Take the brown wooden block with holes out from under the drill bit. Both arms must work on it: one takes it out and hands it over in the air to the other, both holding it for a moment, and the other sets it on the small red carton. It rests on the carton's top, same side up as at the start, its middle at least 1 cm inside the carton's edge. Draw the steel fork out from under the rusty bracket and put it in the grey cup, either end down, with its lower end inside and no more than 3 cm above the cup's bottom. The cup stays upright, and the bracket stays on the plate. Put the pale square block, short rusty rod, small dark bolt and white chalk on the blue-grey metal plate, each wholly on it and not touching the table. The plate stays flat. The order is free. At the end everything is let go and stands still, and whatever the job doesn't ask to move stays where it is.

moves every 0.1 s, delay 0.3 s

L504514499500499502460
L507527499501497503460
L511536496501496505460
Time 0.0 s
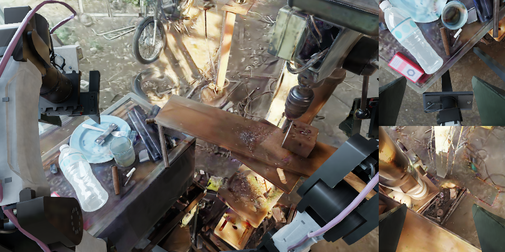C549 R612621360496553585600498507087 L435604346498588547600498507087

L512535493503495506483
L511533492503494506490
L509534492503493506500
L508535494502493506500
L507537494502493507500
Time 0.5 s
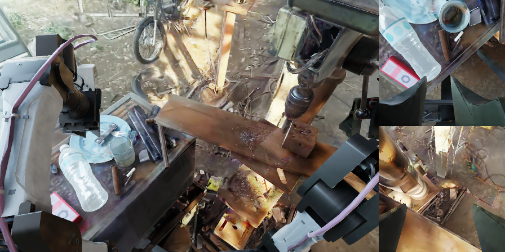C549 R612621360496553585600498507087 L438618347494588547600502509032

L506537495503492507500
L504537495503492507500
L503536496503492507500
L501522496503494505500
L497523498503494505500
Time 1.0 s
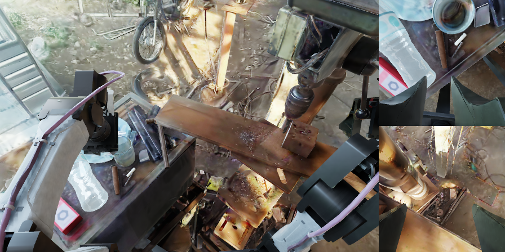C549 R612621360496553585600498507087 L443636346484587547598510515032

L495526503505494506500
L495533501503494506500
L496524498501496505500
L494521500501496505500
L494519503502497505500
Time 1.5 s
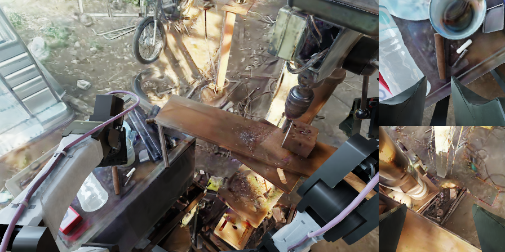C549 R612621360496553585600498507087 L443650346476584548596515522032

L494520502500497505500
L495517501500498504500
L496513501500498503500
L496510501501498503500
L496509501501499503500
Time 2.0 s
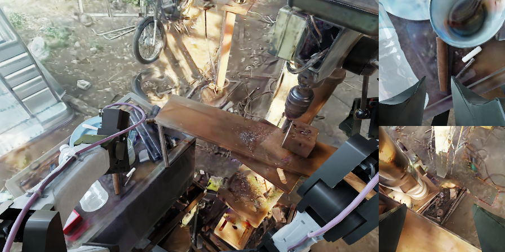C549 R612621360496553585600498507087 L441659346469582548594520526032

L496509501
L496509501500499502500
L496509501
L497506500
L497503499
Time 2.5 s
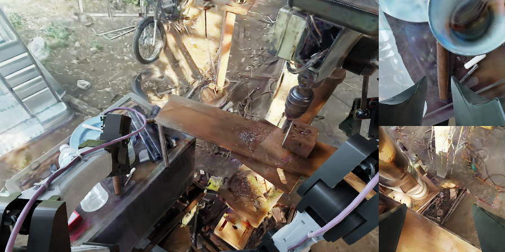C549 R612621360496553585600498507087 L440663347467581548594521528032

L497501500
L498501500
L498501500
L498501500
L498500500
hold
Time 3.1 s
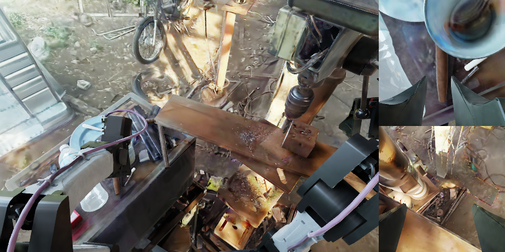C549 R612621360496553585600498507087 L440665347467581548594522528032

hold
hold
hold
L500506499500500501500
L500511499
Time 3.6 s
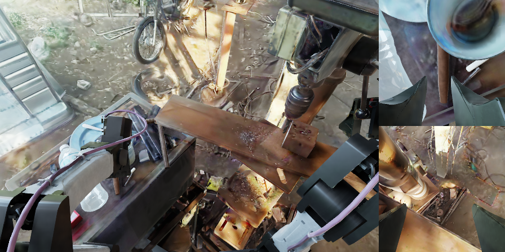C549 R612621360496553585600498507087 L440665347466581548593523529032

L499515497
L500514497
L500511498
L500508499
L500507499
L500508499
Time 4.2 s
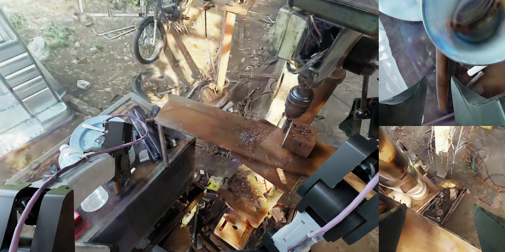C549 R612621360496553585600498507087 L439670347465580548593523529032

L500509499
L500508499
L501504499
L501503498
L501503497
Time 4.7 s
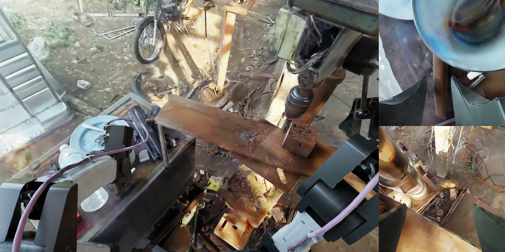C549 R612621360496553585600498507087 L439673347465580548593523529032

L501503497
L501503497
L501503497
L500503498
L500503498
L500503498
L500503498499500500469
L500503498499500500469
L500502498499500500482
L500502498499500500482
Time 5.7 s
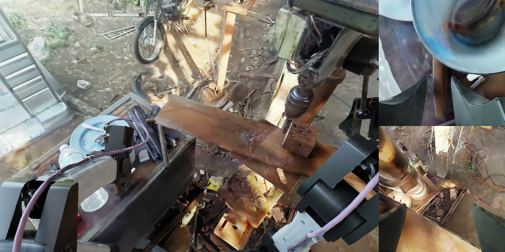C549 R612621360496553585600498507087 L439673347465580548593523529025

L501501499499500500482
L500501498
L500501499
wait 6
L502493495
L503485492
L506470487501498499490
L509455490505496498490
L512438499510491497490
L514426508515486495490
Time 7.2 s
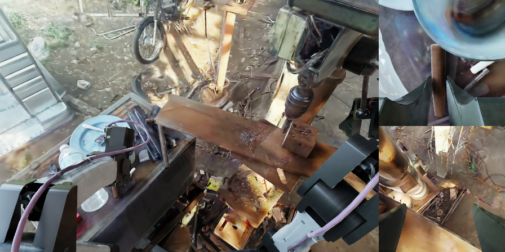C549 R612621360496553585600498507087 L439673342464582543592526528019

L503426526520480495490
L493434535520476495490
L482450542517478496490
L474463544514480497490
L471470544512482498490
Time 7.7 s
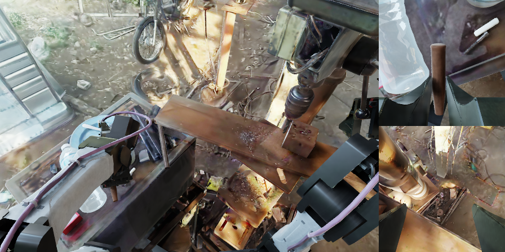C549 R612621360496553585600498507087 L443657336461585537589524537019

L479472537511488498490
L479471539512489498490
L477470542512488498490
L473470547512487498490
L479472540512490498490
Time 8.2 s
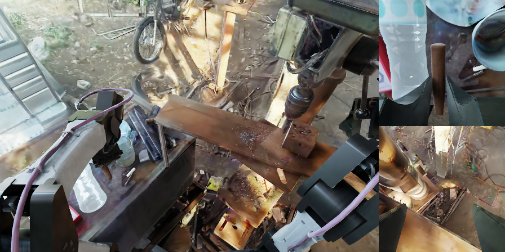C549 R612621360496553585600498507087 L434651347456584532579520558019

L478473539512489498490
L475472542512488498490
L470472547512485498490
L478475534510489498490
L480486530511488498490
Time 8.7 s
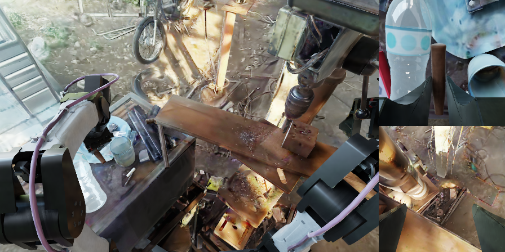C549 R612621360496553585600498507087 L425649359453584528570516569019

L479495530511486498490
L479496530511486498490
L482504526511486499490
L485506523512486499490
L486509521512486500490
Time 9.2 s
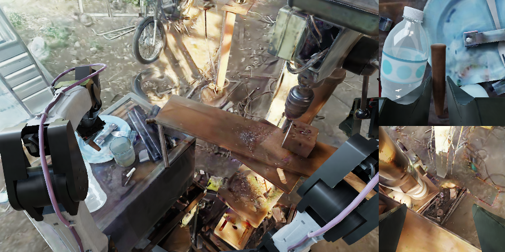C549 R612621360496553585600498507087 L417652369451584522559512580019

L488505512508489500490
L489506507506492501490
L489504507506493501490
L489505507505494502490
L489504506505494502490
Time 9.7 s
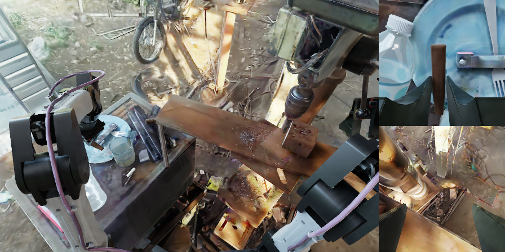C549 R612621360496553585600498507087 L414662374451585521548506588019

L490501506505495502490
L490497506505496502490
L490496506505497502490
L490496506505497502490
L491497506504497502490
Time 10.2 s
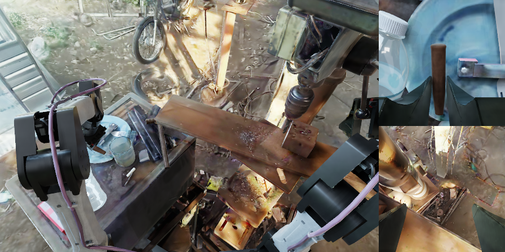C549 R612621360496553585600498507087 L414668374451585520544505589019

L492496506504498502490
L492493507504498503490
L492492506504498502490
L492492505504498502490
L492491505504498502490
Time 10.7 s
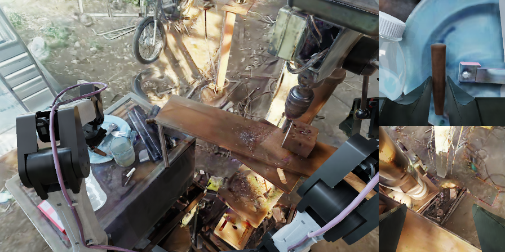C549 R612621360496553585600498507087 L414671375451585520544504590019

L492491505503497502490
L492491505503497502490
L492491505503498502514
L493492505503498502509
L495492505503499502507
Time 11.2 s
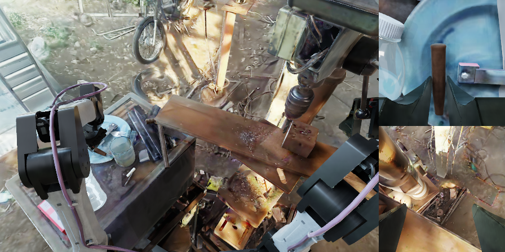C549 R612621360496553585600498507087 L413671375450584521544503590019

L498493505
L499493504
L499494504
L500494504
L500495503
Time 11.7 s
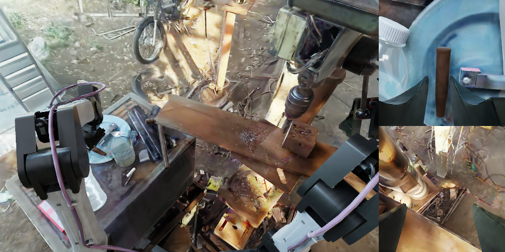C549 R612621360496553585600498507087 L412671375449583521542503591028

L501496502
L501496502
L501497501
L501497501
L501497501
L501498500
hold
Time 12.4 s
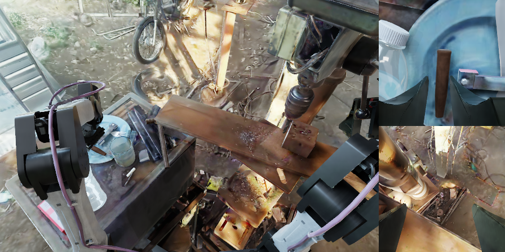C549 R612621360496553585600498507087 L411670376448583521541503591028

hold
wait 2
L503493503
L505484506
L515471507500504501500
L523463505501507502500
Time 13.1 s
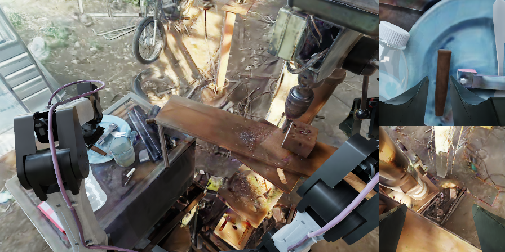C549 R612621360496553585600498507087 L411669376448582522541502591028

L537456500503512504500
L545451496504516505500
L550453490503519507514
L550459485501520508514
L546477480499518508509
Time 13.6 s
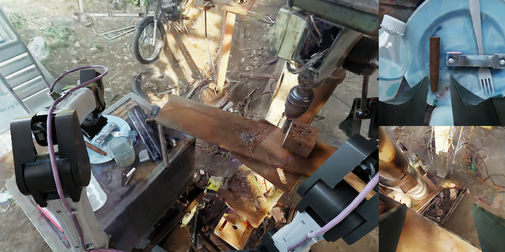C549 R612621360496553585600498507087 L418655377449581528548500588028

L541494476498516508500
L536507473496514508500
L534516472495513508500
L534518473497513508500
L534520472497513508500
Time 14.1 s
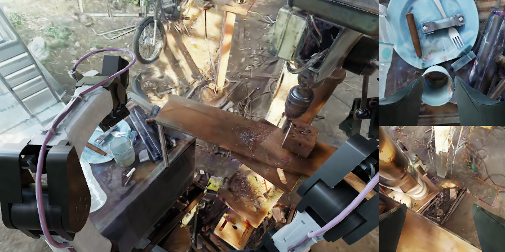C549 R612621360496553585600498507087 L439638373453575547568497573041

L523518478497509507500
L522521479498509507500
L525525478498510508500
L526526476498511508500
L518533485499512508500
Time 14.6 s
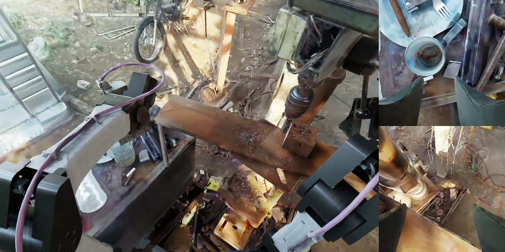C549 R612621360496553585600498507087 L453640365457571556580501560041

L509538492499512508500
L502538491496511510500
L498537491494510510500
L496533495495509509500
L495532495494508508500
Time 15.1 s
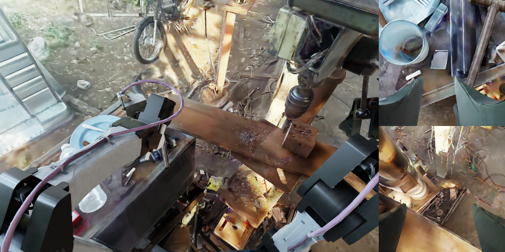C549 R612621360496553585600498507087 L463648363463566566588501548041

L494532493493507508500
L495532493492506507500
L494533493492505506500
L494532493492505506500
L494532492491505505500
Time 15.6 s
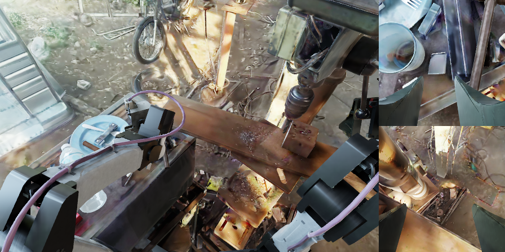C549 R612621360496553585600498507087 L463653364466562571591504540041

L495532492491505505500
L495530492492504505500
L496527490492503505500
L496525489492502504500
L496523490492502504500
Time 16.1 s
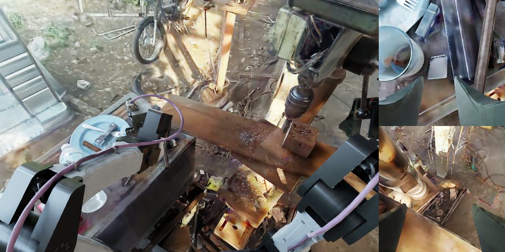C549 R612621360496553585600498507087 L462657365468561572593506537041

L496523490492502504500
L496523490492501504500
L497518492494501503500
L498510495497501501500
L499504498
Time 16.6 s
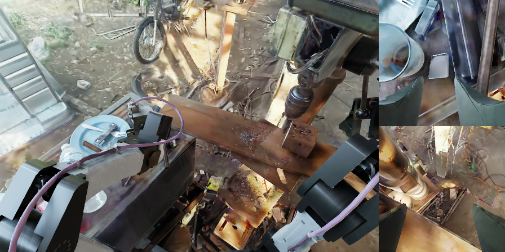C549 R612621360496553585600498507087 L462660365467563571593509535041

hold
hold
hold
L499502505
L498505509500502500500
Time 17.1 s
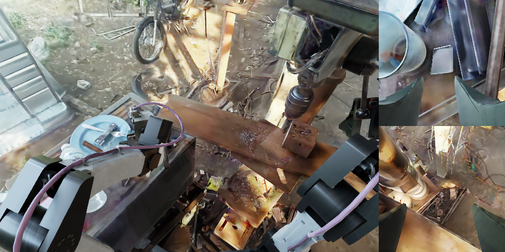C549 R612621360496553585600498507087 L461664363467565568593512533041

L497510509
L498512507499503501500
L499513504498503501500
L499510501498503501500
L499509500
L500508500
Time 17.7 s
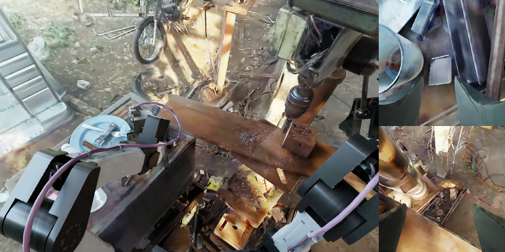C549 R612621360496553585600498507087 L460666366468564570594511533041

L500510499
L500511499
L500508499
L500505499
hold
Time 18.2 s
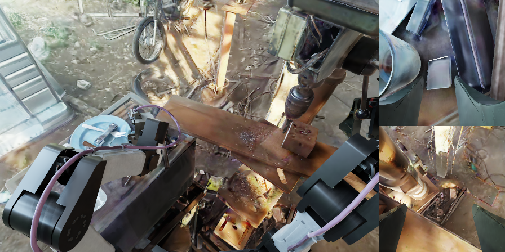C549 R612621360496553585600498507087 L460670367470565570595512530041

hold
hold
L499501499500500500460
L500500500500500500460
L500500500500500500467
L500500500500500500467
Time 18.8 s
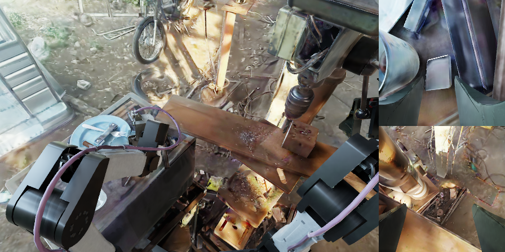C549 R612621360496553585600498507087 L460671367470565570595512530038

L500500500500500500467
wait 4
L503492498
L506484496
L511471494500499499490
L516458496503497498490
L524443499508493497490
L527431502512489496490
L520428505514485495490
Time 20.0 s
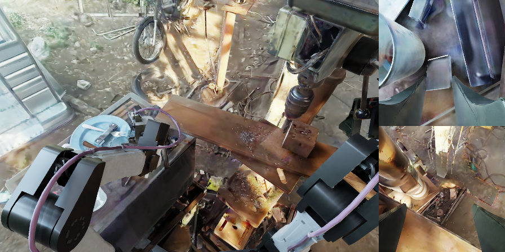C549 R612621360496553585600498507087 L460671362468570564594517529034

L512430507515481494490
L494440516515479494490
L482448524516480494490
L482461521513484496490
L473468521509486498490
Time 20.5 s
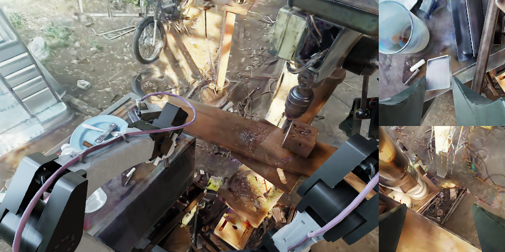C549 R612621360496553585600498507087 L466653358461570559590518539034

L470472523508487498490
L464473527507486499490
L477479520505491499490
L477481520504492500490
L473482522504492500490
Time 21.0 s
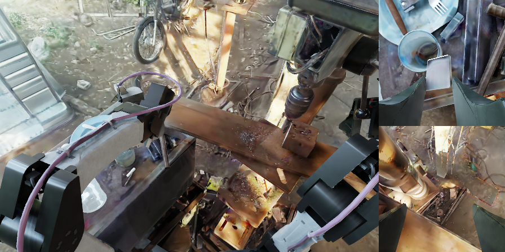C549 R612621360496553585600498507087 L456643365451566557581510558034

L467482525504490499490
L466488525505490499490
L466494526505490499490
L468498525505490499490
L469502525504490499490
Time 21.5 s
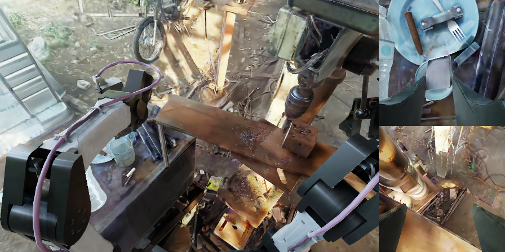C549 R612621360496553585600498507087 L442642372444566550572509569034

L470504525505490499490
L469506525506489500490
L479500519506492500490
L479500519506492500490
L475501523507490500490
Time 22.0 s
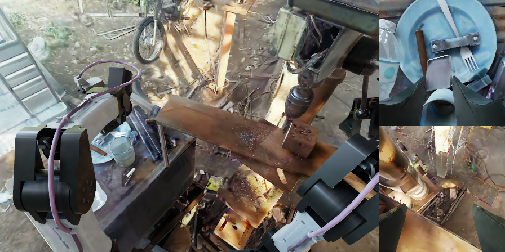C549 R612621360496553585600498507087 L428648379438567541561508579034

L468506526507488499490
L477502519506491500490
L479502519506491500490
L480501521507492500490
L477504521507491500490
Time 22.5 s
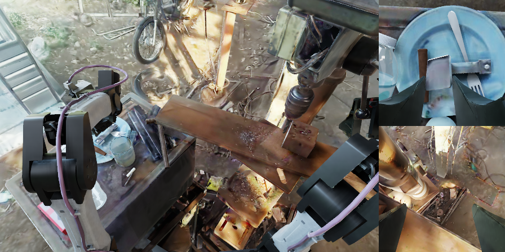C549 R612621360496553585600498507087 L417656383434567534552507585034

L481506515506492501490
L487503514506494501490
L491500512506496501490
L492497510505496501490
L493498507505497501490
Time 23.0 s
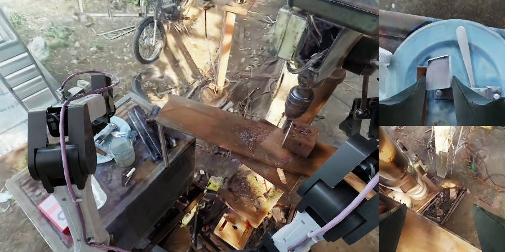C549 R612621360496553585600498507087 L410664387432568529544506589034

L495499506504497501490
L496502504503498501490
L497505501502498501490
L497508499
L498507499
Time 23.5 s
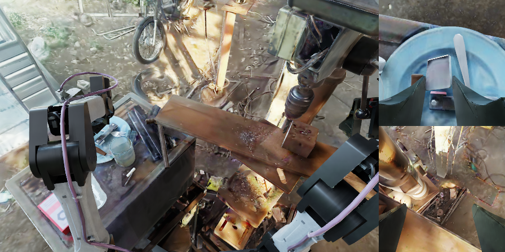C549 R612621360496553585600498507087 L408665389432567530543503590034

L498504499
L498501500
L498499501
L498499501
L497499501
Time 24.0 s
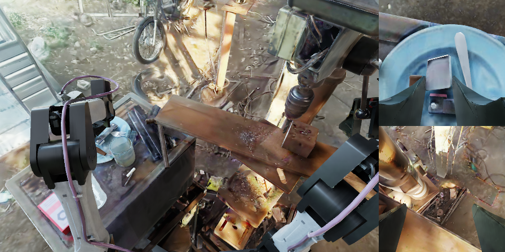C549 R612621360496553585600498507087 L408668389432566530543503590034

L498499500
L498499500501498501514
L498499500500499501507
L498499500500499501505
hold
hold
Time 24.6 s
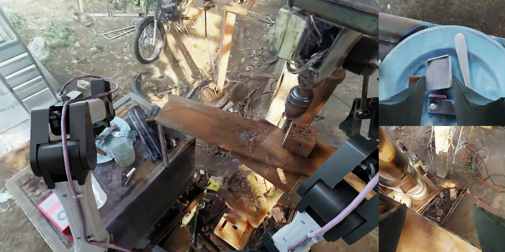C549 R612621360496553585600498507087 L408668389431566530542502591039

hold
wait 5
L500490502
L499482503
L502472499500505500500
L505465495501510499500
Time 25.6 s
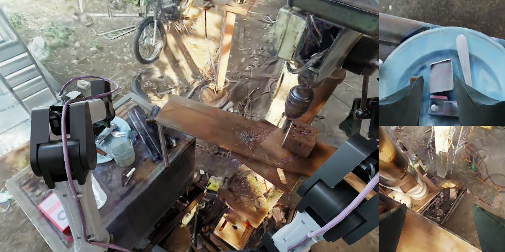C549 R612621360496553585600498507087 L407668389430566529541502591041

L510461483500518499500
L514460472499523498500
L518466466497527498482
L520472466496530498482
L522476465495532498489
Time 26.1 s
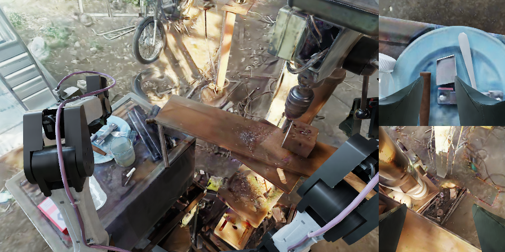C549 R612621360496553585600498507087 L408661385434567533548504588041

L523478465495533497500
L526482465495533497500
L529488464495533497500
L533495464495534497500
L534500464496534497500
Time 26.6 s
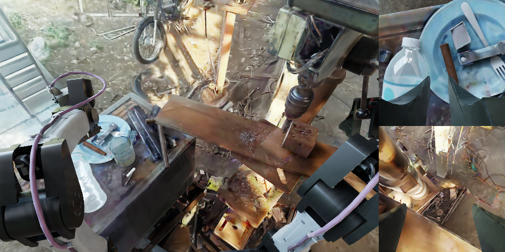C549 R612621360496553585600498507087 L414650370449571549573506568023

L535503464496534497500
L536505464496534497500
L538507469496534497500
L538510472497534497500
L540516480497534497500
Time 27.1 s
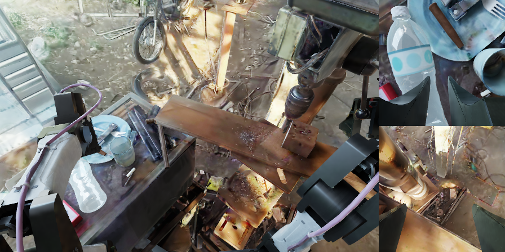C549 R612621360496553585600498507087 L423649355470576558592507538023

L541522486497534496500
L540525492497532496500
L540524496498529496500
L536521499499526497500
L527514498499519497500
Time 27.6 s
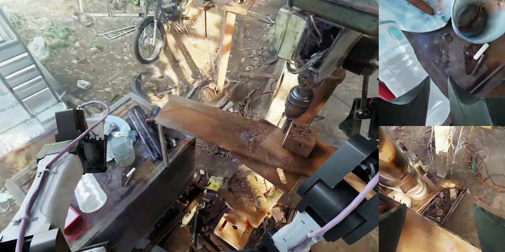C549 R612621360496553585600498507087 L434655346493581558600506504023

L523512497499516497500
L522511498500515497500
L522512497500515497500
L521511497500513497500
L520509497500512497500
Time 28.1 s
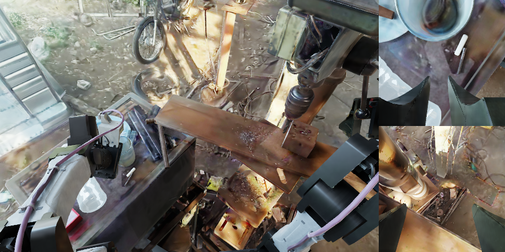C549 R612621360496553585600498507087 L441661346506583556598504483023

L519508497499512497500
L519508497499512497500
L519508497500512497500
L517506497501510497500
L514504496501508496500
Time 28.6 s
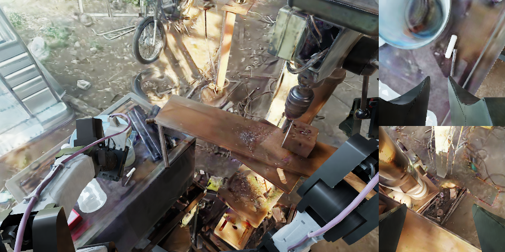C549 R612621360496553585600498507087 L445664346512584553596503474023

L513503496500507497500
L512502497500506497500
L511502497501506497500
L511501497501506497500
L510501497501505497500
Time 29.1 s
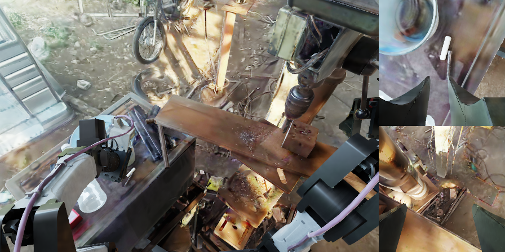C549 R612621360496553585600498507087 L446666346515584553595502469023

L507499499501503498500
L504498500
L501498500
hold
hold
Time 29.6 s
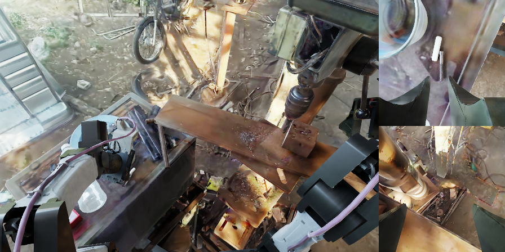C549 R612621360496553585600498507087 L449667345520584551594500465023

hold
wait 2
L500505499500500501500
L500510498500501501500
L500514496
L500515496
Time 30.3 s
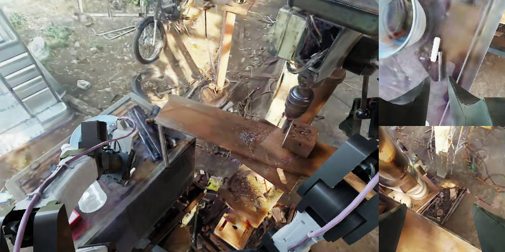C549 R612621360496553585600498507087 L449666345520583552593500464023

L500514497
L500512497
L500513497
L500513497
L500514497497501500500
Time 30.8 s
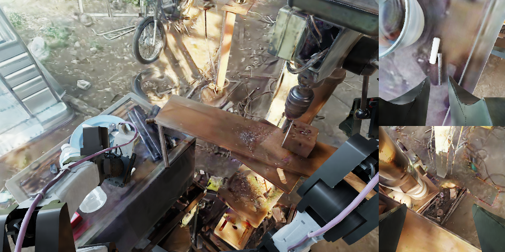C549 R612621360496553585600498507087 L450670345520582554593501464023

L500513497497501500500
L500510497
L500507497
L500505498
L500505499
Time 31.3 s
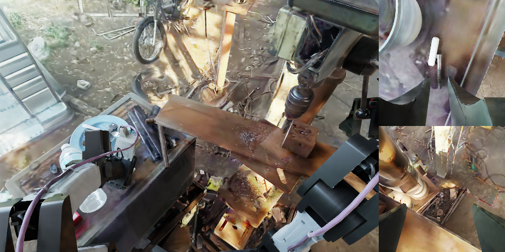C549 R612621360496553585600498507087 L450673345520582554593501463023

L500505499
L500503499
L500503498
L500503498
L500503498498500500477
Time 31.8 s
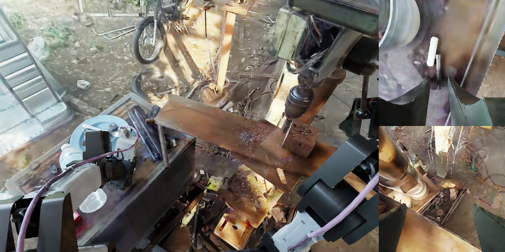C549 R612621360496553585600498507087 L450674345521582553593501463023

L500503498498500500477
L498503498498499501491
L497503499
L498503498
L498503498
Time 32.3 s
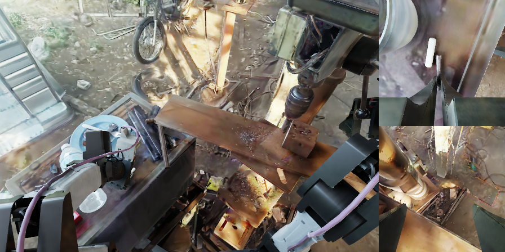C549 R612621360496553585600498507087 L450674345522582553592500462006

L497503499
L497503499
L498503498
L498503498
L498503499
L497503498
L497503498
L498503498
L501495497
L504487495
L506471496499500501496
L505456500
L498438513507502501496
L493428520509504501495
L485429528509507500495
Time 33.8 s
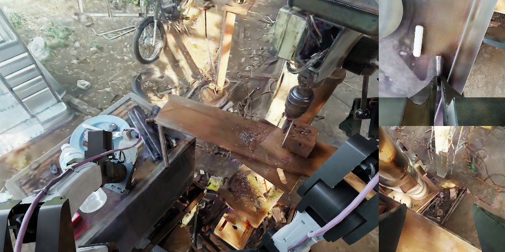C549 R612621360496553585600498507087 L452672340523586546592497460006

L479434532509509500495
L476452538508510500495
L475468539506511500495
L477479536505511500495
L476483536505510500495
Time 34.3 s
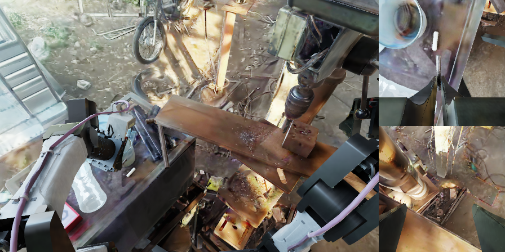C549 R612621360496553585600498507087 L447650346525585546590497456006

L475484538506510500495
L473485540506509500495
L481487530506508500495
L482490530506508500495
L481492533505508500495
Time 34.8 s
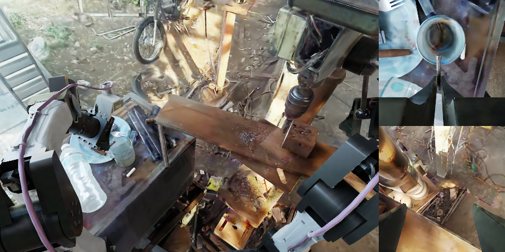C549 R612621360496553585600498507087 L437646359531585543584497446006

L478494537505508500495
L485506533504508500495
L491514531505509500495
L495515527505508500495
L499519524505507500495
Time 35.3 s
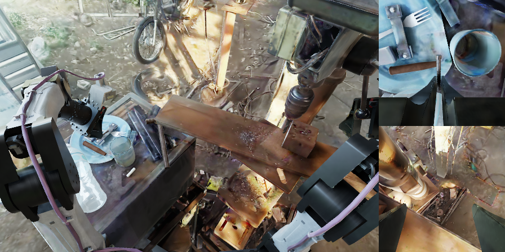C549 R612621360496553585600498507087 L429648371535585540579497438006

L502518520505506500495
L503518516504505499495
L504519507502504499495
L505519501501504498495
L505517497500503498495
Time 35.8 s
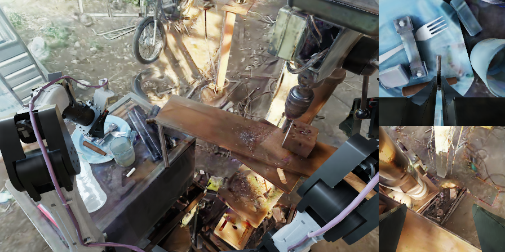C549 R612621360496553585600498507087 L426659380537584540574499432006

L505512499
L503509498
L502507498
L501507497
L500508497
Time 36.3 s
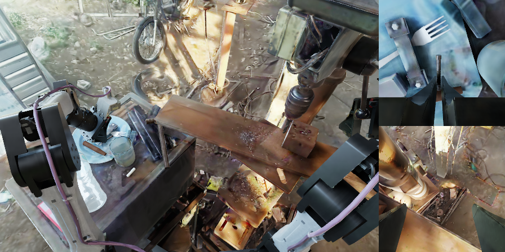C549 R612621360496553585600498507087 L426666380539584539572499430006

L500508497
L500507498
L501504499
hold
hold
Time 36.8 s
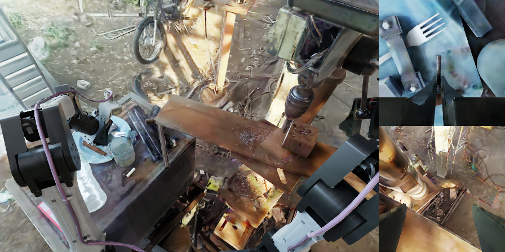C549 R612621360496553585600498507087 L427670379539584538571499429006

hold
L500500500501500499514
L500500500501500499509
L499500499501500499506
L499499500
hold
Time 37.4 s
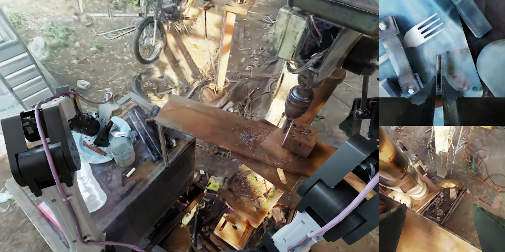C549 R612621360496553585600498507087 L427671379540583538570499429011

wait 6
L500491501
L501482503
L494469499501498500500
L486455500504496500500
L476444495508493500500
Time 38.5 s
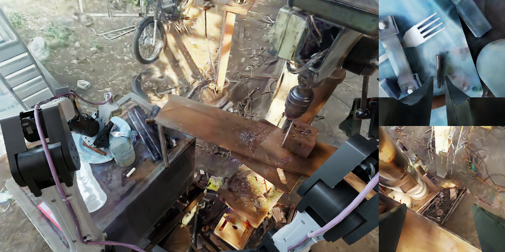C549 R612621360496553585600498507087 L427671378541583538570498429014

L470438491510491500500
L479445482511491500510
L490455475511491500510
L502472479507495499506
L512486478505495498500
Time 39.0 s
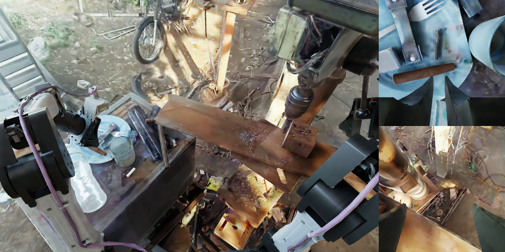C549 R612621360496553585600498507087 L420659372540582542576496436016

L519496474503493497500
L523497467502492497500
L524493467504491497500
L526494468504491497500
L528498467503491496500
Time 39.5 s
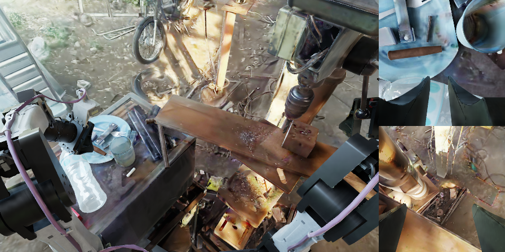C549 R612621360496553585600498507087 L422653361536578551581500441023

L530503471502490496500
L534507475502490496500
L528506482501492496500
L527512493500490496500
L526516503500489497500
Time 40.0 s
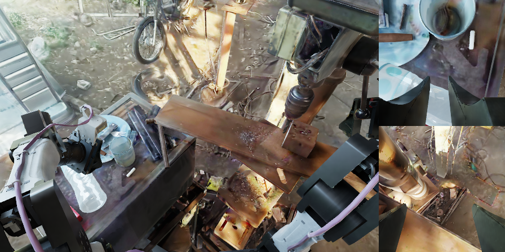C549 R612621360496553585600498507087 L433653348532573560587503451023

L526519502498489496500
L519517503497489496500
L514513505498490497500
L511511505498491498500
L509512504497492499500
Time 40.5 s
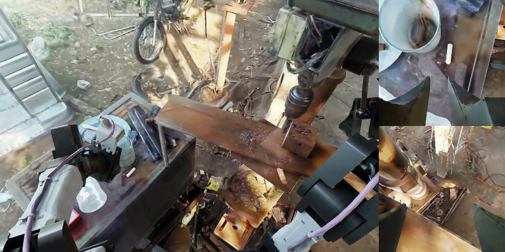C549 R612621360496553585600498507087 L445659348530569566590502456023

L507511503497493499500
L506510503497494500500
L505508503498494500500
L505508503498495500500
L505508502498495500500
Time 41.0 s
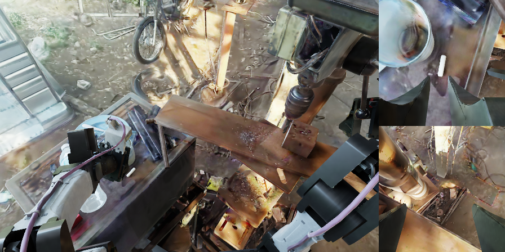C549 R612621360496553585600498507087 L449663351528567569592501462023

L504508502498496500500
L502505501498496500500
L501504500498497501500
L501502500498497501500
hold
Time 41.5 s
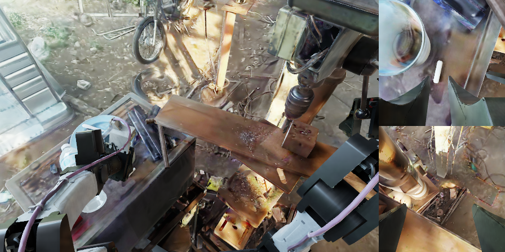C549 R612621360496553585600498507087 L451665352526567569594500465023

hold
hold
hold
hold
hold
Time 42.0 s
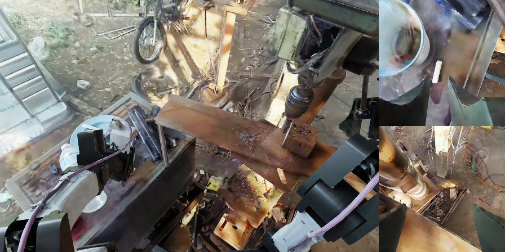C549 R612621360496553585600498507087 L452665352525568569594500466023

hold
hold
L499504500501501500500
L497509500502501499500
L497514499
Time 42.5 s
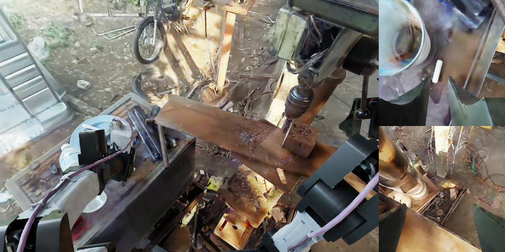C549 R612621360496553585600498507087 L451666352524569569595500468023

L499516496
L499514496
L498510498
L498509498
L498510498
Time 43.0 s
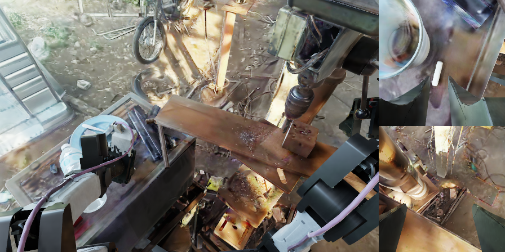C549 R612621360496553585600498507087 L451669352524568570595500468023

L499510498
L499509497
L499506497
L499503498
L499503497
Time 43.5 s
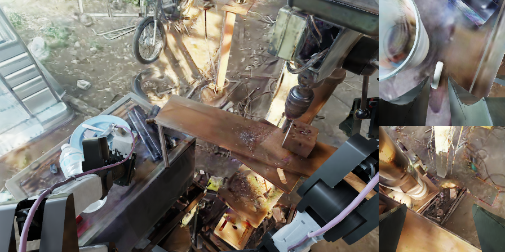C549 R612621360496553585600498507087 L451673352524568570595500468023

L499503497
L499503497
L499503497
L499503497
L499503498
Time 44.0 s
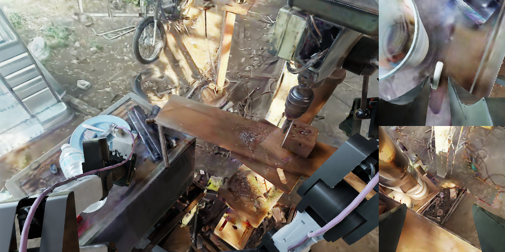C549 R612621360496553585600498507087 L451673352524567570594500467023

L499503498
L499503498
L499503498
L499503498
L499503498499499500477
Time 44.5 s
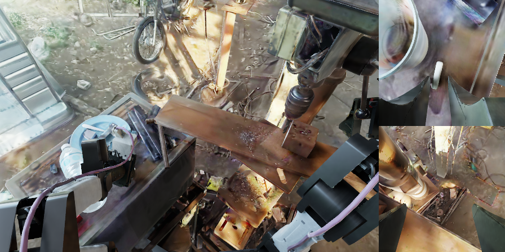C549 R612621360496553585600498507087 L451673352526566570594500466023

L499503498499499500477
L499503498499499500490
L499503498499499501494
L499503498499499501494
L499503498499499501494
L499503498
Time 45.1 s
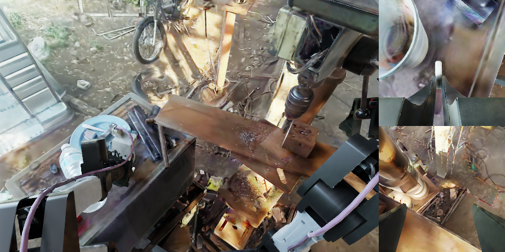C549 R612621360496553585600498507087 L451673352526566571594500466007

L499503498
L499503498
L499503498
L499503498
L499502498
L499502498
L499503498
L500495495
L501487491
L499472486
L497460488
L489445492507500501494
L481432496511501501494
L473429507513502502494
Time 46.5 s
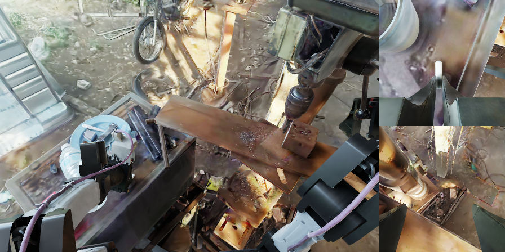C549 R612621360496553585600498507087 L452673344526572564594496467007

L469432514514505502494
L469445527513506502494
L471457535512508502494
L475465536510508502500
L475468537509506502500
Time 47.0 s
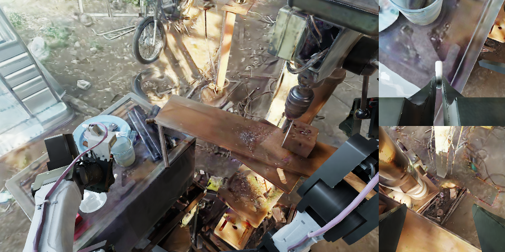C549 R612621360496553585600498507087 L441657338522573565596495473003

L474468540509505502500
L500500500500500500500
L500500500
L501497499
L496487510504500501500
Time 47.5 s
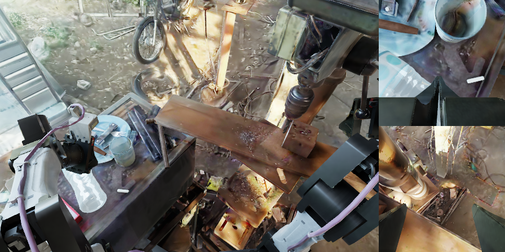C549 R612621360496553585600498507087 L430652348525571566595495470000

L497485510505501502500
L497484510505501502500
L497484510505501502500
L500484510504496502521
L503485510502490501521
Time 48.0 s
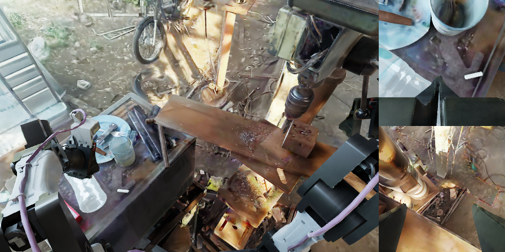C549 R612621360496553585600498507087 L431655346525573563595492471000

L506488507499482500516
L509490505497477499500
L510495502495473498500
L509499499493470497500
L508502497493469497500
L507503496493468497500
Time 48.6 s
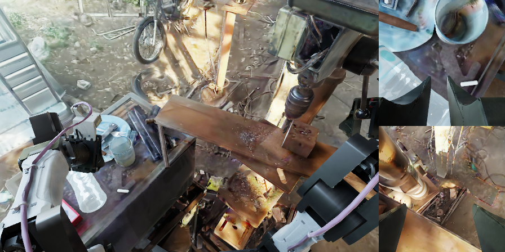C549 R612621360496553585600498507087 L433652349516574565598494484021

L506503495493467498500
L504504493493467498500
L503504493494467499500
L501503495495467499500
L501503496495467499500
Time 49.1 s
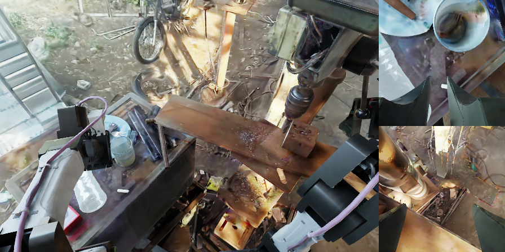C549 R612621360496553585600498507087 L439653348498581559598490516021

L501501498496467499500
L502498501498467500500
L502498501498468500500
L501498501498468501500
L500499501499468501500
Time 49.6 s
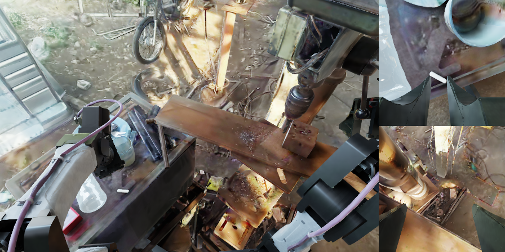C549 R612621360496553585600498507087 L443658344482588544586493550021

L499499501500468501500
L497500500500469501500
L496500501500471501500
L497500502501474501500
L498499503501478501500
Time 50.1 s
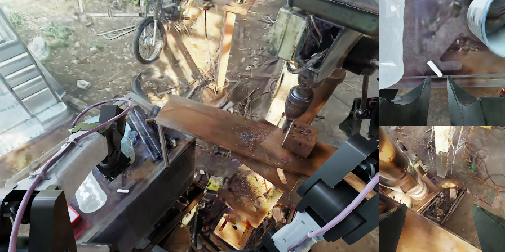C549 R612621360496553585600498507087 L444661341470592525562499578021

L498499503501480502500
L498500502500480502500
L497500501500481502500
L498498503502486502500
L497496506503491502500
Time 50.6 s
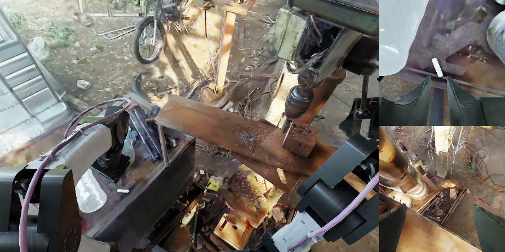C549 R612621360496553585600498507087 L444663339466594510537504593021

L497494506503495503500
L497495505502497503500
L497495504502498503500
L497495505502499503500
L497496504502500502500
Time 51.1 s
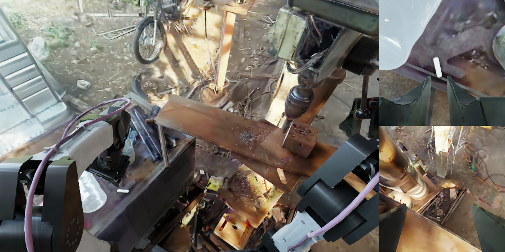C549 R612621360496553585600498507087 L444664338466594504525505597021

L498497502
hold
hold
hold
hold
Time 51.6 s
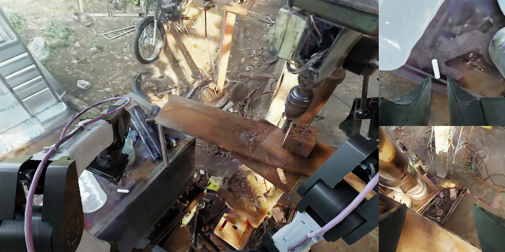C549 R612621360496553585600498507087 L443663339464593505523504597021

L502503498
L504508496501500498500
L504515493501500497500
L505521490501500497500
L505519488499500497500
L505517489499500497500
L504516492499500497500
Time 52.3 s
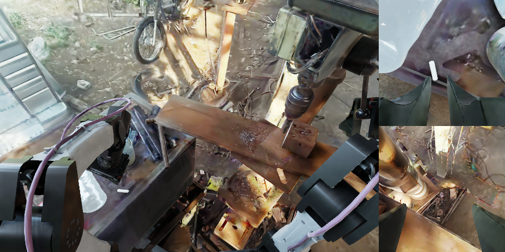C549 R612621360496553585600498507087 L443665340463593507524502597021

L504516491499500497500
L504515491498500497500
L504516490497500497500
L504517491497500497500
L503519490497500497500
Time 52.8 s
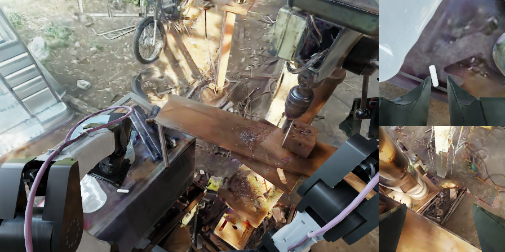C549 R612621360496553585600498507087 L444669339464593508524501597021

L503518489496500498500
L503515488496500498500
L503512490496500498500
L503511490497500498500
L503511490497500498500
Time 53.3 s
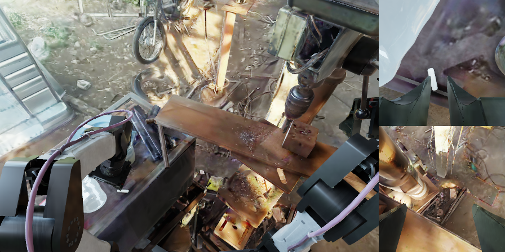C549 R612621360496553585600498507087 L444672339465593509524499597021

L503511490497500498500
L503508492497500498500
L502505496
L501503498
hold
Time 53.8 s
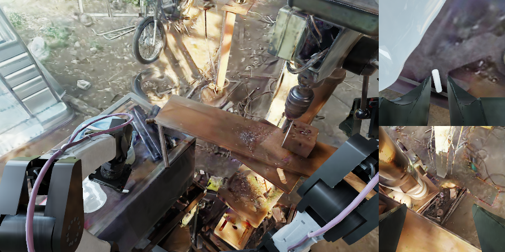C549 R612621360496553585600498507087 L444674337465594507524501597021

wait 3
L499502500
L499503500
L499503500
L499503500
L499503499500500500479
L499503499500500500479
L499503496498500501492
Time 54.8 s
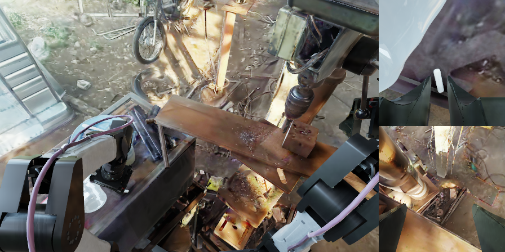C549 R612621360496553585600498507087 L445675337467594507524502597021

L499503496498500501493
L499503496498500501493
L499503496498500501493
L499503496
L499503496
L499503496
L499503496
L499503496
L499503496
L499503496
L499503495
L499494496
L499486496
L496471502499503501493
L495457510500505500493
L491445523503511498493
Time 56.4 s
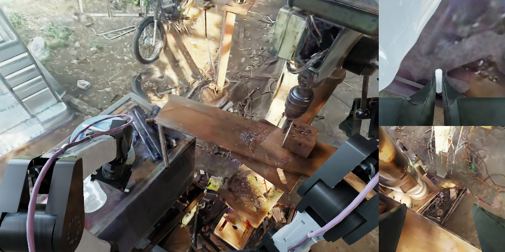C549 R612621360496553585600498507087 L445674337467594507523501597008

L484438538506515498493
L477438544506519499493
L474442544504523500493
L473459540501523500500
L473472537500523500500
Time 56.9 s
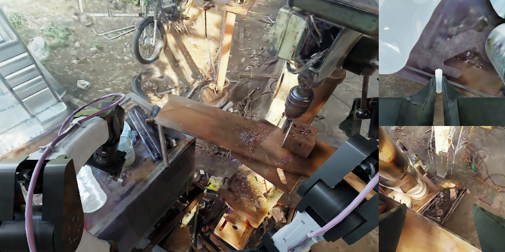C549 R612621360496553585600498507087 L441659342468594507531503595005

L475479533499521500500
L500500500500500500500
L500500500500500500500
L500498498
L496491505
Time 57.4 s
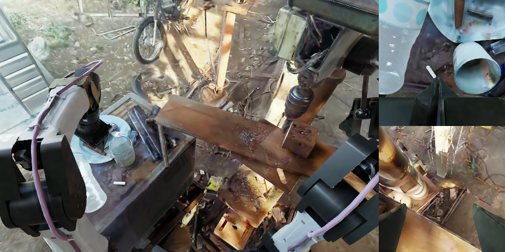C549 R612621360496553585600498507087 L431648356471595515550502586000

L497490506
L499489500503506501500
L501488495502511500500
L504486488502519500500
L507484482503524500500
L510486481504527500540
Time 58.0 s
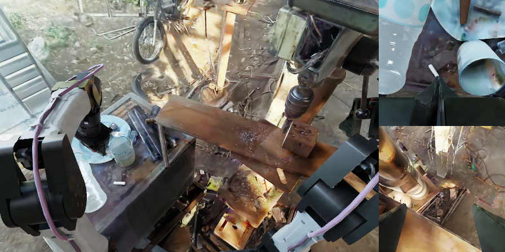C549 R612621360496553585600498507087 L432650354472595512551504586000

L511490482503529499540
L514498484502530499536
L517503487501531499509
L519507489501532499505
L519508491502532499500
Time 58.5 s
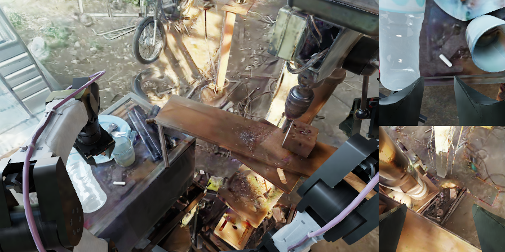C549 R612621360496553585600498507087 L435649347477595520572502570041

L516510493502531499500
L513511495502531499500
L509512499502530499500
L507511501502527499500
L506508503503524499500
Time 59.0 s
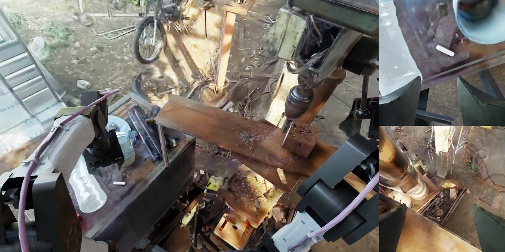C549 R612621360496553585600498507087 L441656343487596525592502540048

L504504502502517499500
L503503502501514499500
L502504503502513499500
L502506503501512499500
L502507502500512499500
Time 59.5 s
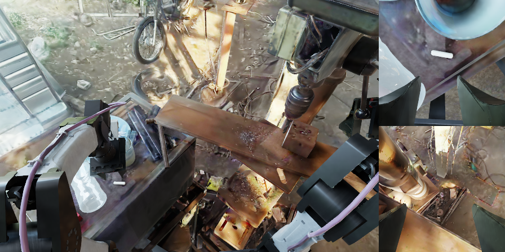C549 R612621360496553585600498507087 L442661342495596528599501514048

L502506503501512499500
L501505503501511499500
L501502502501508499500
L501500502501506499500
L501499502502504499500
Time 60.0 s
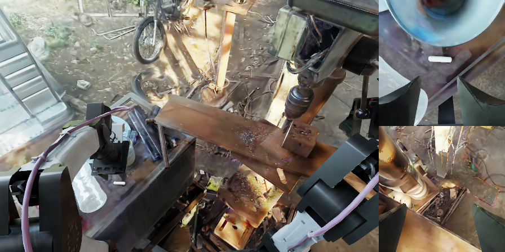C549 R612621360496553585600498507087 L443664343499596528600501501048

L501498502502503499500
L500498502
L500497503
L500497503
L500497502
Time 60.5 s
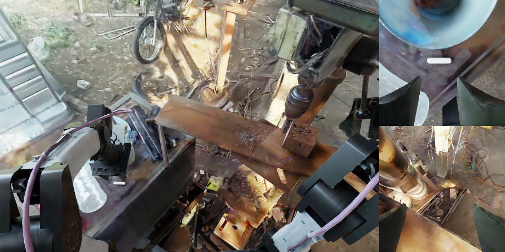C549 R612621360496553585600498507087 L443665343501596528600500496048

L499497502
L499497502
L499497502
L500497502
L500497502
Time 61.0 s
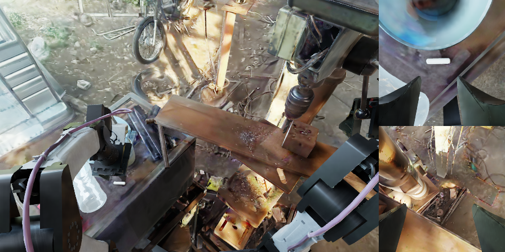C549 R612621360496553585600498507087 L443665343502596528600499494048

L500497502
L500497502
L500497502
L500498502
L500499501
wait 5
L500503502500499500500
L499507503500498501500
L500514502
L500520498497498501500
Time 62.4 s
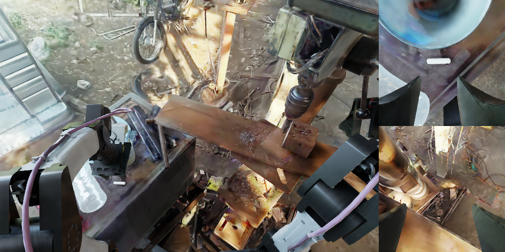C549 R612621360496553585600498507087 L443665343502596529600500494048

L500523492495498501500
L499526487492499501500
L499524487493499501500
L499524488493499501500
L500522487493499501500
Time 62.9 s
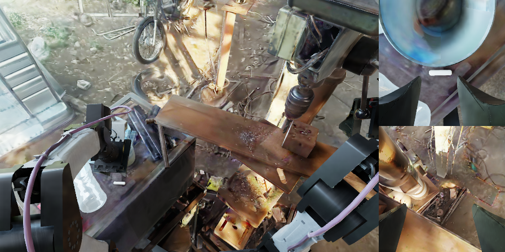C549 R612621360496553585600498507087 L443666347502594535600500496048

L500522487493499501500
L500522487494499501500
L500522487493499501500
L500520486493499501500
L500517487493500501500
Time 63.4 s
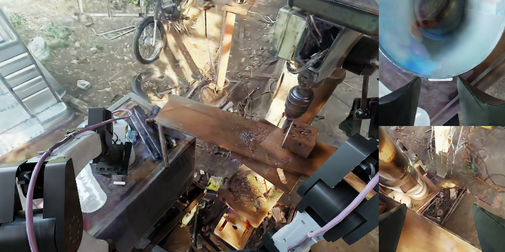C549 R612621360496553585600498507087 L443670347501594535600500496048

L500515487494500501500
L500515487494500501500
L500515487494500501500
L500514487494500501500
L500511490495500501500
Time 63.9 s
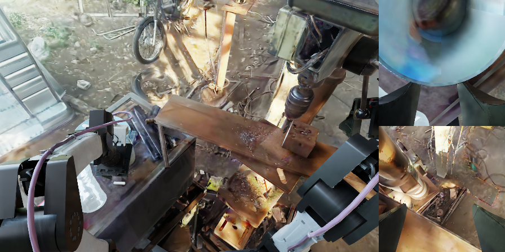C549 R612621360496553585600498507087 L443671347501594534600500497048

L500506495497500500500
L500503497
L501502498
L501501498
L501501498
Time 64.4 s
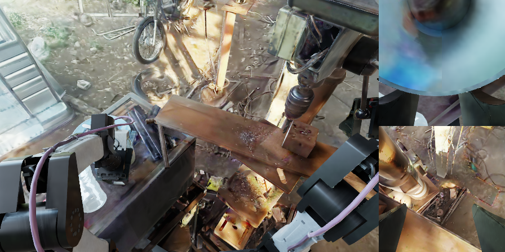C549 R612621360496553585600498507087 L443675344501595530600500497048

L501501498
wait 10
L500501499499500500495
L500501499499500500495
L500501499499500500494
L500501499499500500494
L500501499499500500494
L500501499499500500494
L500501500500500500494
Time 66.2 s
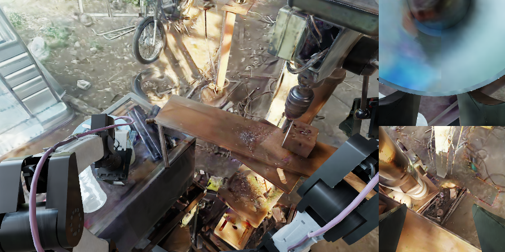C549 R612621360496553585600498507087 L443675344501595530600500497042

L500501500500500500494
L500501500499500500494
L500501500499500500495
L500501500500500500507
hold
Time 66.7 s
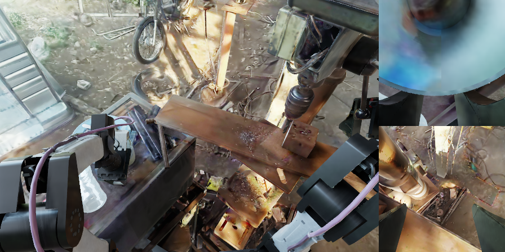C549 R612621360496553585600498507087 L443675344501595530600500497037

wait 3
L500499499
L500498499
L500496499
L500494499
L500494500
L500494500
L500494503
L500494503
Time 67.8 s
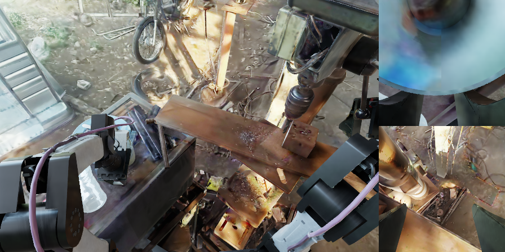C549 R612621360496553585600498507087 L443675344501596529600500497037

L500494503
L500494503
L499494504
L499494505
L499494505
L499494506
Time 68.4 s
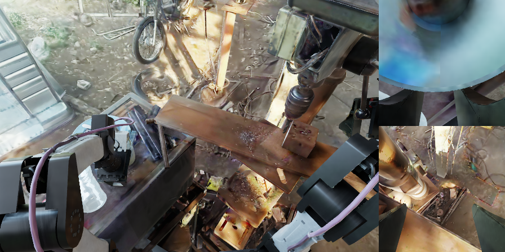C549 R612621360496553585600498507087 L443675343501596528600500497037

L499494506
L499495506
L499495506
L499496505
L499497505
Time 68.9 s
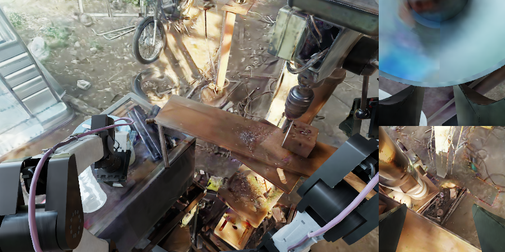C549 R612621360496553585600498507087 L443674342501596528600500497037

L499498504
L499499502
hold
hold
hold
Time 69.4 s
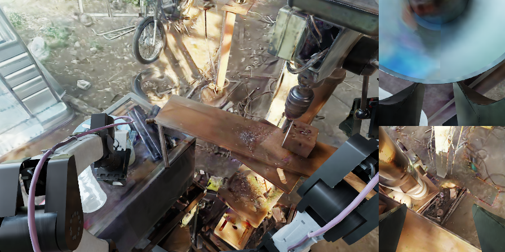C549 R612621360496553585600498507087 L443674343501596529600500497037

L500491501
L500482501
L499470502500497500500
L498464503500495500500
L497459507500489500500
L495458508500483500500
L492458512500478500500
L490460513500474500500
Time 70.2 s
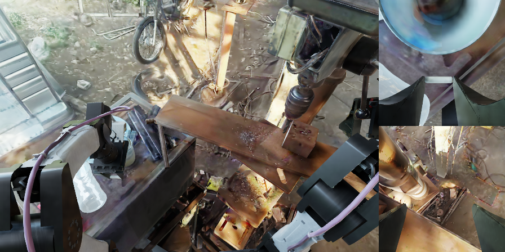C549 R612621360496553585600498507087 L443663344500596529600500499037

L486471520499472500500
L480484524497471500500
L475498527496471500500
L472505529496472500500
L478508521496479500500
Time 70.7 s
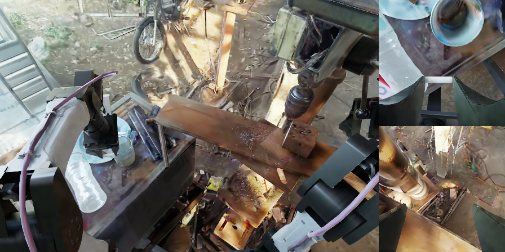C549 R612621360496553585600498507087 L440643352493594532597500524037

L478509521495479499500
L476508524495478499500
L479509522496481500500
L477513521496480500500
L474515522496478500500
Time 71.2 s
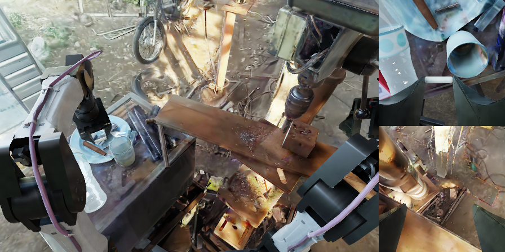C549 R612621360496553585600498507087 L431641364484595528586499551037

L476514518496481500500
L474521515495480499500
L472523516495478499500
L475522513496481500500
L473527511495480500500
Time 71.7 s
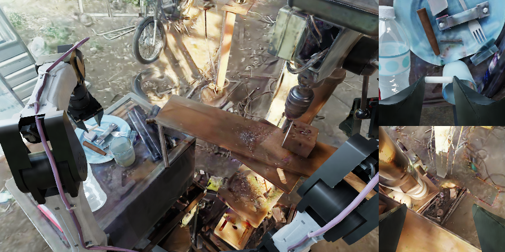C549 R612621360496553585600498507087 L422642375479595524572499570037

L471528512495479500500
L473527511496482499500
L471531509495480499500
L470531511495479499500
L474528510496481500500
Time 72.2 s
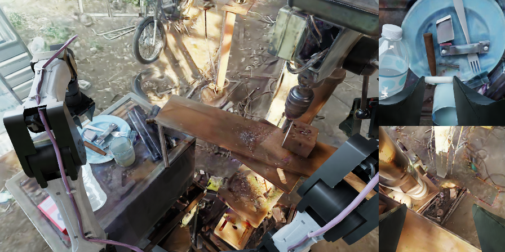C549 R612621360496553585600498507087 L412647382474595519554498584037

L475532508495482500500
L477531506495483499500
L479529506496485500500
L484531501495488499500
L489531498495491499500
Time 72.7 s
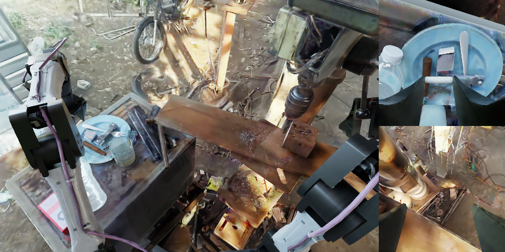C549 R612621360496553585600498507087 L402653388471595513535498594037

L492530497495493499500
L493527496495495500500
L494528495494496500500
L495529493494497500500
L495532492494497499500
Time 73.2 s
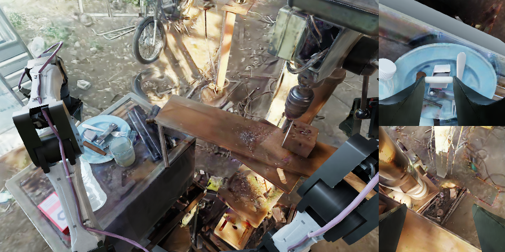C549 R612621360496553585600498507087 L398659391471595510524497597037

L497533490493498499500
L498534487492498498500
L498531488492498498500
L498528488492498498500
L498526488493498499500
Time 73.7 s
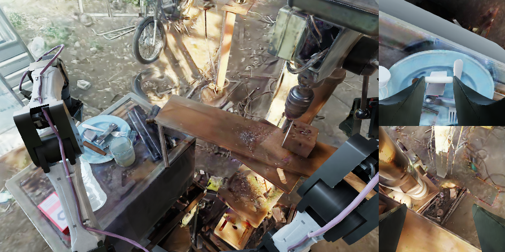C549 R612621360496553585600498507087 L397661393469595511523496597037

L498526488493498499500
L499526488492498498500
L498523488493498499514
L498520490494498499509
L499515492495499499500
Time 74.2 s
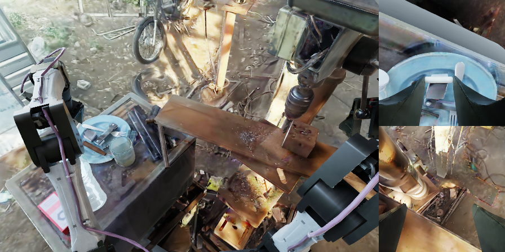C549 R612621360496553585600498507087 L397663392470595510523497597037

L500508496
L500503498
hold
hold
hold
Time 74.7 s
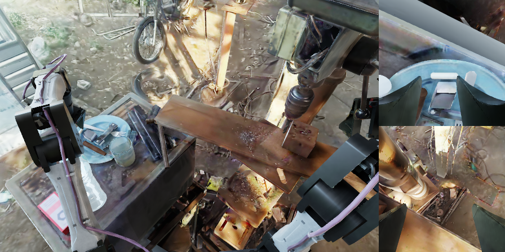C549 R612621360496553585600498507087 L396669390471595505521501598046

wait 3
L501493501
L501487502
L507481508501499500500
L512475517503499500500
L519479522504499499500
L524487525505500498500
L527493523504501498500
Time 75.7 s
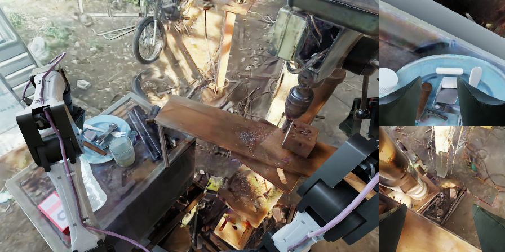C549 R612621360496553585600498507087 L397666388472596500520506598046

L525496520504501497476
L521497518504500497476
L519497516504500497486
L518497515504501498500
L518497515504501498500
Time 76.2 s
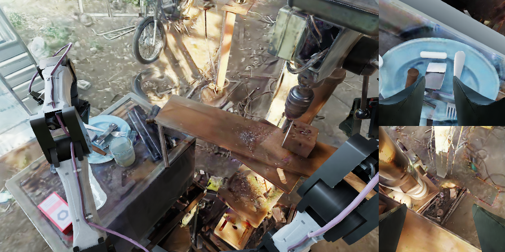C549 R612621360496553585600498507087 L403664393474597499519506598029

L518496514504501498500
L518496514504501497500
L517496512504501497500
L515495511504502497500
L513495509503502498500
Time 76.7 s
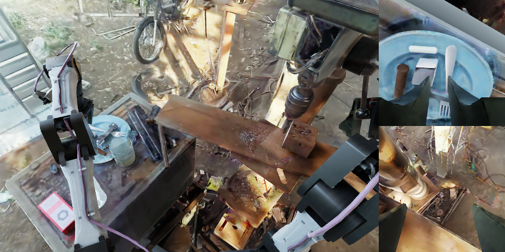C549 R612621360496553585600498507087 L406665396475597499518505598022

L511494508503502498500
L511494508503502498500
L511494508503502498500
L511495508503502498500
L510496507
L506497504
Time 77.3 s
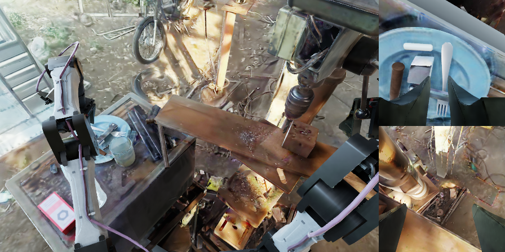C549 R612621360496553585600498507087 L407665397476597500518504598022

L502499502
hold
hold
hold
L499503500500500501500
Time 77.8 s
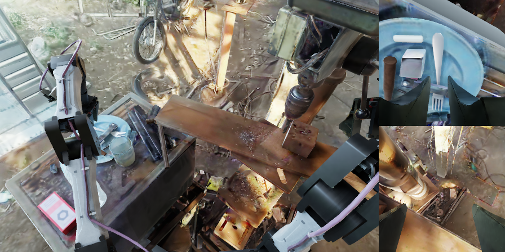C549 R612621360496553585600498507087 L410664399477597504520501598022

L499505499500501502500
L500510497
L500508498
L502501491499502503500
L500488498504502504500
L500487499504502504500
L499491497502502504500
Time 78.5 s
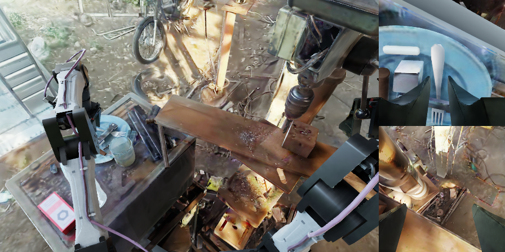C549 R612621360496553585600498507087 L410672398478598500520504598022

L498490498502502504500
L498493497501502504500
L499496497501502503500
L498498497500502503500
L498499497500502503500
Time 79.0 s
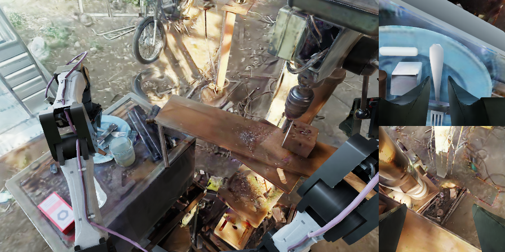C549 R612621360496553585600498507087 L410673398477597503520501598022

L499498497500501503500
L499498496499501503500
L498498496499501503500
L498498497499501503500
L499498497499501503500
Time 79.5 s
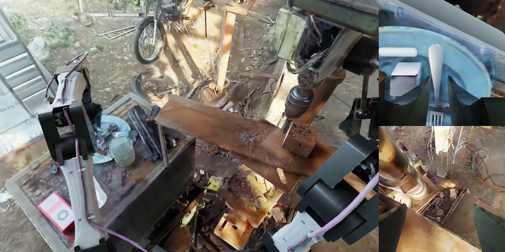C549 R612621360496553585600498507087 L410673399476597505521500598022

L499498497
L498499497
L498499497
L498499497
L499499498
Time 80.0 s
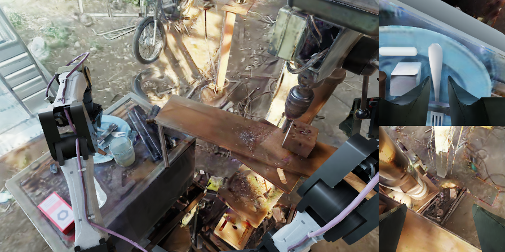C549 R612621360496553585600498507087 L410673399475597505521501598022

L499499499
hold
hold
L499499500500500500478
L499499500500500500478
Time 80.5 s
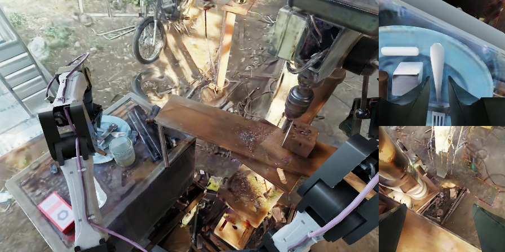C549 R612621360496553585600498507087 L410673398474596504522502598022

L500499500501500500491
L500499500501500499491
L500499500501500499491
hold
hold
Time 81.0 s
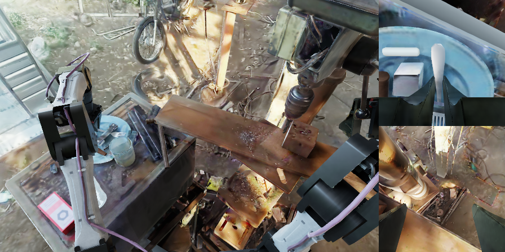C549 R612621360496553585600498507087 L410673398474596504522502597010

hold
hold
L501499501
L501499502
L501499501
L501499502
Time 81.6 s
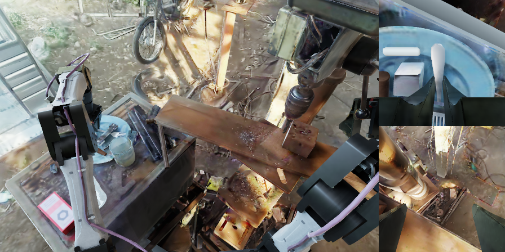C549 R612621360496553585600498507087 L410673398474596504523502597010

L501499502
L501499502
L501499502
L501499502
L500499501
L500499501
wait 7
L500499501500502500491
L500499501500504500491
L500498502500508500491
L500498502500511500491
L499498502501513500491
L499498501500514500491
L499498498499513501491
L497497497499511503491
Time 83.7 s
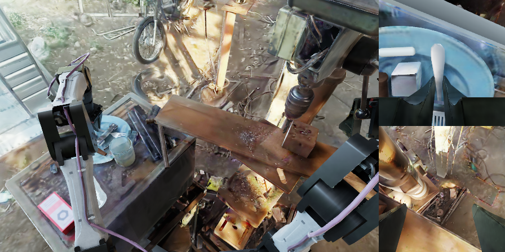C549 R612621360496553585600498507087 L411673399475597507529501596010

L493495499501508505491
L489494499501505507491
L486492499501503509491
L483492498501501511491
L481491499502500512491
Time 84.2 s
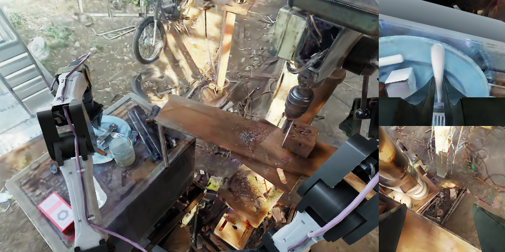C549 R612621360496553585600498507087 L410672401476596513541498591010

L480492498501500512491
L480492498501500513491
L480493498501499513491
L479493498501499513491
L479494497500499513491
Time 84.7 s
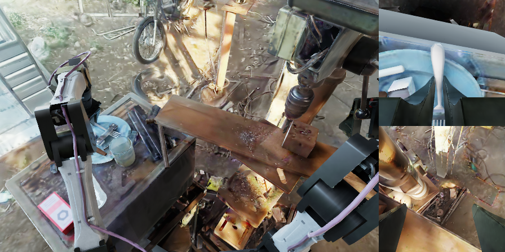C549 R612621360496553585600498507087 L406670404468592520544496590010

L479494497500499513491
L479494496500499513491
L479494496500498513491
L479494496500498513491
L483496494499498510491
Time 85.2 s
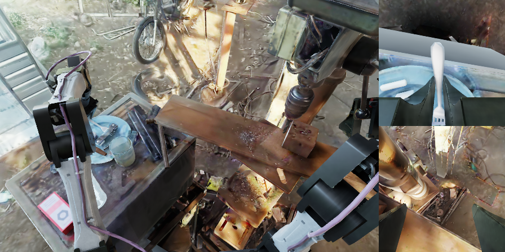C549 R612621360496553585600498507087 L401668407457587526544496589010

L484496492499498509491
L484496493499498509491
L483495494499498510491
L483495493499498510491
L483495493499498509491
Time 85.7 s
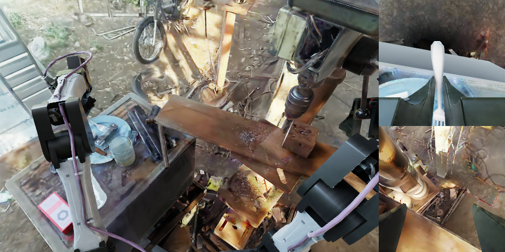C549 R612621360496553585600498507087 L397666409449581530545496589010

L483495493499498509491
L485496492498497508491
L487498491497497506491
L488499490497497505491
L490499491498497504491
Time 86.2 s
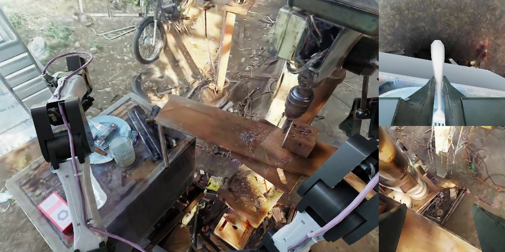C549 R612621360496553585600498507087 L394665411444576533546496589010

L490499491498498504491
L490500491498498504491
L491500492498498503491
L494499494498498502491
L497499497
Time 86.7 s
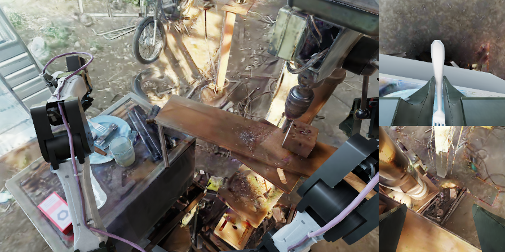C549 R612621360496553585600498507087 L393665410442575532545497589010

hold
hold
hold
L502500500
L502499501
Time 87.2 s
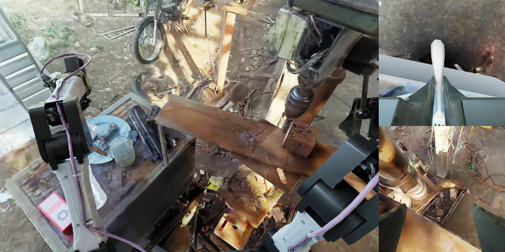C549 R612621360496553585600498507087 L390664408439573529543500590010

L502499501
L501499502
L501499502
L501499502
L501499502
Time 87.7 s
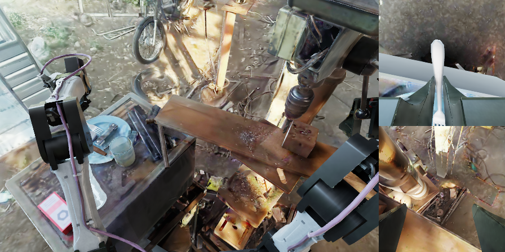C549 R612621360496553585600498507087 L390665408439574529543501590010

L501499502
L501499502
L501499502
L501499502
L501499502
L501499502
L501499502
L498491503
L496482504
L499472503503501503491
L502469499504503505491
L512464490506505508491
L520456483508507512491
L530454477509509515491
L537457475508510517491
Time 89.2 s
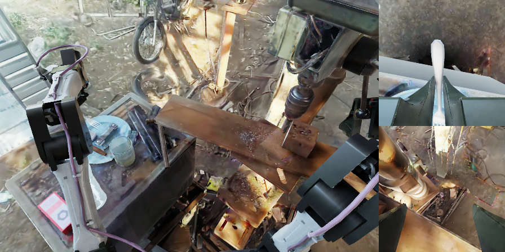C549 R612621360496553585600498507087 L390656409438571533545497589010

L539465470506510518491
L537471467505509519491
L536475464505508519491
L536477462505508519491
L533484463504507518491
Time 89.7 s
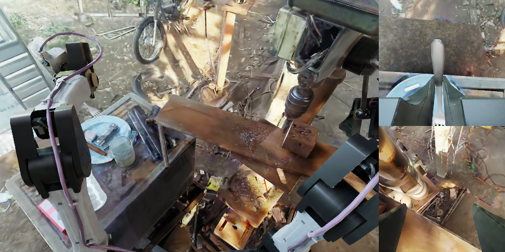C549 R612621360496553585600498507087 L403632404432548555557488581010

L531492465503506517491
L523502471500504514491
L523511471499503514491
L523514473499503513491
L523517473498503512491
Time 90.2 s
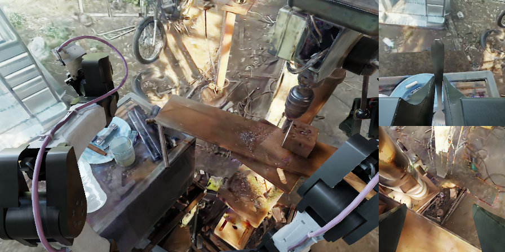C549 R612621360496553585600498507087 L419617392432521570569487571010

L513516481497501509491
L510517483497501508491
L510518485497501508491
L512518484497502507491
L511517486496501507491
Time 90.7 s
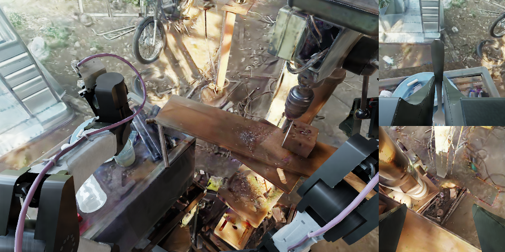C549 R612621360496553585600498507087 L428616385434507575574491566010

L509516488496501506491
L508517490497501505491
L507517490497501505491
L507517490497501505491
L507516490496501505491
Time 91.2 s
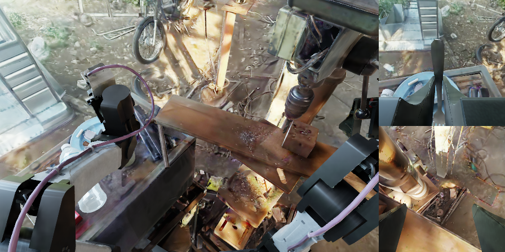C549 R612621360496553585600498507087 L432617381436501577577494564010

L505516492496500504491
L503515494496500503491
L502515495495500502491
L502515496495500502491
L502515496496500502491
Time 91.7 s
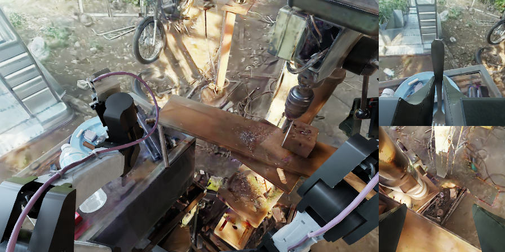C549 R612621360496553585600498507087 L435617379437497578578495563010

L502515496496501502491
L502513497496500502491
L501508499
L501505500
L500505501
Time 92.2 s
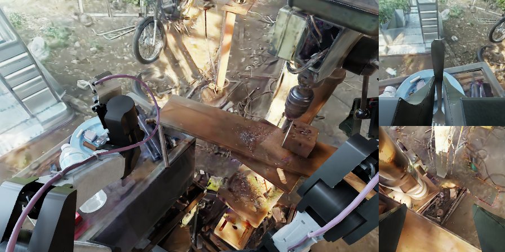C549 R612621360496553585600498507087 L435619378437498578578497563010

L500504501
L500503501
L500503501
L500502501
hold
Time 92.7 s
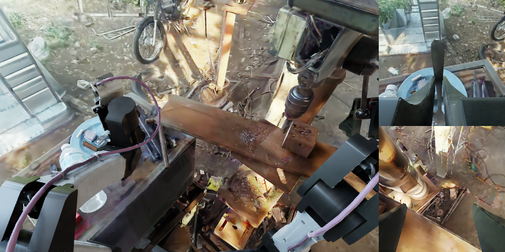C549 R612621360496553585600498507087 L435620378437499577577499563010

hold
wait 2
L501507498
L502515497
L503528495
L504535495
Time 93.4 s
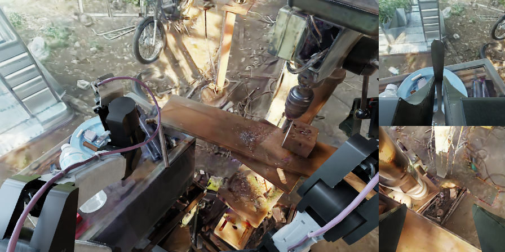C549 R612621360496553585600498507087 L435621378437499577577499563010

L504537494
L503532495
L502526495
L501516497
L501513498
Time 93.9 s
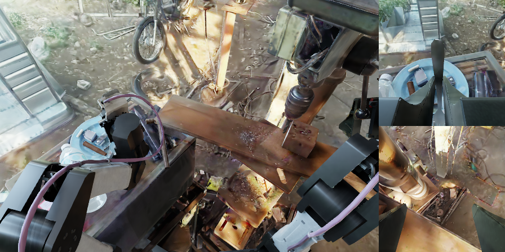C549 R612621360496553585600498507087 L437632376437499578578498563010

L502511498
L502512498
L501512498
L501510499
L501509499
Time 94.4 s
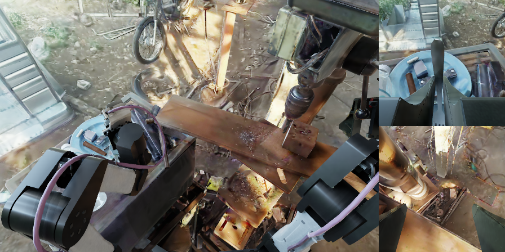C549 R612621360496553585600498507087 L437639375437499578578499563010

L501509498
L501508498
L501505499
L501503500
hold
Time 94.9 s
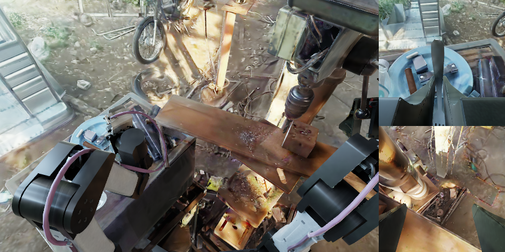C549 R612621360496553585600498507087 L438643374437499577577499563010

hold
L501500500500500500521
L501500500500501500521
L500500500500500500517
hold
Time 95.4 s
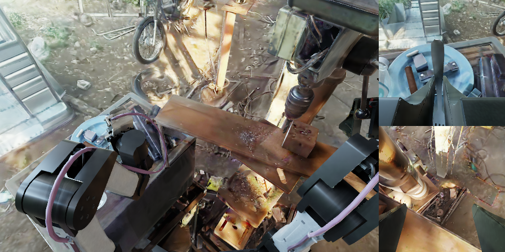C549 R612621360496553585600498507087 L438644374437499577577499563011

hold
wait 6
R510503489503503499500 L505498494
R520506478506506499500 L510496487
R517507479505505500500 L508495487
R510504474508505499500 L508491485501499498500
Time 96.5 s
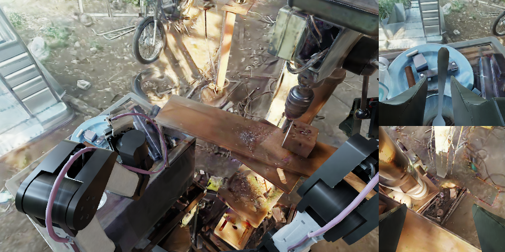C549 R613621360496553585600497507087 L438644374437499578578499563030

R507501470511506496500 L509491483499498498500
R504501469511506497500 L510491484500499497500
R489499470511506498500 L508491487501497494500
R476498472511506499500 L506494489499497493500
R470497472511506500500 L507491492500497491500
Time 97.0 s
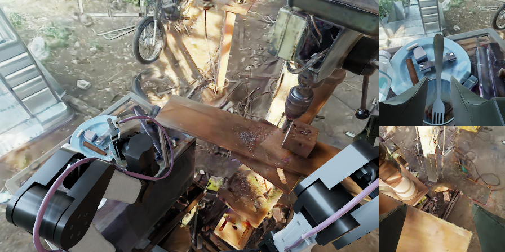C549 R621625350507545589600495494087 L443644369439502579579503561030

R466494476511507500500 L508485497503497488540
R462496480512507501500 L511481502504497486540
R460498482511507502500 L511481503505496486540
R458498488511507504500 L513480504505496485519
R456498493511508504500 L513481503504496484511
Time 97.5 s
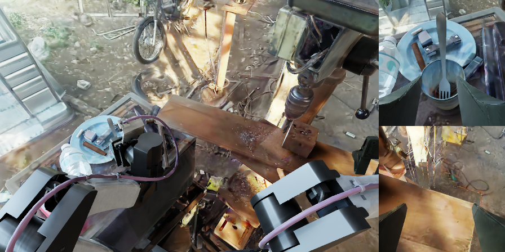C549 R614624337520532593598490483087 L446647363437514577578511562057

R461499496510507505500 L512480505506496485500
R462499498510508506500 L514480506507496484500
R463501500509509506500 L515483505504497484500
R468503501508510506500 L514484505504498485500
R471504503508511505500 L516484506503497483500
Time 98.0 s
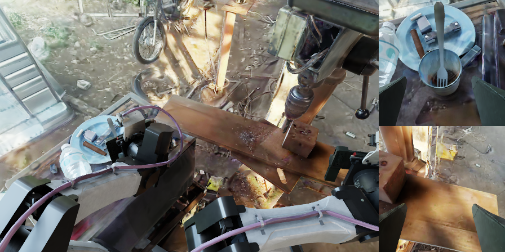C549 R596621332529516594596488473087 L449647361436527572577510564086

R473508504509513506500 L518487504500497483500
R481512506508514506500 L521487504499497482500
R494513506508516506500 L523489504497497481500
R505517506506519506500 L523489502495497480500
R510517505506521504500 L525489501493496479500
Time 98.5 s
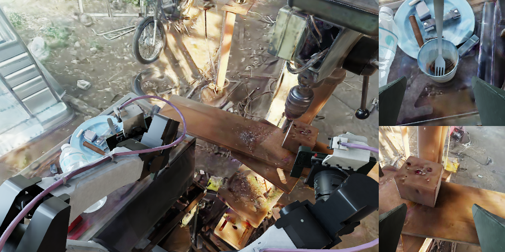C549 R577620335530505595595490471087 L452645359438541567575507565086

R512514505506522502500 L526488499491495477500
R514515504505523502500 L527488498490495476500
R514517504504523502500 L527487497489494476500
R513519504503522502500 L526488495488494476500
R515520500500519502500 L524488495487494476500
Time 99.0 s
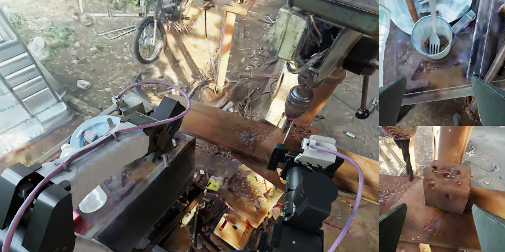C549 R568624342532497595595496468087 L459643356445563556574506567086

R516518495497516502500 L523488494486494476500
R515510493497512501500 L524486494485494477500
R510506495498507500500 L524485494484495478500
R506505497498504500500 L523483495484495478500
R504505498498503500500 L522482495484495478500
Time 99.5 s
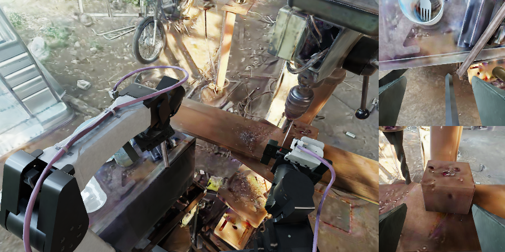C549 R569628345546492588589500454087 L468639352462585537572503569086

R503505499498503500500 L521482495485495479500
R503505499 L520484496487495481500
R501504500 L517485497489496483500
L512488499494497488500
L509489499495497490500
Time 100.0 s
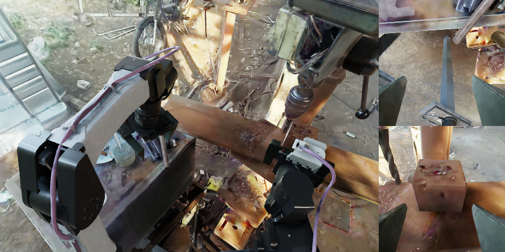C549 R571628344551493586586500449087 L475634348482597513569503572086

L508489498494498491500
L507488499494497491500
L507489500494497490500
L507488499494498490500
L505490500496498493500
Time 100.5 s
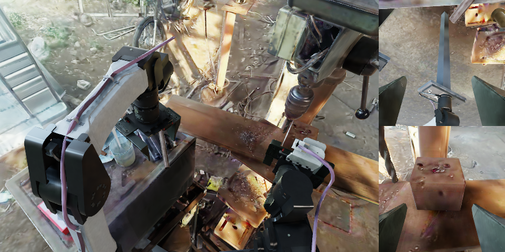C549 R571629344551494586586500449087 L479632347494600501568503574086

L503492502498498495500
L501493502499498496500
L500493503500498497500
L499494503
L499494503
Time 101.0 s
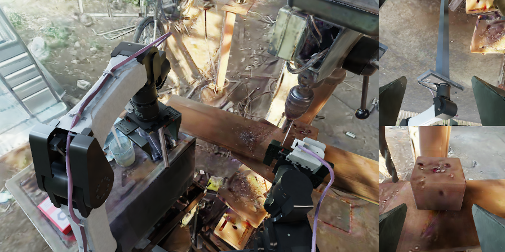C549 R571629344551494586586500449087 L481630346501600495567503574086

L499495502
L500497501
hold
hold
hold
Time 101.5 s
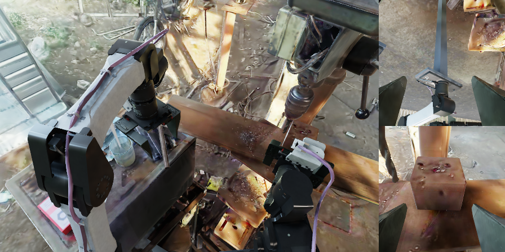C549 R571629344551494586586500449087 L481629346503600495566501575086

R500501501
R500502502
R500503503500501500500
R501503504500502500500
R503503505
R506503506
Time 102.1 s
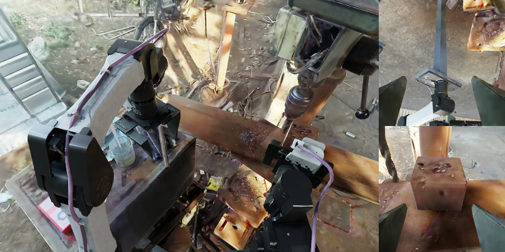C549 R571629345551494586586500449087 L481629347504600495566501575086

R507503506
R508503506
R507502507
R506502508
R504502505
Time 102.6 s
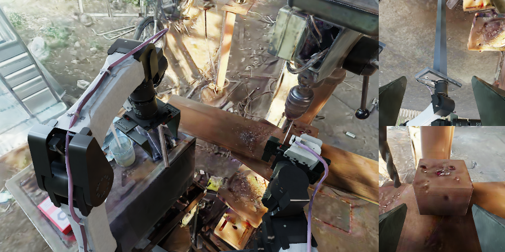C549 R571630348552493585585500448087 L481629347504600495566501575086

R504501504
R504499505
R504499505
R504500505
R505499506
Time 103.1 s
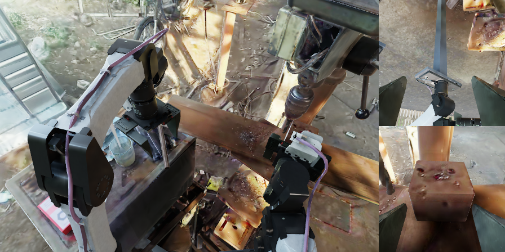C549 R573631350552494585585499447087 L481629347504600495566501575086

R505498504
R503499502
R502496500
R502496500
R502496500
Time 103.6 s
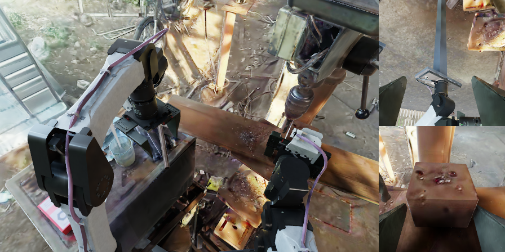C549 R574632352552495585585498448087 L481629347504600495566501575086

R503496500
R502496500
R501496500
R500497500
R500496500
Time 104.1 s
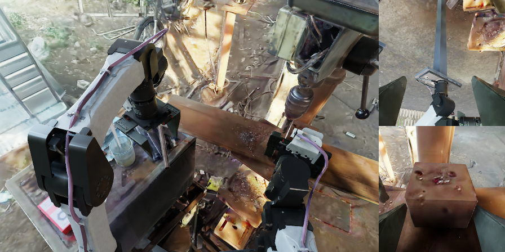C549 R575632352552495585585498448087 L481629347504600495566501575086

R500497500
R500496500
R500497500
R500497500
R500497500
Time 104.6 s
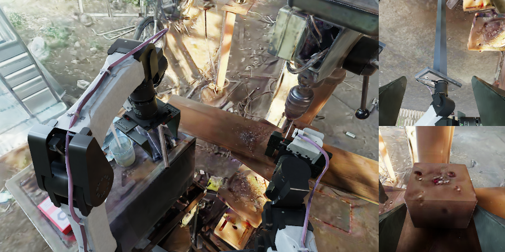C549 R575632352552494585585499448087 L481629347504600495566501575086

R500497500
R500497500
R500498500
R500498500
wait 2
R500498500500500500460
R500499500500500500460
R500499500500500500460
R500499500500500500460
R500499500500500500460
R500496500
R500494500
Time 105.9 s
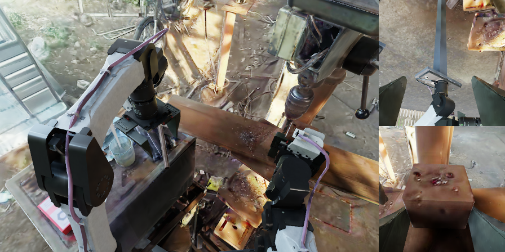C549 R575631352552494585585499448072 L481629347504600495566501575086

R494494502501497499490
R488494504501494499490
R480495506501490500490
R472496508501487500490
R468495508502484500490
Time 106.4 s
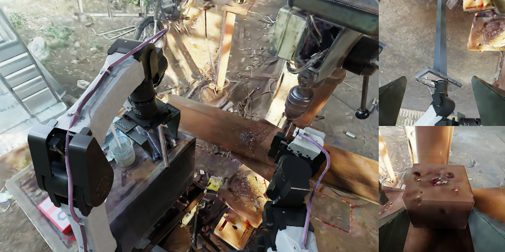C549 R574631352552495585585499448072 L481629347504600495566501575086

R467496507502484500490
R467496506502484500490
R466498506501484500490
R467499505501484500490
R467499504501484500490
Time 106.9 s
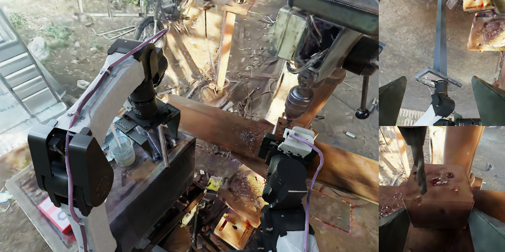C549 R565630354538494592592499462072 L481629347504600495566501575086

R467499503501484500490
R466499502500484500490
R466498501500484500490
R466495500500483500490
R462491498500482500490
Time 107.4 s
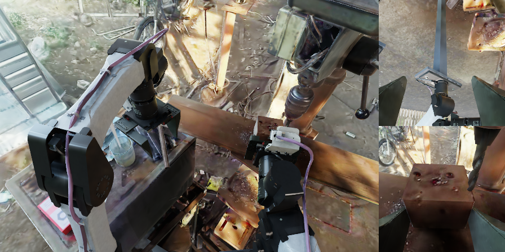C549 R553630355519494598598499481072 L481629347504600495566501575086

R459488495499480500490
R456485490498478500490
R456482485498478500490
R466483488500483501490
R468483483500483501490
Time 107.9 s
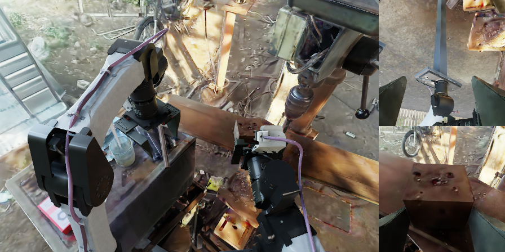C549 R539629354498498600600497502072 L481629347504600495566501575086

R468487478498481500490
R472488481499484501490
R471489480500482501490
R468495475498480501490
R474497480498484501490
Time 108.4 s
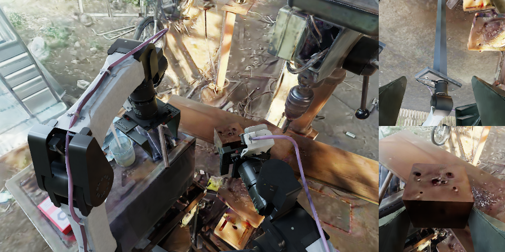C549 R526627347474505596596496527072 L481629347504600495566501575086

R471500482498483501490
R468504483498482500490
R472506486498484500490
R469512490497484499490
R467518494495485498490
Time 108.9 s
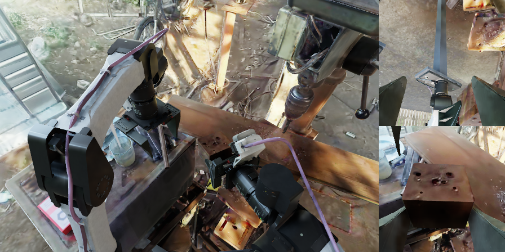C549 R516627339454510588588497547072 L481629347504600495566501575086

R465524493494484497490
R469527494494486497490
R474525495495489497490
R478523496496491497490
R482522496496492498490
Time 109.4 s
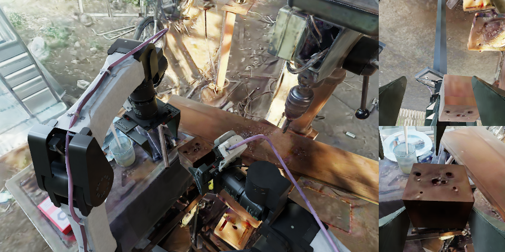C549 R505629336438512577578498563072 L481629347504600495566501575086

R486521496496494498490
R488519495496494498490
R488518495497495498490
R489517496497495498490
R489518496497495498490
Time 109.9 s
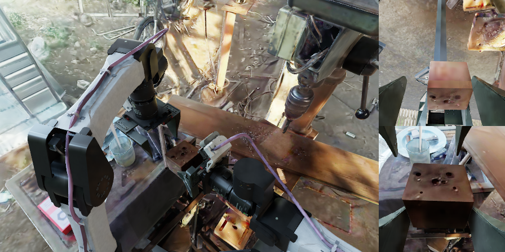C549 R498633336432515571572499569072 L481629347504600495566501575086

R492517496497496498490
R494515495498496498490
R496514495498497499490
R497513495498497499490
R498513495498497498490
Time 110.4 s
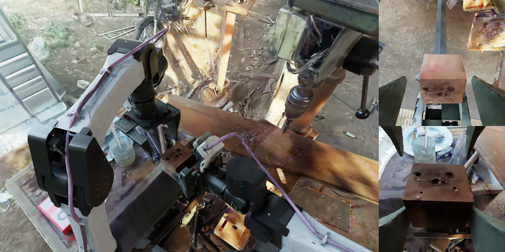C549 R494634336429516569570499572072 L481629347504600495566501575086

R498513495498498498490
R498510497
R499506498
hold
hold
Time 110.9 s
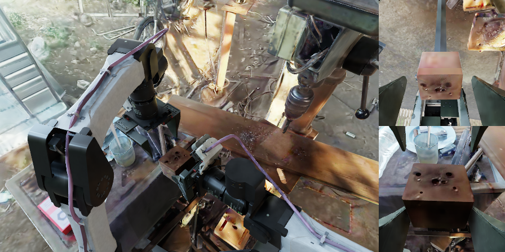C549 R494637335428518567568499573072 L481629347504600495566501575086

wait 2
L504503496
L509506491
L512511486
L515514483
L512507485
L509506486
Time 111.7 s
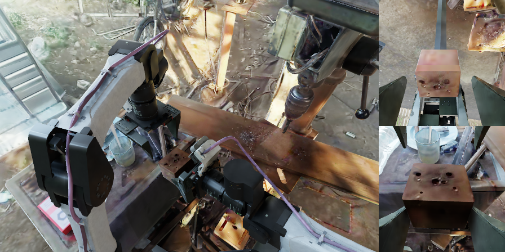C549 R493638335428519567568499574072 L481630346503600494565502576086

L508508489
L508509488
L506506490
L505504491
L505504492
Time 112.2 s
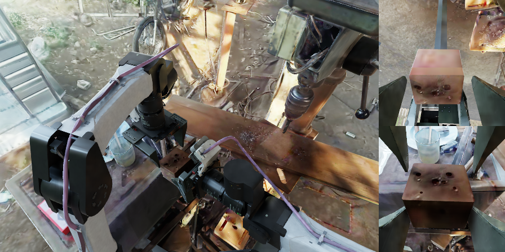C549 R493638335428519567568499574072 L485635343503600494565503576086

L506506491
L506506490
L505507490
L504504492
L503501493
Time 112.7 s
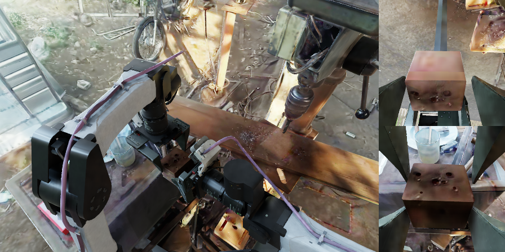C549 R493638335428519567568499574072 L487638341503600494565503576086

L503499494
L502499494
L502499494
L502499494501502500460
L502499496501501500460
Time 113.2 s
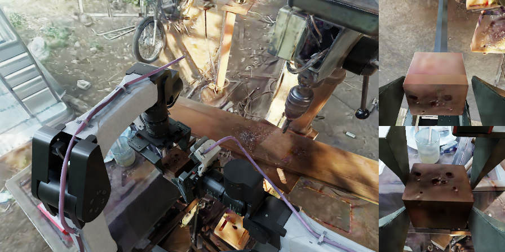C549 R493638335428519567568499574072 L488639340503600493565503576086

L501500498501501500460
L501500498500501500460
L501500498500501500460
hold
hold
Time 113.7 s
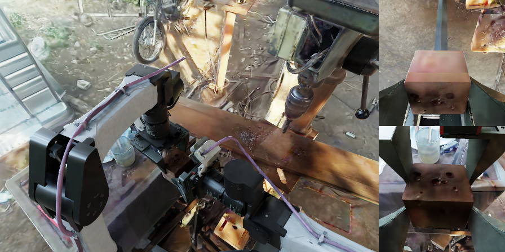C549 R493638335428519566568499574072 L488639339503600495565502576071

hold
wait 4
R500499501500500501516
R500499501500500501516
R500499500500500501514
R500504499 L499498503
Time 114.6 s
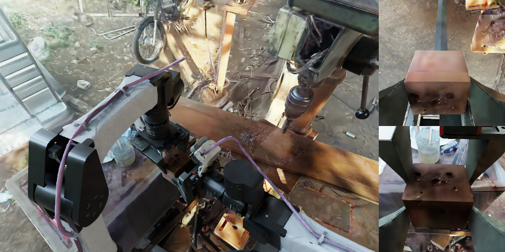C549 R493638334428519566568499574072 L488639339502600495565502576071

R500505499 L498498504
R501505500 L498498504
R501505500 L498498504
R507500493 L499498503
R514496487 L499498503
R520484481 L499498503
R523473478503499503500 L500498503
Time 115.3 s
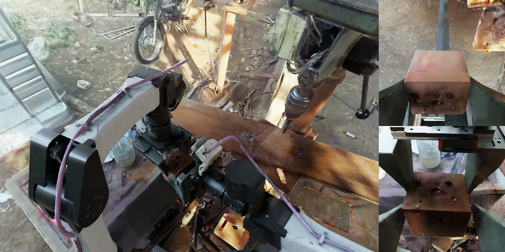C549 R493637334427518566568500574086 L489640338502600494566503575071

R516473485504500503500 L500498503
R516468485505500504500 L492498505
R521471481504500503500 L483499505
R517474486504501503500 L484500504
R508477494505500504500 L476499499
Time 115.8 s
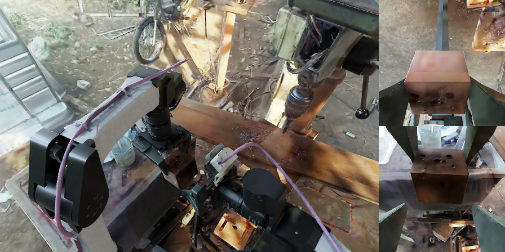C549 R502636326428522565567500574086 L489639339503600495566502575071

R503487500503501502500 L467498494502503501490
R502492500 L466498492502503502490
R502492500 L464500487501505503490
R502492500 L461502485500506504490
R501492500 L456504484500505504490
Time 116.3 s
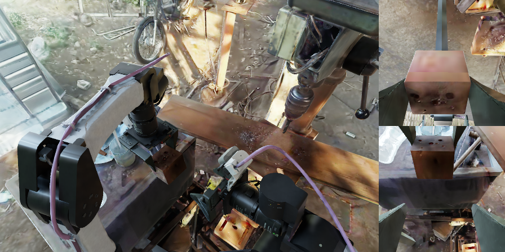C549 R507631322427520566567500574086 L479638341504600497564500577071

R501494500 L454502483501506505490
R501497500 L454502482500507505490
L455502482500507505490
L455504481499508505490
L455504480499508505490
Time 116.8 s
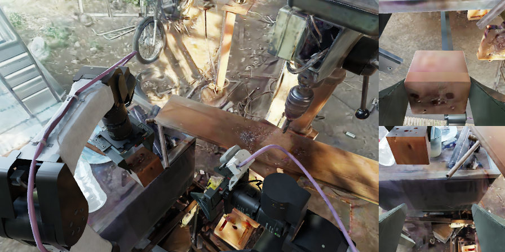C549 R507629322427518566567500574086 L464636338503600501566497575071

L455504479499508505490
L456506479499508505490
L456507479499508505490
L457509480499509505490
L457510481499509505490
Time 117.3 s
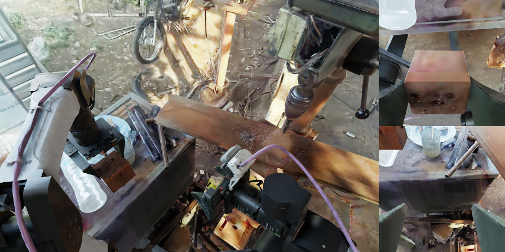C549 R507629322428518567568500574086 L446634333499600505568496573071

L458512481499509505490
L459513481499509504490
L459513481499509504490
L460513480499509503490
L462514481499509503490
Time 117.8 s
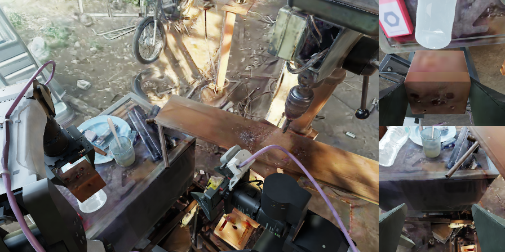C549 R507629322427518566567500574086 L427636327495599509571497571071

L465521485499509502490
L471527489499509501490
L478529491498508499490
L488531494497507498490
L495530498497506498490
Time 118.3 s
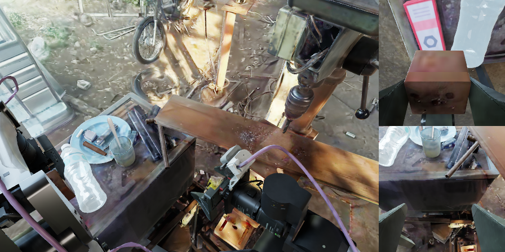C549 R507629322427518566567500574086 L409638321488598514574500568071

L500528499497505497490
L501526498497503497490
L501523498497502497490
L502521497497501497490
L502521497497501497490
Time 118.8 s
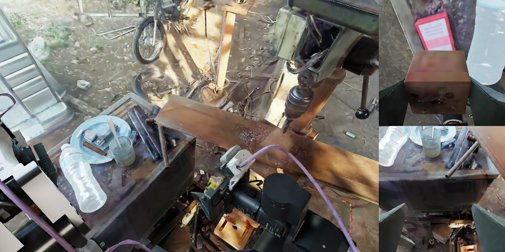C549 R507629322427518566567500574086 L403646321486598516578501563071

L503521497497501497490
L503521497497501497490
L503519496497501497490
L504516496497501497490
L505514495497501497490
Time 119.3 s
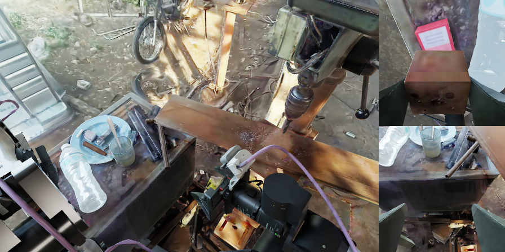C549 R507629322427518566567500574086 L401650322486598517579501561071

L505513495497500497490
L505512495497500497490
L504512495497500497490
L504510496497500497490
L502506498
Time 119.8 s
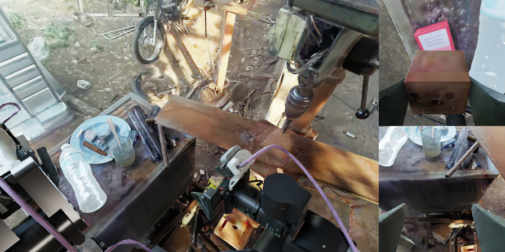C549 R507629322427518566567500574086 L401652322486598517579501561071

L501503499
hold
hold
hold
hold
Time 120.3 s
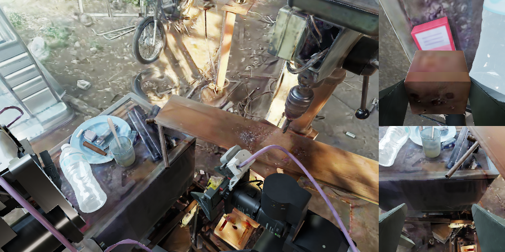C549 R507629322427518566567500574086 L402654321489598514579500561071

L501503501
L501507501
L502510500
L503510500
L503510500
L502509501
L502509500
L502508500
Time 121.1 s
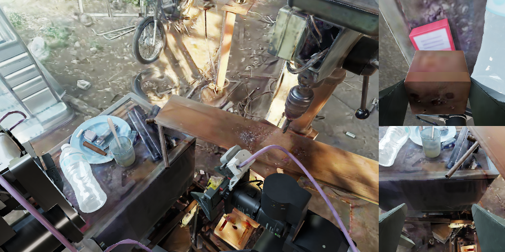C549 R507629322427518566567500574086 L402657321488598515579500561071

L502505500
L502502501
L502501501
L502501501
hold
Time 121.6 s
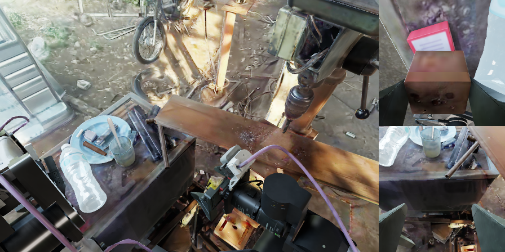C549 R507629322427518566567500574086 L402660321488598515579500561071

hold
L501501500500500500515
L501501500500499500515
L501501500500499500513
hold
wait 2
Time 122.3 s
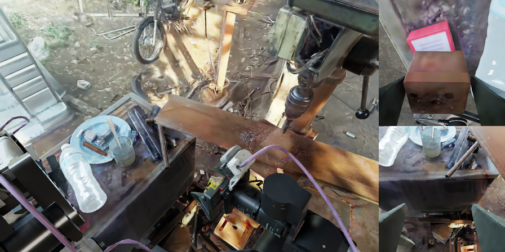C549 R507629322427518566567500574086 L402660321489598514579500561084

hold
L500489500
L500480500
L498465501
L493452506503501503500
L492445508504501505500
L492444507504501505500
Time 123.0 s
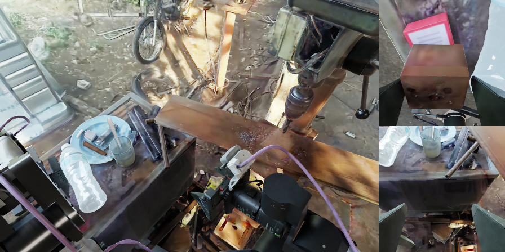C549 R507629322427518566567500574086 L404659319492599511579499562084

L494459506504500505500
L494475506504500505500
L497486503503500503500
L498488502502501503500
L498488502502501503500
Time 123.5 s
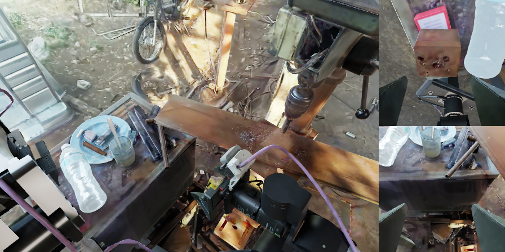C549 R507629322427518566567500574086 L403644321491599512579500562084

L497488502502501503500
L497489502502500503500
L498492501
L499496500
hold
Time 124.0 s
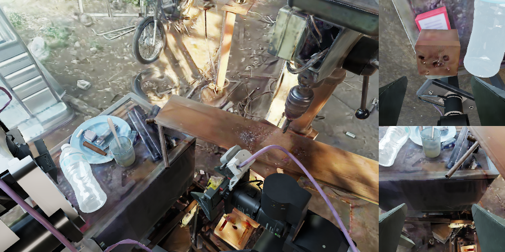C549 R507629322427518566567500574086 L403642321490599513579500562084

hold
hold
hold
hold
hold
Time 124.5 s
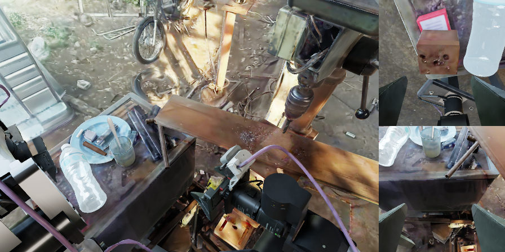C549 R507629322427518566567500574086 L402641321488598515579500562084

hold
hold
hold
hold
hold
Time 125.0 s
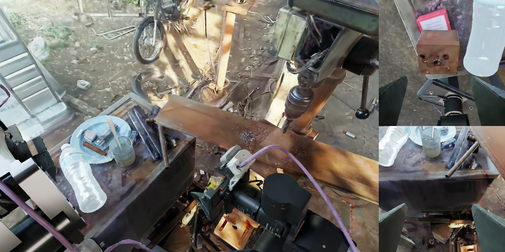C549 R507629322427518566567500574086 L402641321488598515579500562084

hold
hold
hold
hold
hold
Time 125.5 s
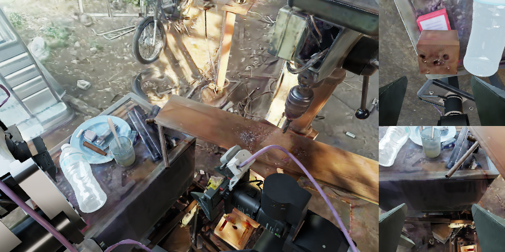C549 R507629322427518566567500574086 L402641321488598515579500562084

done
